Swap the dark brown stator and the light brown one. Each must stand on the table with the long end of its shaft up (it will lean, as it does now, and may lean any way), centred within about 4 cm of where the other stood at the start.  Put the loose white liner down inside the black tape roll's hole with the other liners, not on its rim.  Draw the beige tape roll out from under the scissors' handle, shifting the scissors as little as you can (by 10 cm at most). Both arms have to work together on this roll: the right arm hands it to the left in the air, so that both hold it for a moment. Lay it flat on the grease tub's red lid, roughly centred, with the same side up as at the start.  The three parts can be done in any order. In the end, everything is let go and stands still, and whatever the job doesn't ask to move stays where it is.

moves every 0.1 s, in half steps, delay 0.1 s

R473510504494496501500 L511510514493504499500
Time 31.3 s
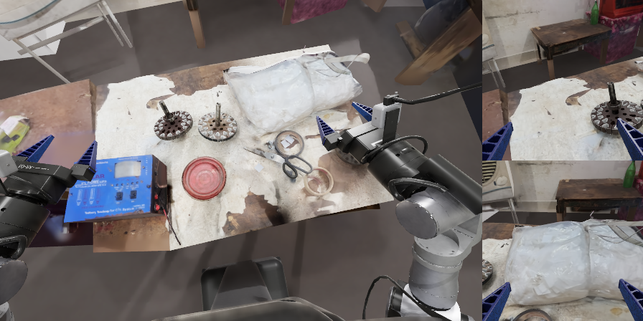C572 R563616325462529588592500539104e599624209 L406611301511524596599501488103e400621176

R449518509489492501500 L523518529485506496500
R435520512489488501492 L526520536480508496492
R436522511487490502492 L526520536481508498492
R435522512487490500491 L526522536482508495491
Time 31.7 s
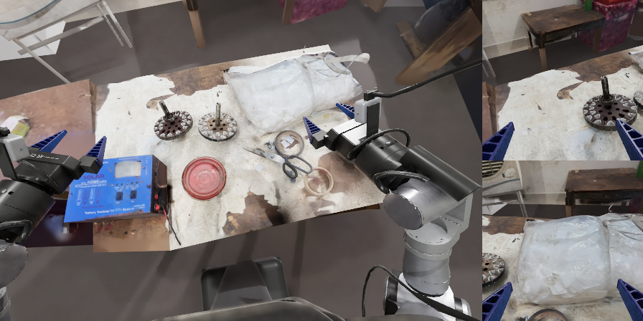C572 R552620327457536583589505544097e598624216 L411615308516535592599497483097e395618186

R435520514488488499495 L526522534482508495495
R435522514487488502493 L524522535480508496493
R437522513487490502495 L526522536480510496495
R436522511487490502493 L526522536480508496493
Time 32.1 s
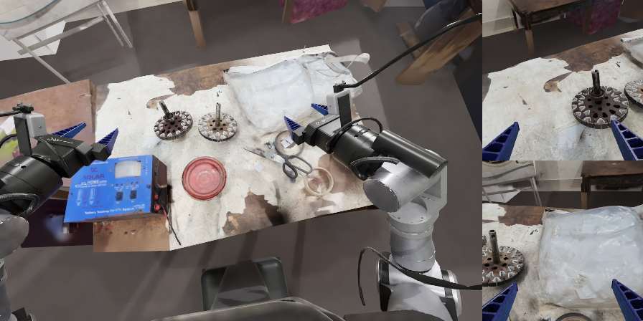C572 R540624329451543576586509550090e596624225 L416619314522545586597492479090e391614197

R436522511487490502495 L525522537480508496495
R436522511487490500493 L526522536482508495492
R435522512487490500495 L524522535483508497494
R435522512487490502494 L526524534481508498493
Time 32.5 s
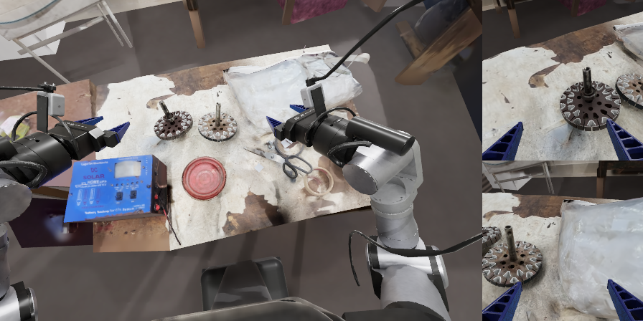C572 R526629331445550567582515555080e591624237 L422624322530557577595486474081e391609211

R435522512487490502500 L526522534480508496495
R437522513487490502493 L528522535480508496493
R436522511487490502495 L526522536480508496495
R436522511487490500493 L526522536480508496493
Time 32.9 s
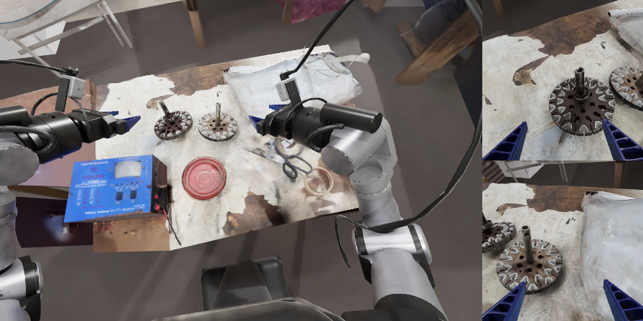C572 R515633334441554560578521559074e585623245 L426628328534565568594481471074e393606223

R434522510487490500495 L526522534480508496495
R461512506492494502500 L517512521489506496500
R467512505494494501495 L513510518490504498495
R464514509494494501500 L514516520488504499495
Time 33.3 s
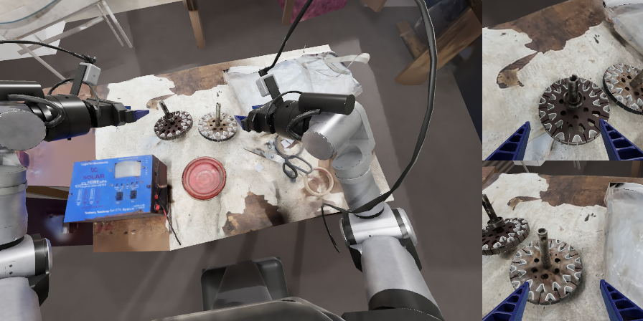C572 R504637336438558552575526561067e578621252 L431632334539571558592475469068e398601234

R456512506492492502500 L519512522488506497500
R477508502494496501500 L510510511492502497500
R481506502496498500500 L509506509495502498495
R479508503496498500500 L509510509493502499495
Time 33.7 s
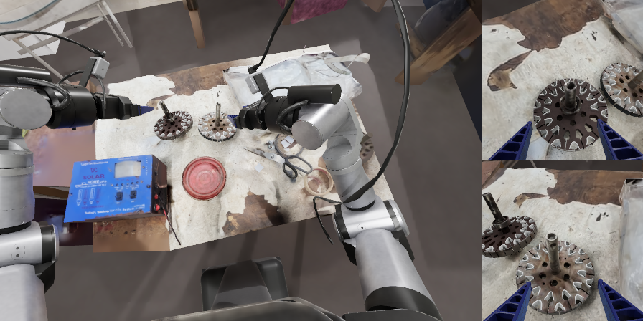C572 R498639336436560547573529562064e574620256 L433634337541574553591472468063e402598240

R478506504496496500500 L510508511493502499500
R484506503 L508506507
R485504501 L507506505496502500500
R485504501498498501500 L505506506
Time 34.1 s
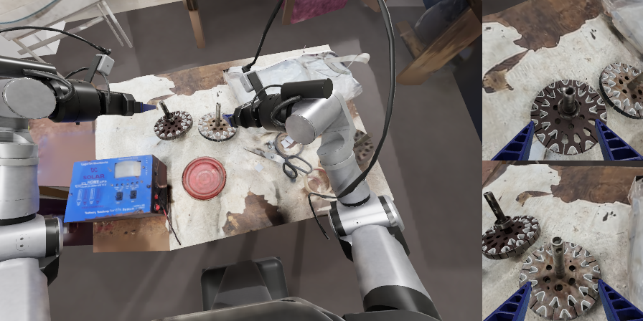C572 R495641337435561545572530563064e572619257 L435635339542576550590471468061e405597243

R486504503496496502500 L505506506495502498500
R486504503 L505506506
R490502503 L506504504
R494500501 L503502501
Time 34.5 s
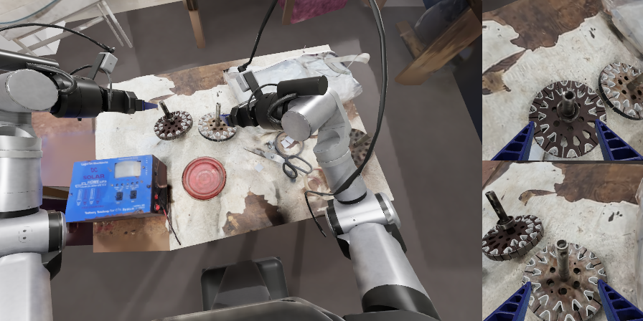C572 R493641337434561543570531564064e570619258 L436636340543577548590469468061e407595246

hold
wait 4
R487516506 L513522505
R475532512501498497500 L526540507500502500500
R481526507 L519532502
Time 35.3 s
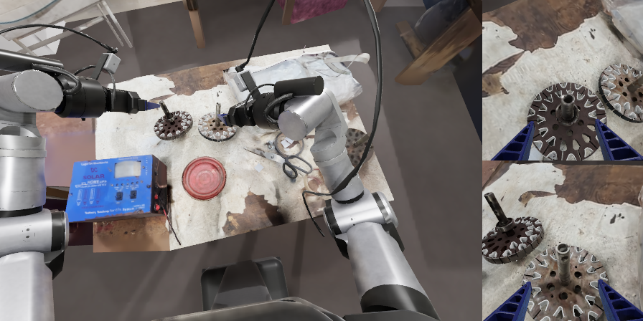C572 R490644339434562543570531564064e568619259 L438639341544576547589469467061e408596246

R484518508 L512528505
R481520511 L513530509
R478524511 L517532507
R490514507 L506518504
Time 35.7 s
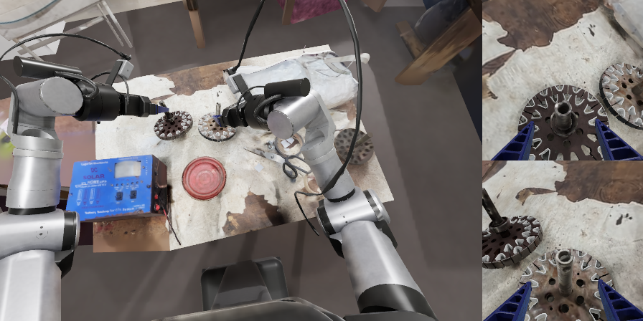C572 R487648340434562543570530565064e565619260 L441644342544576547589469467061e411598247

R492510506 L506516504
R490508507 L507516505
R489510505 L507516505
R491508504 L504512505
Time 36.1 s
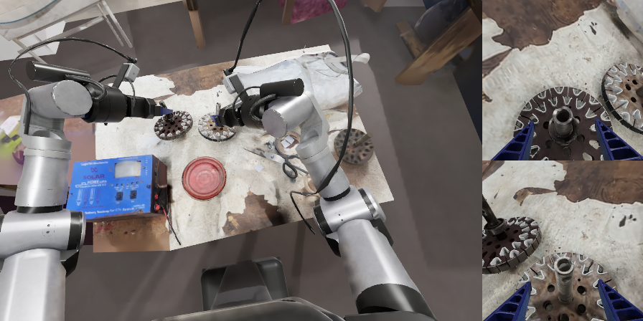C572 R484650342434562543570530564064e563619260 L443648343544577547589469467061e413599248

R491508504 L504512505
R492508506 L504512505
R494508505 L505512506
R495506503 L504508505
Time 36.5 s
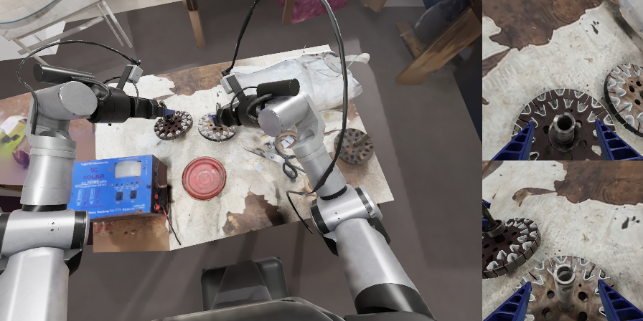C572 R483652343434562543570530564064e561619261 L444650344544577547589469467061e414600248

R496502502502498499460 L503504501501500502460
R498500501502498499460 L500500500501500502460
R500500500500500500460 L500500500500500500460
R500500500500500500468 L498500501500500500471
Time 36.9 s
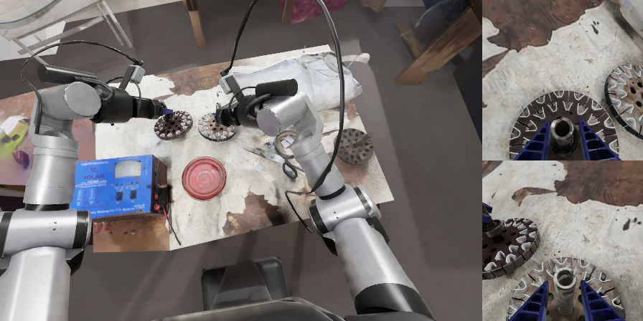C572 R482652343434562543570530565026e561619261 L444651344543577547589470466023e415600249

R500500500500500500480 L500500500500500500484
R500500500500500500486 L500500500500500500485
R500500500500500500486 L500500500500500500485
R500500500500500500486 L500500500500500500485
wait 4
R506496495508502507490 L495494489513496494490
R511492490513506514490 L489488478528492489490
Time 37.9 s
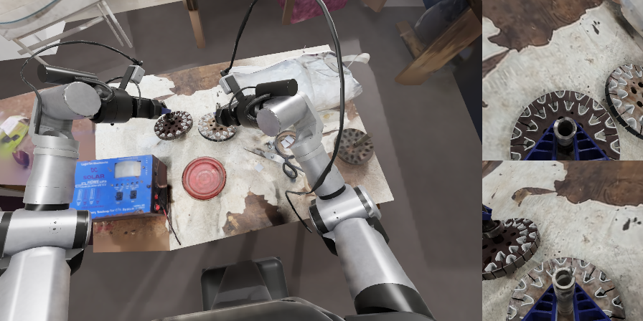C572 R482652343434561543570530565015e561620260 L444651344544576549589470467016e413601246

R514482489515508517490 L486478471536490487490
R514472489517508516490 L488468470536488487490
R490460494512504512490 L481444485521494492490
R466448503506502508490 L477420502510498497490
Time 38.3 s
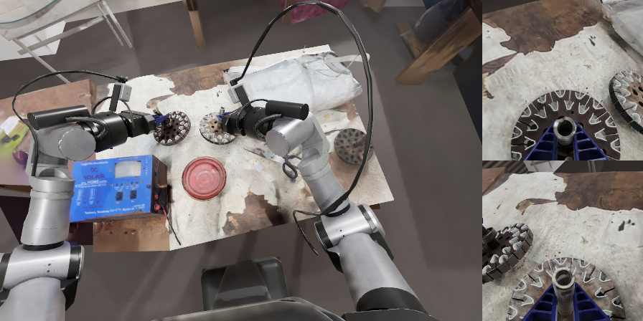C572 R485651340431552551570530565015e565626252 L441649338545562564589470467016e405613231

R448436508505500506490 L471398519510498497490
R461446508506500504490e492482524 L486418518512500497490
R465464506504500505490e494484521 L477434516507500496490
R461476508 L460434515
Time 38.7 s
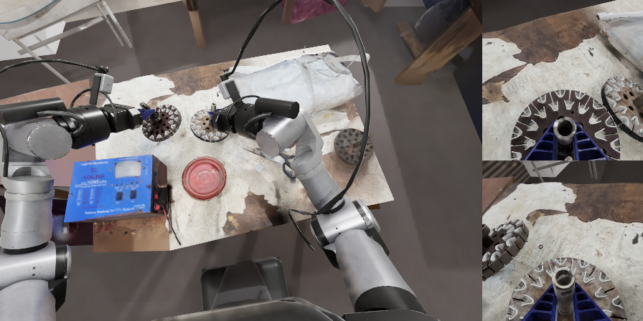C572 R478646340431551552571530564015e562625254 L436638337545561565589469467016e401609231

R453476508504500505490 L444416523508498498490
R463474507504498505490 L464432522508498498490
R466474508504500505490 L469438518508500498490
R460476509504502505490 L460434515505500497490
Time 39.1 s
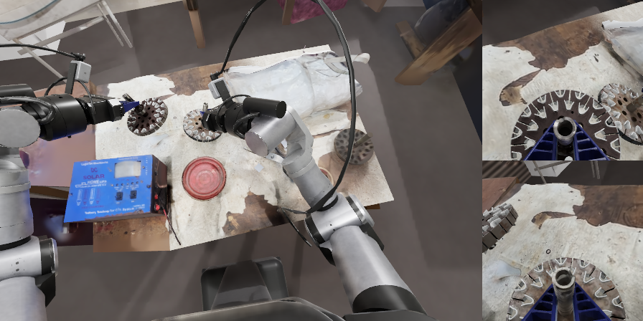C572 R472646341431551552571530564015e559623256 L427631339545561565589470467016e398604233

R446474504504500507490e485482520 L443418521508498498490
R463474507504498507490e500480522 L465434519510498497490
R471478510 L469438518507498496490
R465480510 L459434516505500497490
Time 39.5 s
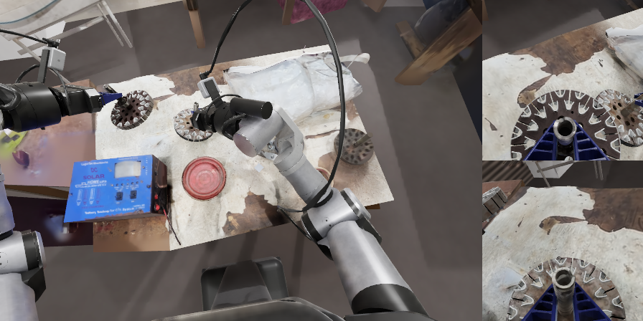C572 R466645341431550552570531564015e556621259 L419623340545561565589470467016e397598235

R449474505503500505490 L443416521508498498490
R461472506503500505490 L466434517507498496490
R455474509504502505490e485478520 L492458511507500496490
R443476510504502505490e476472525 L504474509505502497490
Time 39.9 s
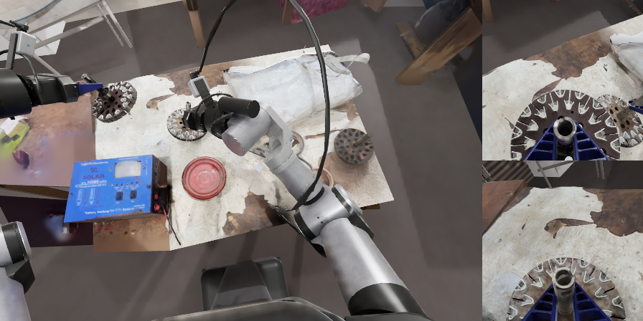C572 R459646341431551552571532563015e552620260 L411615342544561566590470467016e396591238

R452472506505498506490 L503474510507500496490
R461482506504500505490 L504472509507500496490
R461492508 L504472509507500496490
R453490503503498505490e480480514 L504470509507500496490
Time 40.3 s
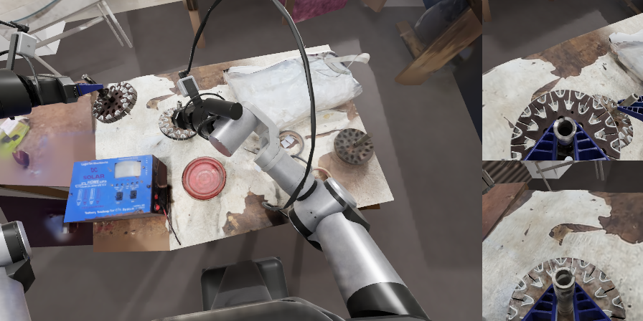C572 R451647342432551552571531563015e548616263 L411615342545561566589470467016e396590238

R467480505504498507490e498478519 L502476508
R486488509504500505490 L500488504
R493496508 L499494503
R489498505 L501496502
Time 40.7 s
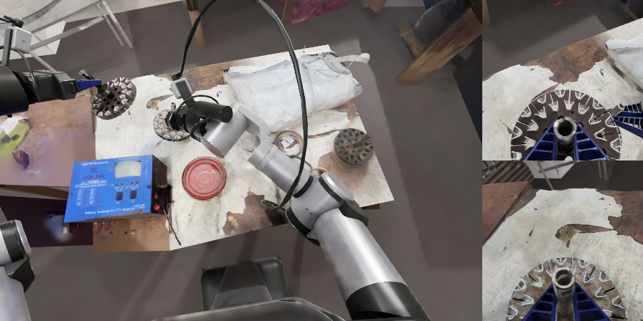C572 R447649342431550552571532563015e546614265 L411612343545559567589470466016e396590239

R487496502503498505490e506490508
R490494503503500505490e508488512
R492490506506500504490
R490490507504500505490
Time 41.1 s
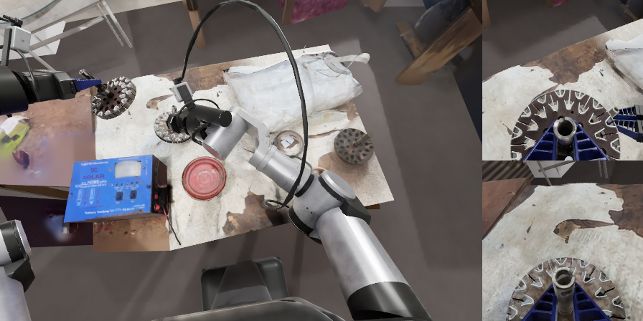C572 R447652341431550552571533563015e547613265 L411612343546559567589469466016e396590239

R492494506
R493494504
R496494500e503492505
R496494500e504492507
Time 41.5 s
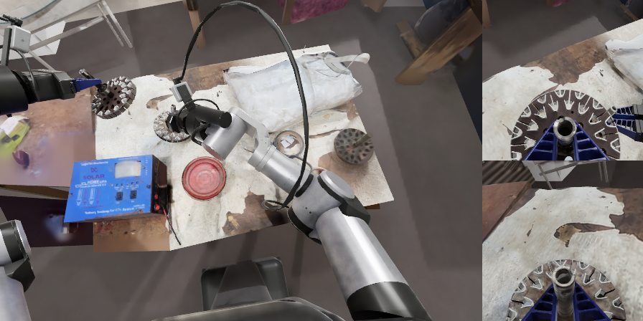C572 R446652342430548553570533563015e546613265 L411612343546558567589470466016e397590239

R496494500
R497494499
R497494499
R497494499
R498494501
R498494501
R498494501
R498494501
R498494501
R498494501
R498496501
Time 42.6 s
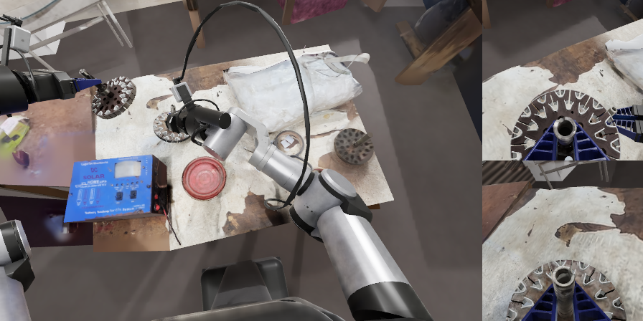C572 R446652342430548553570533563015e547612266 L411612343546558567589470466016e397590239

R498496501
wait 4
R498498501502500499528
R498498501502500499528
R501508497499498498522
R510524497496500495505
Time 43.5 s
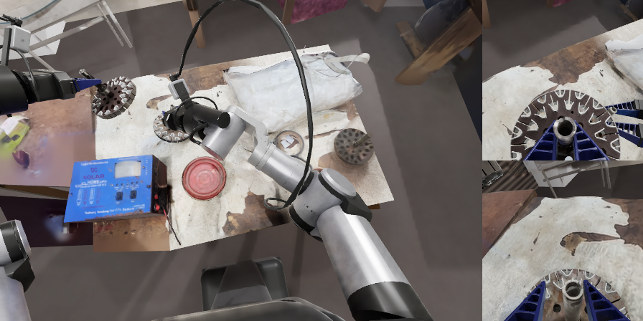C572 R444648342428545553569533565039e547612266 L411612343546558567589470466016e397590239

R512520501
R507512501
R504508498
R523490484
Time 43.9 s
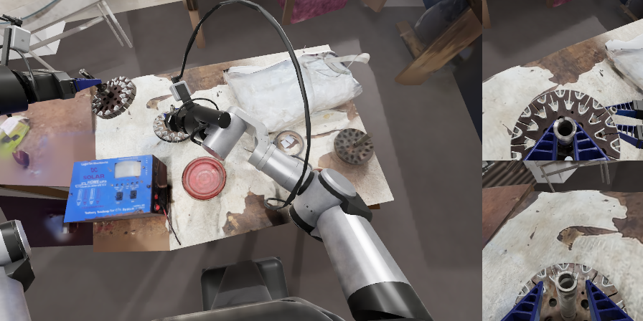C572 R445650342429547553570533564042e548612266 L411612343546558567589470466016e397590239

R542476468
R551470464496496491500
R551474459490492480500
R554476465489492478500
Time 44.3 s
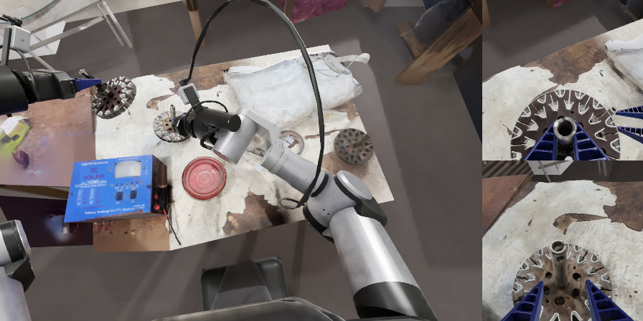C572 R455648336432554550571531564042e556613266 L411612343546558567589470466016e397590239

R554482465489490478500
R559490467491490478500
R558490469491492478500
R558492467489492477500
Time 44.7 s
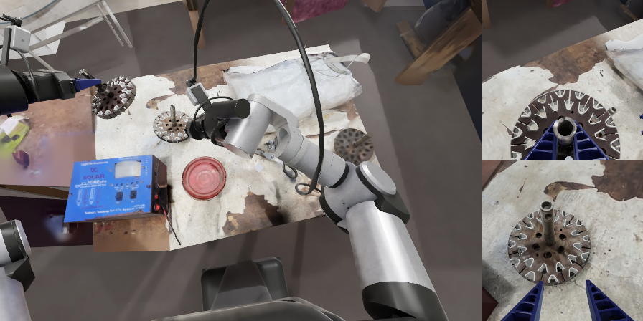C572 R469647328441570540572523566042e564606270 L411612343546558567589470466016e397590239

R558490467489490477500
R560492468491490478500
R560494468491492478500
R560494468489492477500
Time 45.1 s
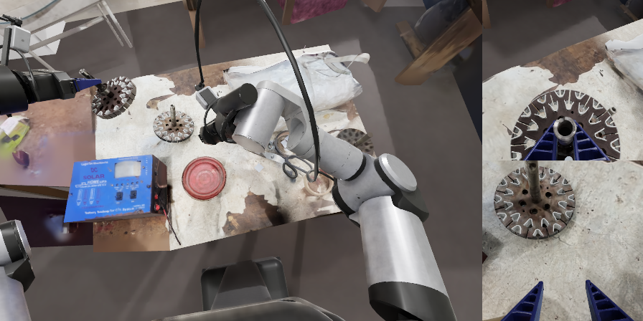C572 R480646322451581531571517568042e568601272 L411612343546558567589470466016e397590239

R558494469489490477500
R558498469489490477500
R559502467489492477500
R559506467489492477500
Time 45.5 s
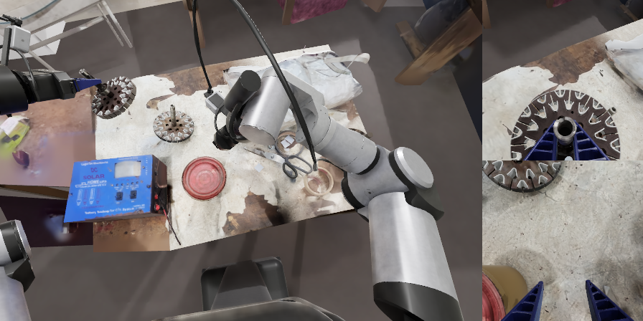C572 R493646315464591521570511571042e571595274 L411612343546558567589470466016e397590239

R560512468489490477500
R558518469489490477500
R558524469489492477500
R531514482494496487500
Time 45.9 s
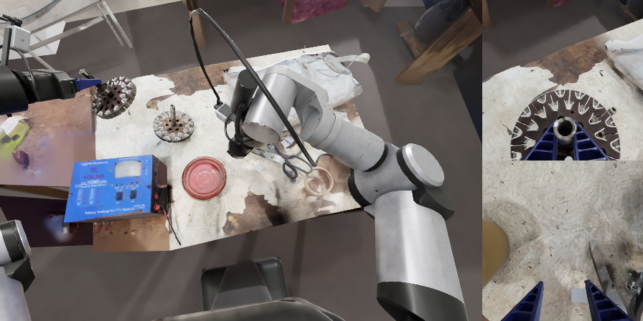C572 R507650307481598510566505575042e573592274 L411612343546558567589469466016e397590239

R527514487495496489500e510470506
R533520482493494486500e508466507
R538520486494494483500
R517510489496496491500
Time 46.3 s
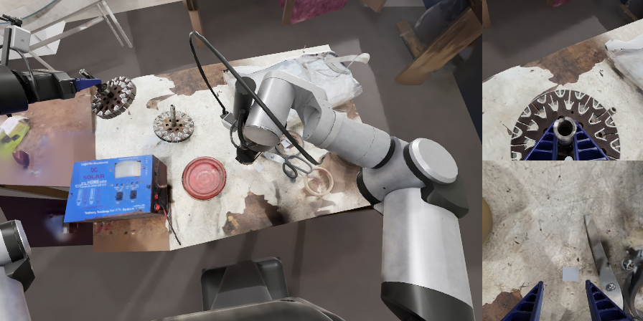C572 R513653305489599506564503577042e574589275 L411612343546558567589470466016e397590239

R514508491496498493500
R515510490496498493500e503476505
R514510491496496493500e503472505
R516506497499498494500
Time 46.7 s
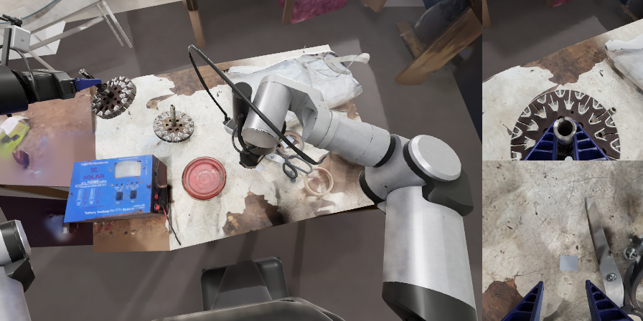C572 R516656302495600502563502578042e574587275 L411612343546558567589469466016e397590239

R510506493497498495500
R510506493
R508506494496498495500e500480504
R510506493496498495500e498476505
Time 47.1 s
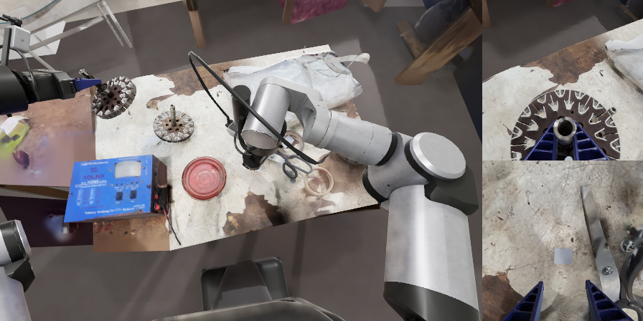C572 R519657301498600500562501578042e574585276 L411612343546558567589469466016e397590239

R509502500
hold
hold
hold
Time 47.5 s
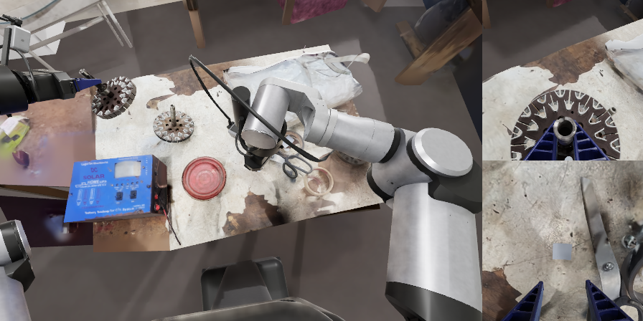C572 R520658301500600500562500579042e574583276 L411612343546558567589469466016e397590239

hold
R496516500500504500495
R496534500500510500495
R496546497499512498500
R497546499499514498500
R496542497500508500500
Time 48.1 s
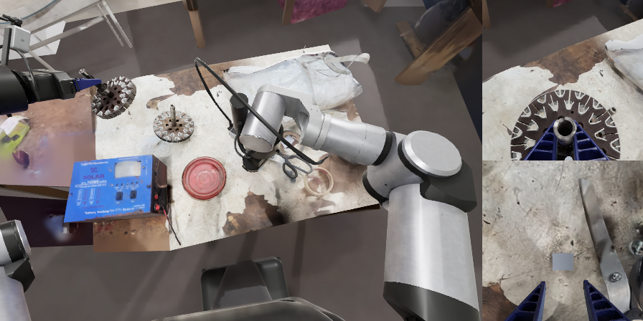C572 R520664301500600500567500574038e573585276 L411612343546558567589469466016e397590239

R499538498
R501526497
R499516498
R499510498
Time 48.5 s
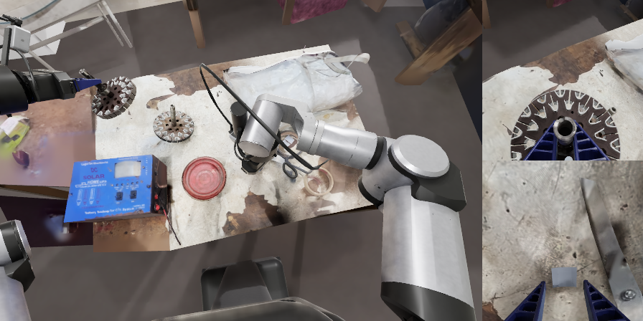C572 R520670301500600500569500573038e573589275 L411612343546558567589469466016e397590239

R499508498
R500506500
R500504500
R499504498498500501463
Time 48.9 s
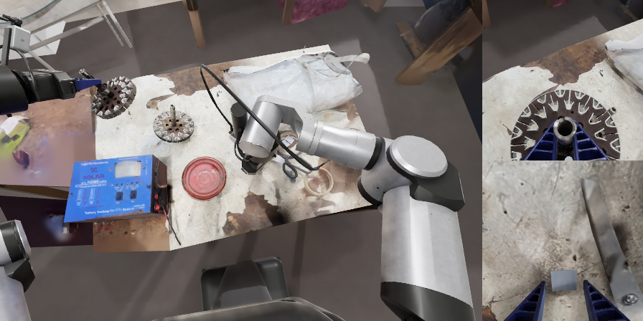C572 R520671301500600500569500573038e572589275 L411612343546558567589469466016e397590239

R499504498498500501463
R499502498500500500477
R499502498500500500487
R499502498500500500487
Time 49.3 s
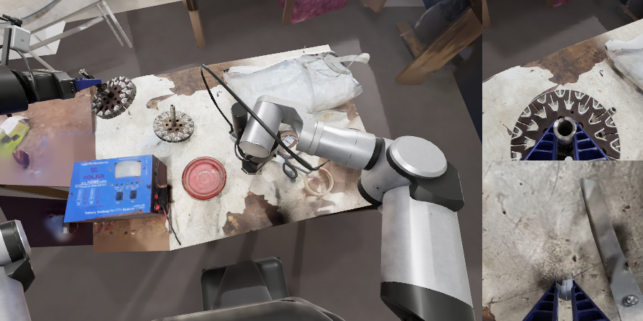C572 R520671301500600500569500573014e573588275 L411612343546558567589469466016e397590239

R499502498500500500487
R502458499
R507416501
R529398519506510504490
R551408522507520505490
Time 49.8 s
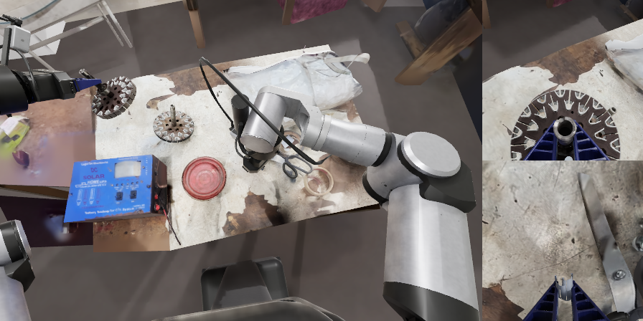C572 R522659301499600500571501571014e577583275 L411612343546558567589469466016e397590239

R570420524509522505490
R570426526510522506490
R576428523510524506490e570442466
R576430523510524506490e566442461
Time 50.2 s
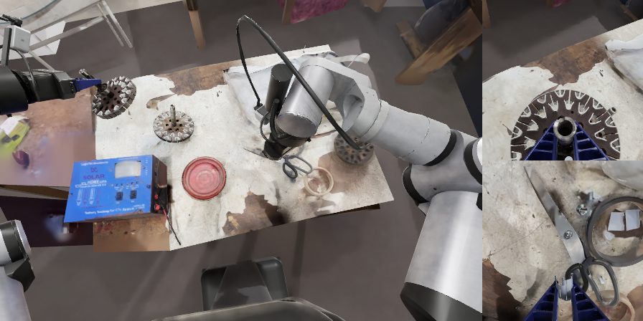C572 R535646305496600505580500560014e588575271 L411612343546558567589469466016e397590239

R545456516506512504490
R512484507
R498496501
R499496503
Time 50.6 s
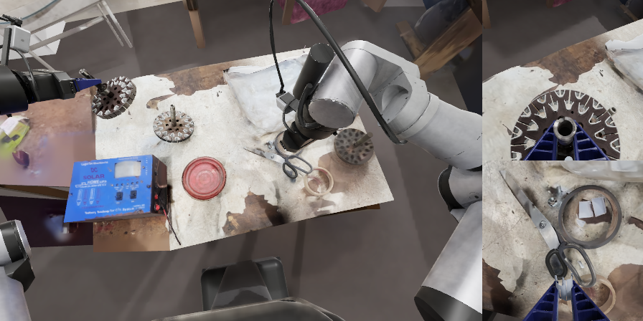C572 R542639307494600508585500553014e595569267 L411612343546558567589469466016e397590239

R499496503
R499496503
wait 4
R503514512505500502490 L529500499
R504526522509500505490 L557500499499496498490
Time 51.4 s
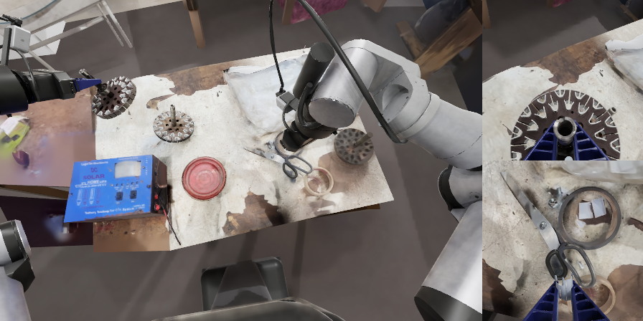C572 R542639309493599510585500553014e596570267 L412612343545558568589469467016e397591238

R509536522507500505490 L574502497
R507538523507500505490 L569504495500498500490
R510538524508502503490 L568504498
R510536524508502503490 L571504499500498500490
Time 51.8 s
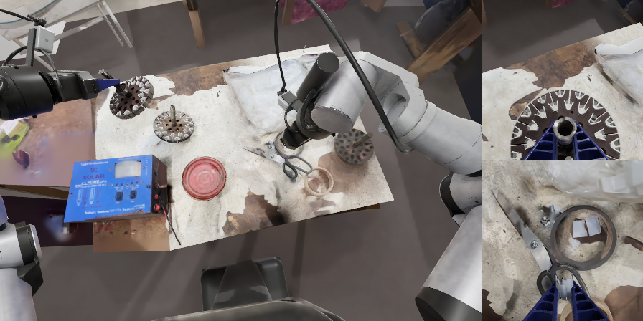C572 R542645313490598516584500554014e597572265 L425611342545558568589468469016e398595238

R509538522507500505490 L571504499
R509540522507500505490 L571502499499498498490
R511540522507502505490 L571502499
R509540518507502505490 L569500500502498499490
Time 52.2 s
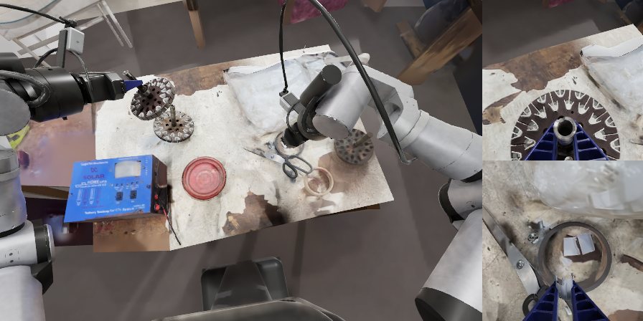C572 R543652319486596522584500554013e599575264 L440612342544558568590466471016e401599239

R509544514 L570498502502496499490
R507546510503500501490 L572496501
R503546505 L572504501501498497490
R504548500 L571510499
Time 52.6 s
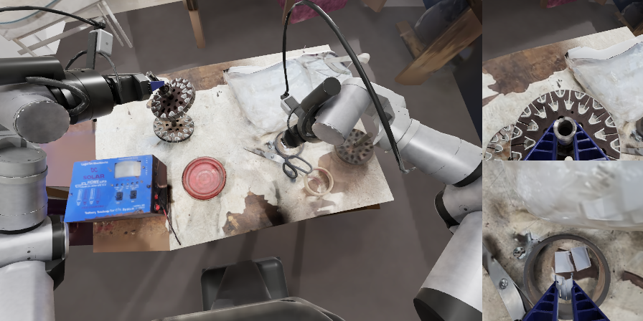C572 R544660322483595526585500553013e600579263 L454612342543558569590464474016e405601241

R502548499 L566524499
R501548497 L563532501502498499490
R501530497 L550546502
R502514495e500516496 L544558499
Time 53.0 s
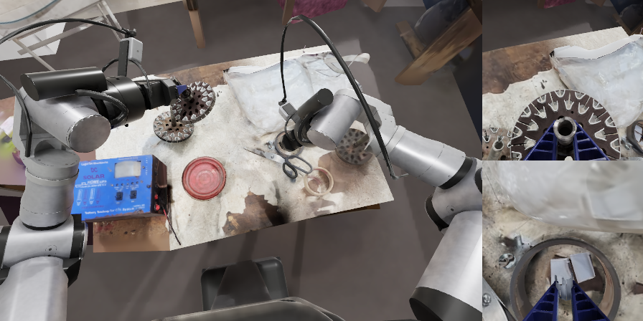C572 R545669323483595526585500553013e599583263 L468618342543557570589463475016e412607243

R501504497e503512496 L533564499
R498504496 L530564499
L527566500
L525568501
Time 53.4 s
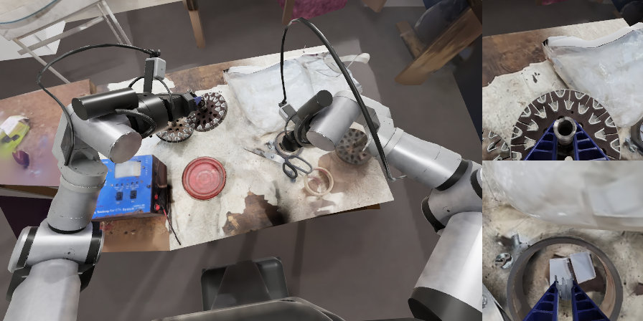C572 R545669323484595526585500553013e599584263 L474629341543557570590463475016e415612241

L516544501
L513536500
L512534503
L515542499
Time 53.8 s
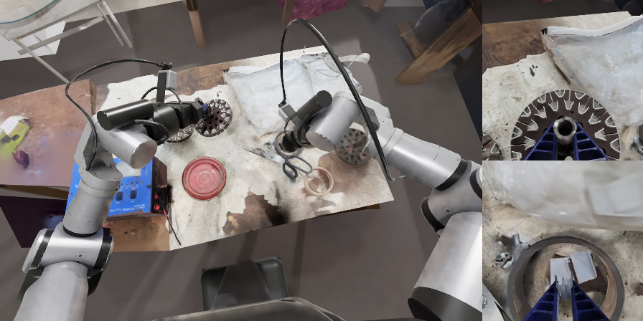C572 R545669322484595526585500553013e598585263 L477638341543557570590463475016e418616239

L511532499
L505522502
L503520501
L504520498
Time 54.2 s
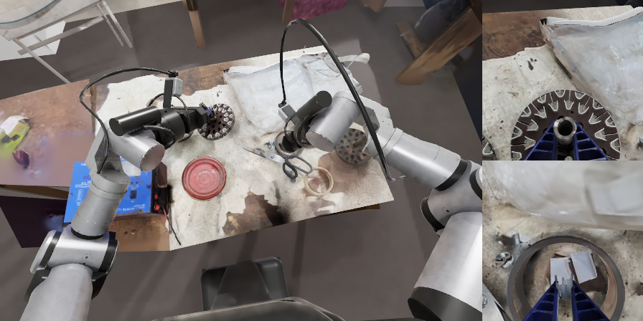C572 R545669322484595526585500553013e598585263 L478644341543557570590463475016e419619237

L504518500
L505514502
L503516501
L503516501
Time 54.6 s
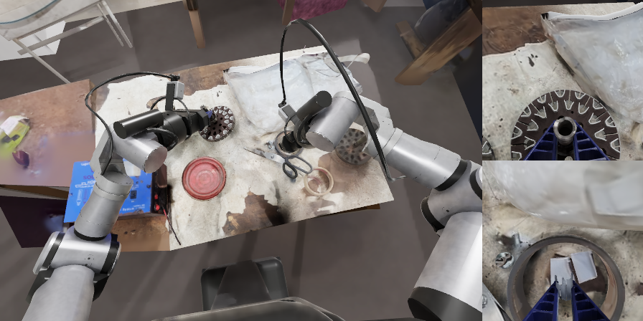C572 R545669322484595526585500553013e598585263 L478647341543557570590463475016e420620237

L504514500
L504506500
L504502500
hold
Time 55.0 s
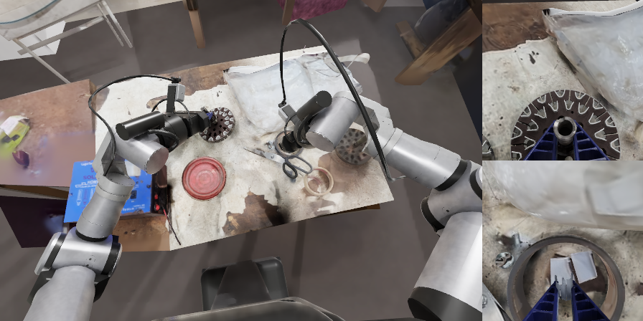C572 R545669322484595526585500553013e598585263 L478649341543558570590463476016e420620236

hold
hold
hold
hold
hold
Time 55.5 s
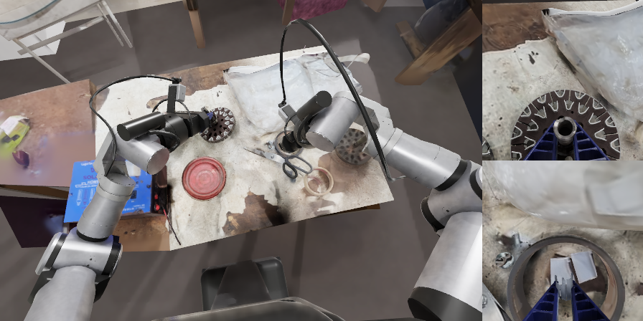C572 R545669322484595526585500553013e598585263 L479649341543557570590463475016e421620236

hold
R500500500500500500515 L500500500500500500527
R500500500500500500515 L500500500500500500527
R500500500500500500513 L497508495496500502522
L491524491493500504505
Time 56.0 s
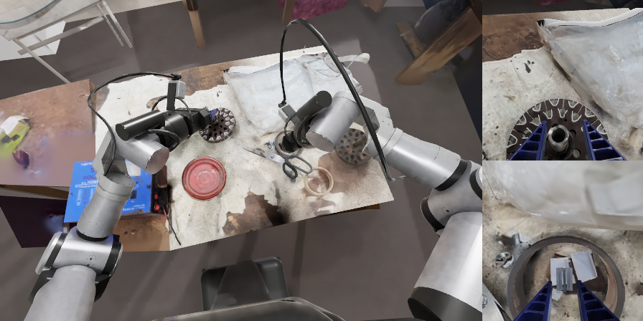C572 R545669322484595526585500553026e598585263 L480646342544555571589463474039e421620237

L493520495
L494512496
L498506496
R504458498 L483470475
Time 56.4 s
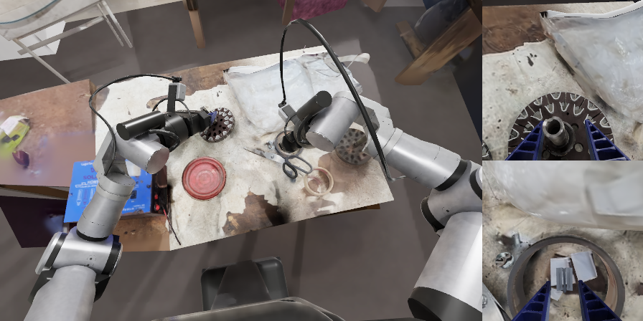C572 R545669322484595526585500553028e599583262 L479648341543557570590463475041e419620236

R506416495 L469434451
R521422492505500502500 L471418454505514502500
R532456478505498502500 L484428463509530505500
R531484476 L484452481507522505500
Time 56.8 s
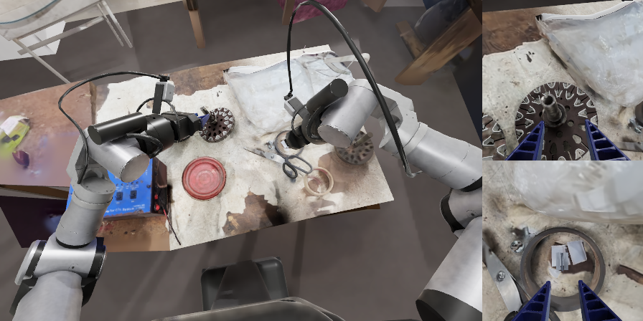C572 R547657320483595527584500554028e603578260 L475637333548557567588465468041e413618234

R529492477504496503500 L489454477507520505500
R538498468504496505500 L492450461508530507500
R533502473 L490458474507522505500
R532502471503498501506 L493470472507524505500
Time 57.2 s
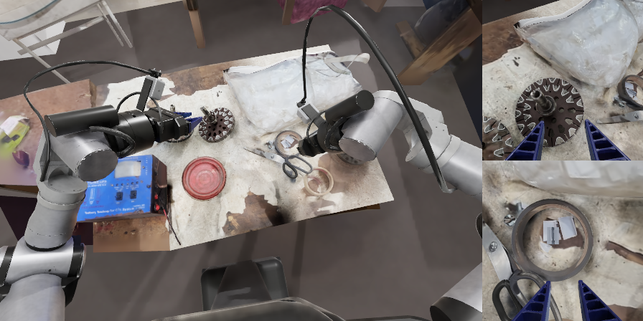C572 R554656315481594528583500555028e610572252 L472628327557556560582470451041e405612233

R541500466504496503506 L500474458508534507500
R555502458504496503506 L496476455509534509500
R551502458504498503500 L499482456509536509500
R552504457504498503500 L500484453509536509500
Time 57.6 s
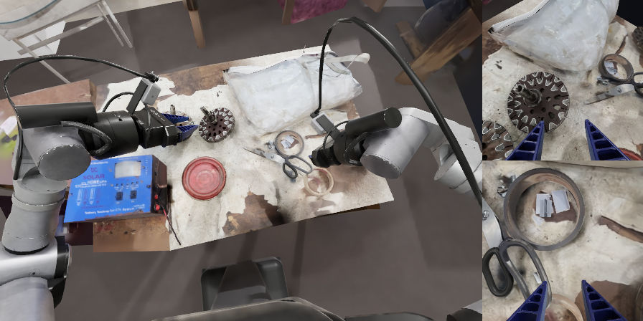C572 R562656308478593531582500558035e615565243 L472623318567557548569478431041e401609232

R552504457504496503500 L496482455508536507500
R556504455504498503505 L498482454508536507500
R552504457504498503505 L499484456510536506500
R533504473 L500484455511536508500
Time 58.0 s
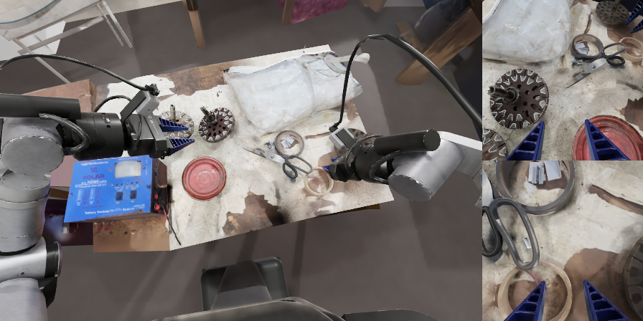C572 R572656300474591533580500560039e618554233 L472621308575558532548486413041e399605232

R513504489 L499484456509536509500
L500482458508534507500
L499486465505528506500
L498488472505522506500
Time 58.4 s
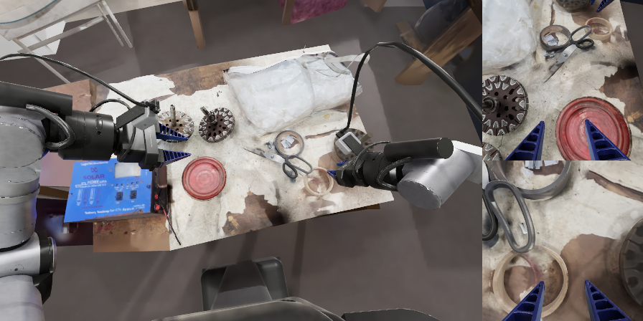C572 R575657298474591533580500561040e618551231 L473618298577561516525494403041e399603234

L500492487504512503500
L501496488503510501500
L501496484504512503500
L501494484504512503500
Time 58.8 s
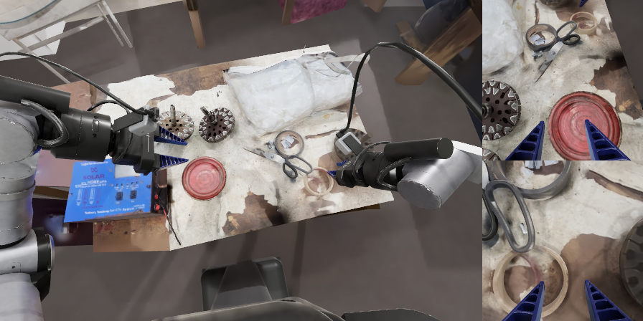C572 R575657297474591533580500560040e618551231 L472617294577563509514498401041e398600235

L500494487504512503500e492482502
L500494487501510502500e490480503
L499496489501510502500
L501496488504510503500
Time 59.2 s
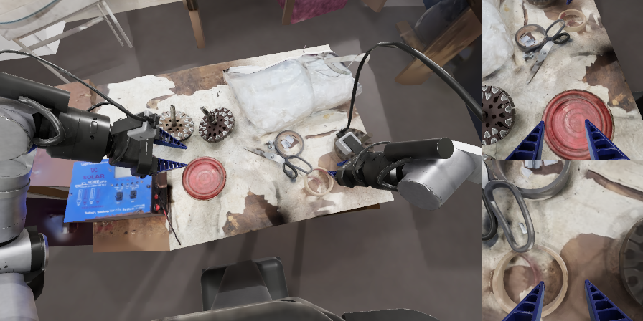C572 R575657297474591533580500560040e618551231 L472616291577564504506499400041e398598236

L500496496
hold
hold
hold
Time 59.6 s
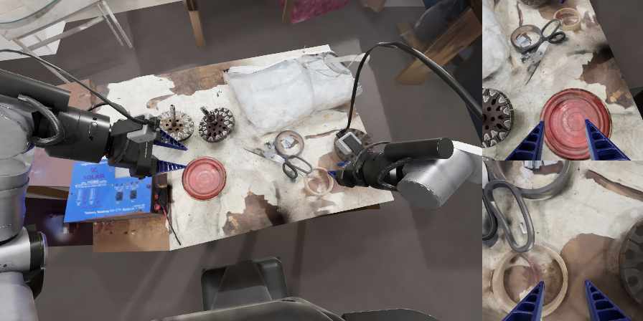C572 R575657297474591533580500560040e618552231 L472615291576565503504500400041e398598236

hold
R500522500
R502538499
R500544496
R500524500
R498520501
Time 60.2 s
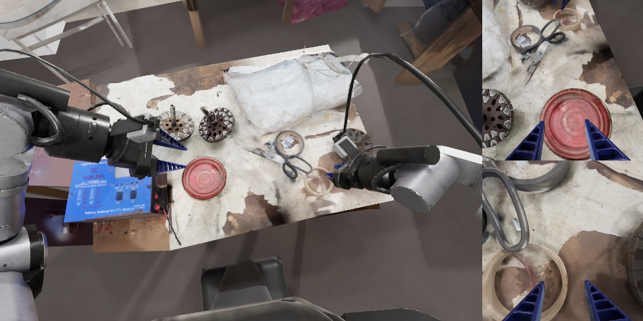C572 R575663297474591534580500560040e618555232 L472615291576565503504500400041e398598236

R499520503
R499522498
R500518500
R500516500
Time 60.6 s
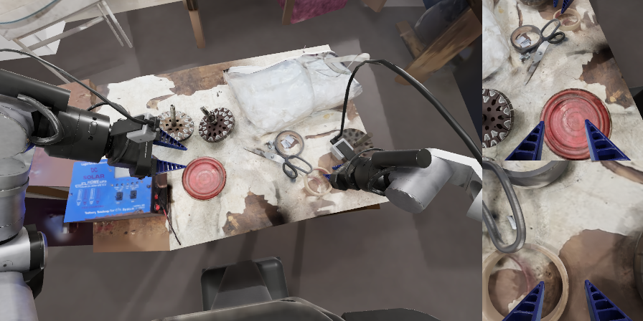C572 R575667297474591534580500560040e619558233 L472615291576565503504500400041e398598236

R500514500
R500514500
R498514501
R498510501
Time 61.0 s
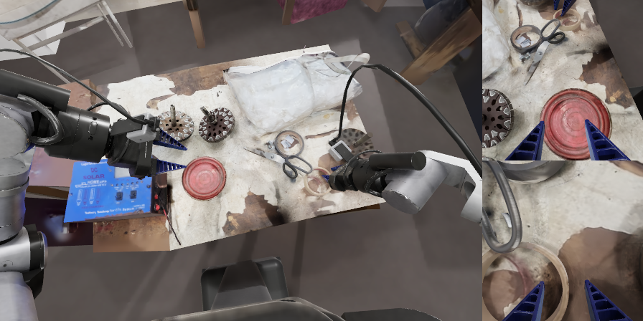C572 R576670297474591534580500560040e619560234 L472615291576565503504500400041e398598236

R500504500500500500460
R501502502500500500460
R501502502500500500474
R498502501500500500494
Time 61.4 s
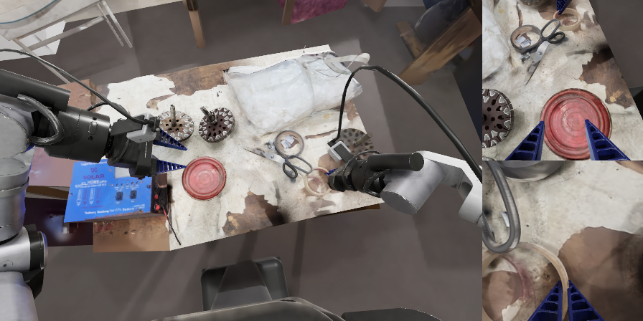C572 R576670297474591534580500561006e619560234 L472615291576565503504500400041e398598236

hold
hold
hold
hold
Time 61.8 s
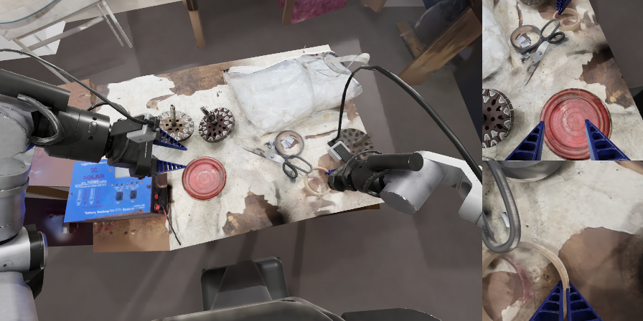C572 R575670297475591534580500560005e619561235 L472615291576565503504500400041e398598236

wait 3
R500494500490500489496
R502488499479500479496
R501482502477500476496
R502480504480500477496
R500482504480500477496
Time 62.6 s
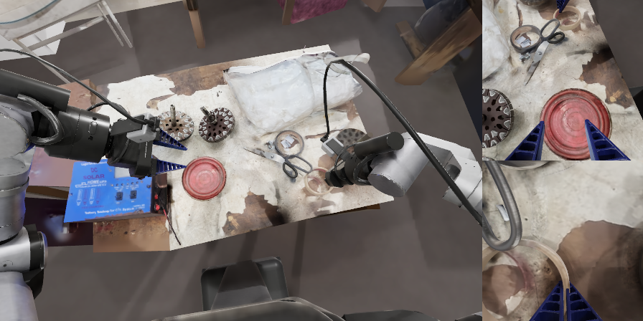C572 R576668296488597520580497561005e617566240 L472615291576565503504500400041e398598236

R500482504480500477496
R509484496482500482496
R520486486487500486496
R529468477494500492496
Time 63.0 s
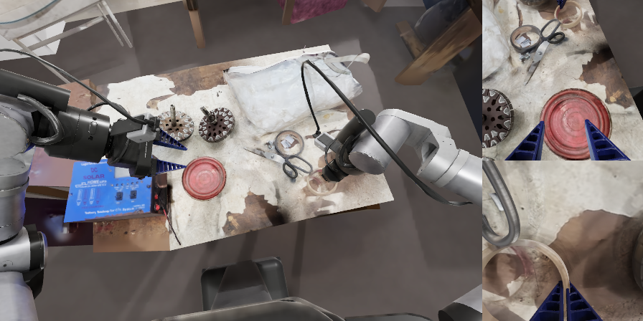C572 R578666294504600506579494561005e613571248 L472615291576565503504500400041e398598236

R527446473496500497496
R518460487
R502486499
hold
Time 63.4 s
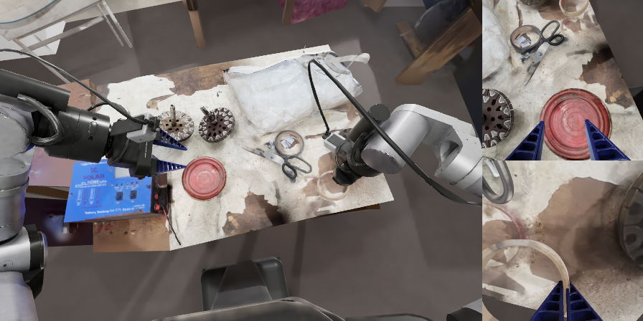C572 R583659290506600503579493561005e614565245 L472615291576565503504500400041e398598236

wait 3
R489470505
R480442510
R475430517
R483454511
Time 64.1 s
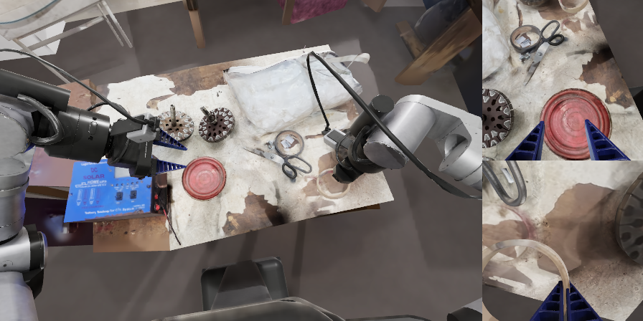C572 R580650291506600502579494561005e614564246 L472615291576565503504500400041e398597236

R469464513504492503496
R451462513503486505496 Le491488495
R444456518504484509496 Le489488496
R442468517505484511496
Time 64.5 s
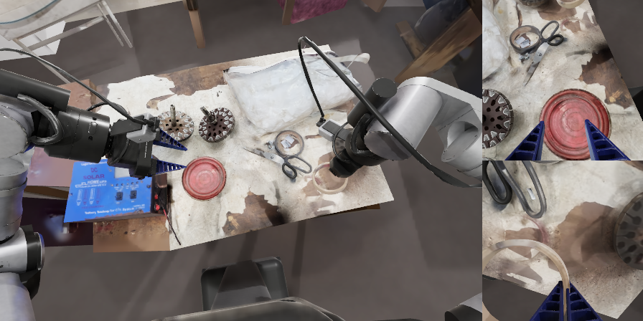C572 R571642294502600505574495567005e612563249 L472615290576565503504500400041e397597236

R435478518505480511496
R430486516503478512496
R431490518503478512496
R432490520504480513496
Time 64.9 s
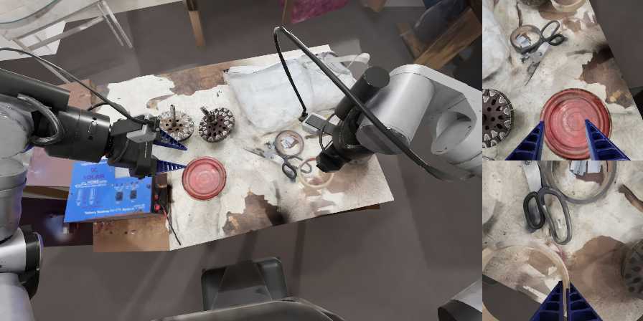C572 R560639297495600507565498576005e609565253 L472615291576565503504500400041e397596236

R432490520506480513496
R432490520506480513496
R431490518506478513496
R432490520504478513496e474528528 L528508498
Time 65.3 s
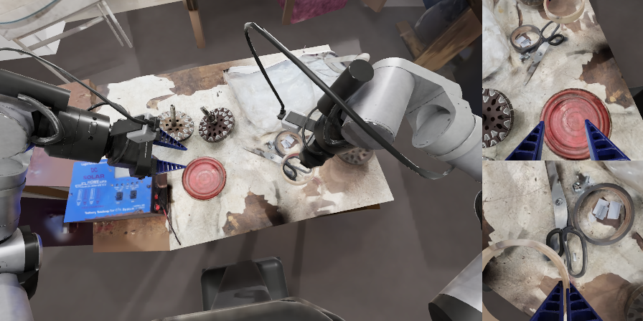C572 R546637301485598509553500585005e605568258 L472615290576565503504500400041e397596236

R432490520503480512496e470528530 L554516496
R433492517503482512496 L568518494
R431490518506480513496 L566518494
R432490520506480513496 L566518494
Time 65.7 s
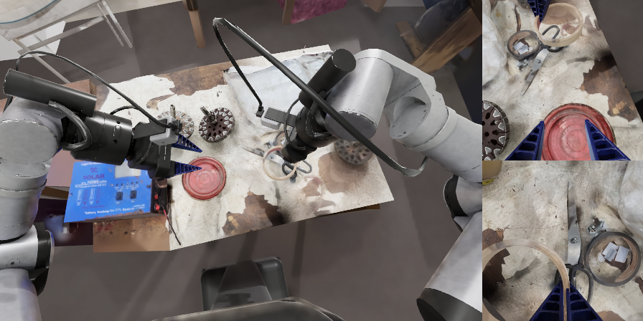C572 R532635304475596509539502592005e599573264 L483618290576565504504500400041e400599238

R432488520505480511496 L566518494
R432488520503480512496 L566518494
R433490517504480513496 L566520494
R461496510502488508496 L539512494
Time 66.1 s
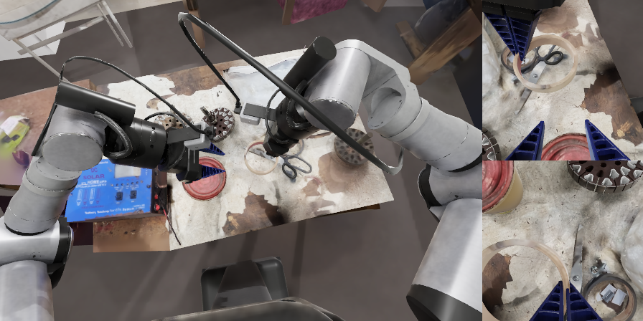C572 R516633308464593507523501597005e592576269 L498623290576565504504500400041e407602242

R467496510503490505496e477516511 L531514496
R461494512504488507496 L536520500
R458496509502488508496 L538520497
R477498507500494504496 L520512499
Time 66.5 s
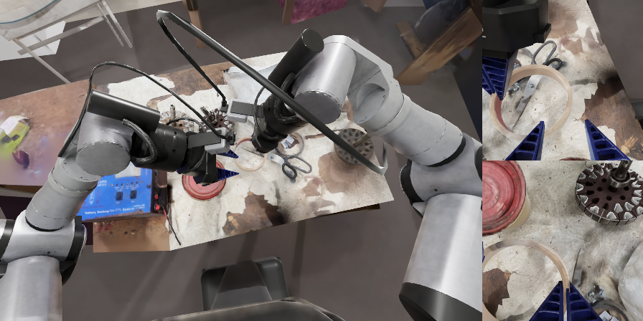C572 R508632310459591506515500599005e587578271 L504626289576565503504501400041e411604244

R490498503 L516510501
L518514500
L517514498
L513512500
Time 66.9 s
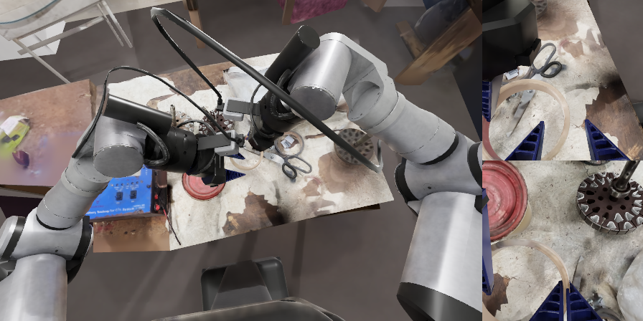C572 R507632310458591506514500599005e586578272 L507628289576565503504501400041e413605245

L512510501
L511510499
L511508499
L512510501
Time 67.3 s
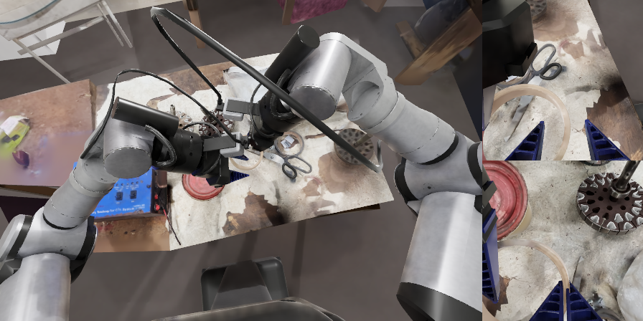C572 R507632310458591506514500599005e586578272 L509630289576565503504501400041e414606245

L509508500
L504504500499500498460
L500500500499500498460
L500500500498500501472
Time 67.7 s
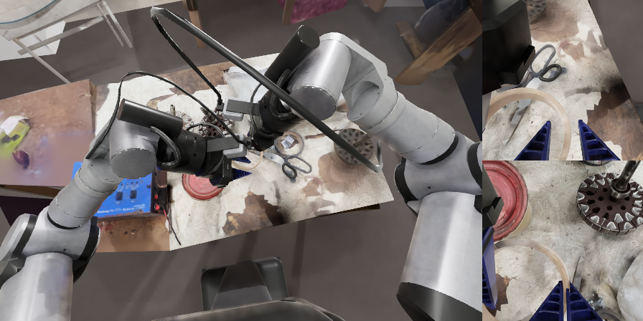C572 R507632310458591505514501599005e586578272 L511631290577564503504500400010e415606245

L500500500500500500491
L501500497500500500492
L501500497500500500492
L499498498500500500492
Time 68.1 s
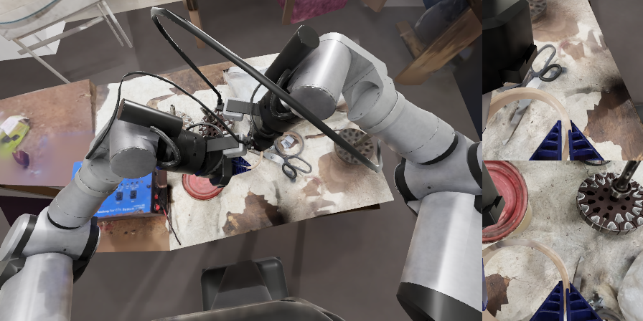C572 R507632310458591505514501599005e586578272 L511631290576564503504500400009e415606245

L499500498
L502500499
L502500499
hold
R501500502500500500532
R501500502500500500532
R500500500500500500524
R500500500500500500506
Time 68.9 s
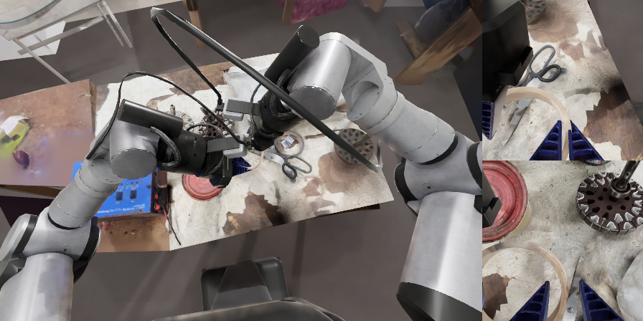C572 R507632311458591506514500599033e586578272 L511631289577564503504500400008e415606245

hold
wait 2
R515474499
R533450499
R542438504
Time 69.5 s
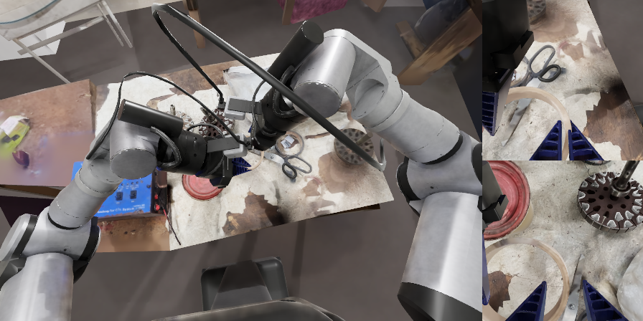C572 R509629310458591505514501599036e587577272 L511631289577564503504500400008e414607245

R550456507 L475504490
R558470514 L454508478
R566480517 L443510470
R566482517 L445508469
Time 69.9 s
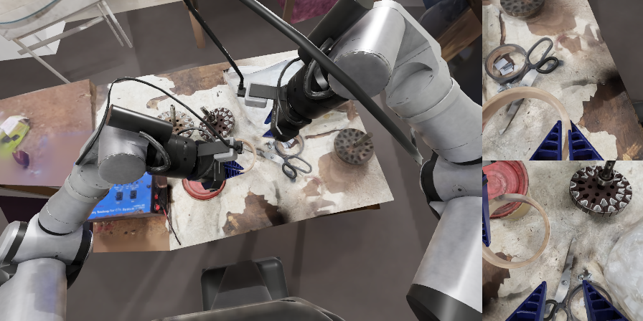C572 R520620312458591506513500599036e593572269 L505632287576564503504500400008e410607241

R568482516 L443508470
R568482516 L443508470
R566482517 L443510470
R563484516 L447512473
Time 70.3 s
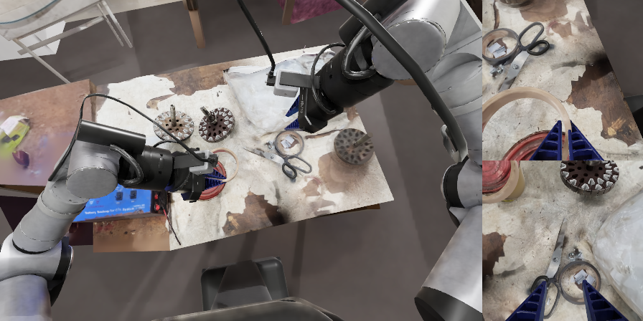C572 R533616315458591506513500599036e598569265 L493634281576564503504500400008e401608232

R540492509 L469508482
R517498503 L476516487
R504502498e505484493 L473522486
Re505482493 L472524487
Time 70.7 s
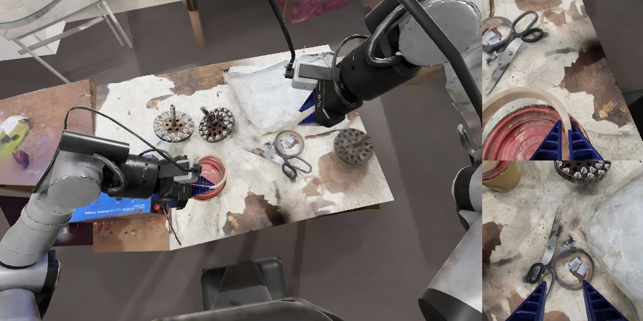C572 R539614317458590505513500599036e600568263 L485638277576565503504500400008e397609225

R504502500 L486512494
L494512496
L495516498
L493520499
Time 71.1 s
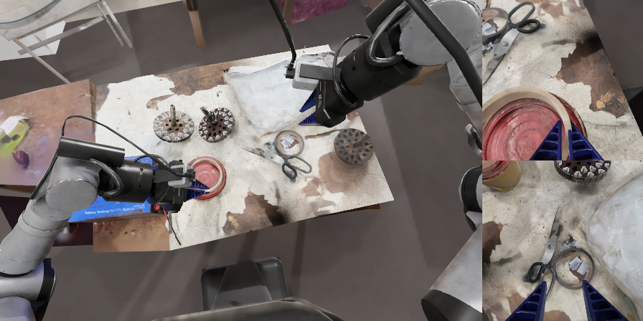C572 R539614317458591506514500599036e601566262 L483640276576564503504500400008e395610222

L496516500
L497514499
L497514499
Re505486496 L496514497
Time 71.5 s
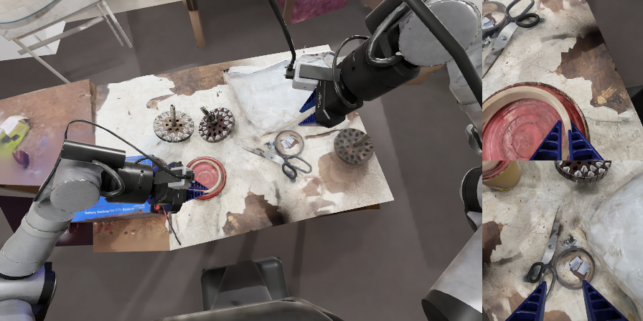C572 R539614317458591505514500599036e601566262 L482644276576565503504500400008e395611221

Re505486496 L497512499e508514494
L497508499e507512496
hold
hold
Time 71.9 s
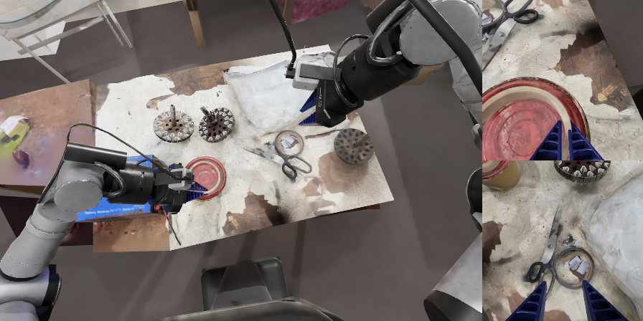C572 R540614317458591506514500599036e601564262 L481646276576564503504500400008e396613220

hold
hold
hold
hold
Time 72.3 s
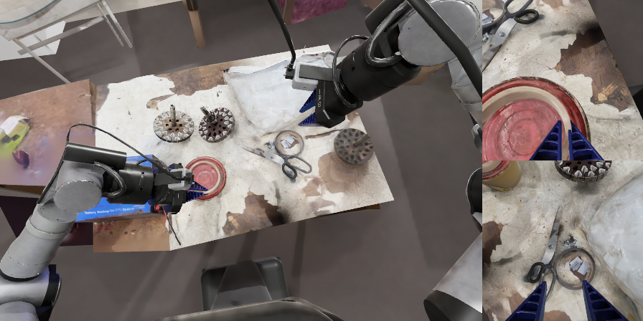C572 R539614317458591505514500599036e601564262 L481646276576564503504500400008e396613219

hold
hold
L500500500500500500514
L500500500500500500514
L500500500500500500511
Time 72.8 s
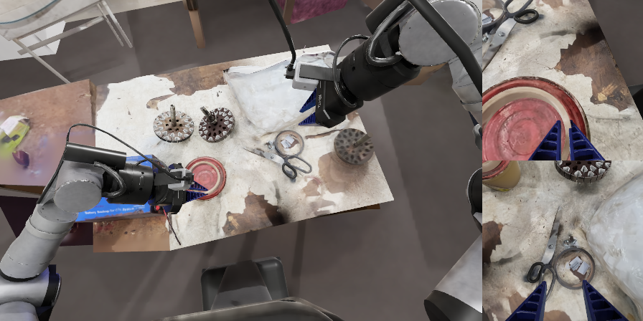C572 R539614317458591505514500599036e601564262 L481646276576564503504500400019e396613219

hold
hold
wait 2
L485460501
L468422502
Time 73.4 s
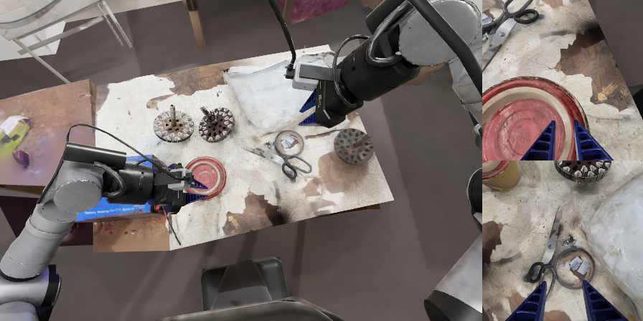C572 R539614317458591506514500599036e601564262 L480644275577564503504500400020e395612220

L450410516
L441420520
L434424525
L434424525
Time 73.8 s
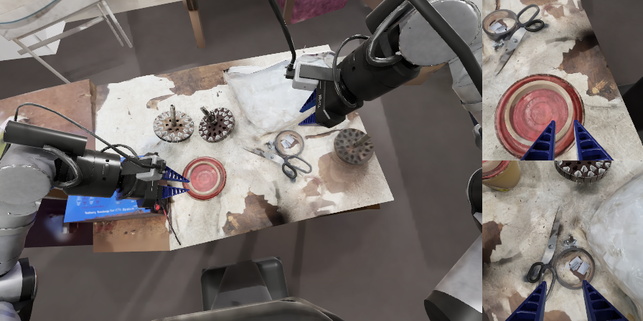C572 R539614317458591506514500599036e601564262 L468626278577564502503500400020e391603222

L461456517e497482512
L488486508e504500507
hold
hold
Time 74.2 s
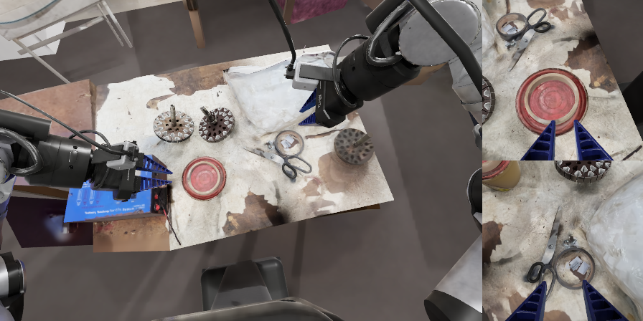C572 R539614317458591506514500599036e601564262 L463620280576564503504501400020e390599223

hold
hold
hold
hold
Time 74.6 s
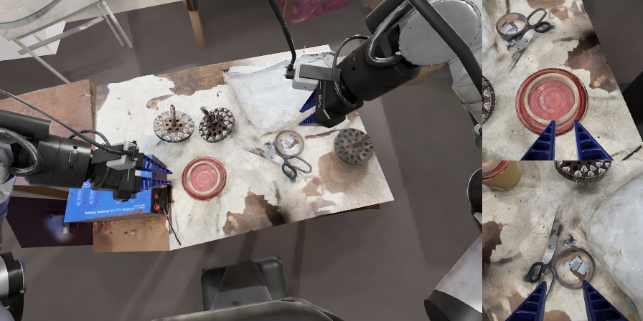C572 R539614317458591506514500599036e601564262 L463620280576564503504500400020e390599223

hold
hold
hold
hold
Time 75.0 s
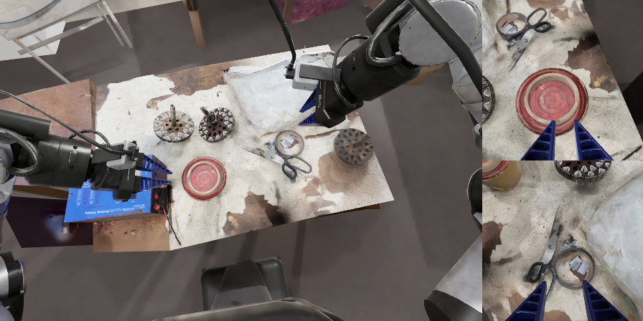C572 R539614317458591506514500599036e601564262 L463620280576564503504500400020e390599223

hold
hold
hold
hold
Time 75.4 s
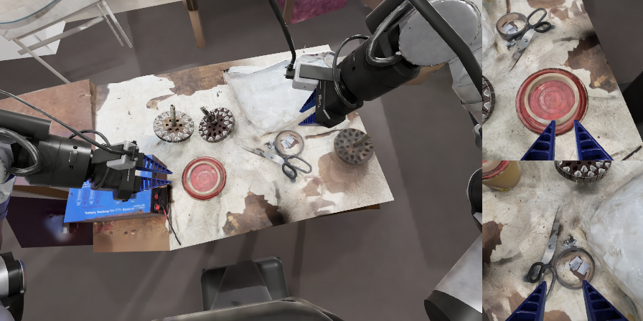C572 R539614317458591506514500599036e601564262 L463620280576564503504500400020e390599223

done
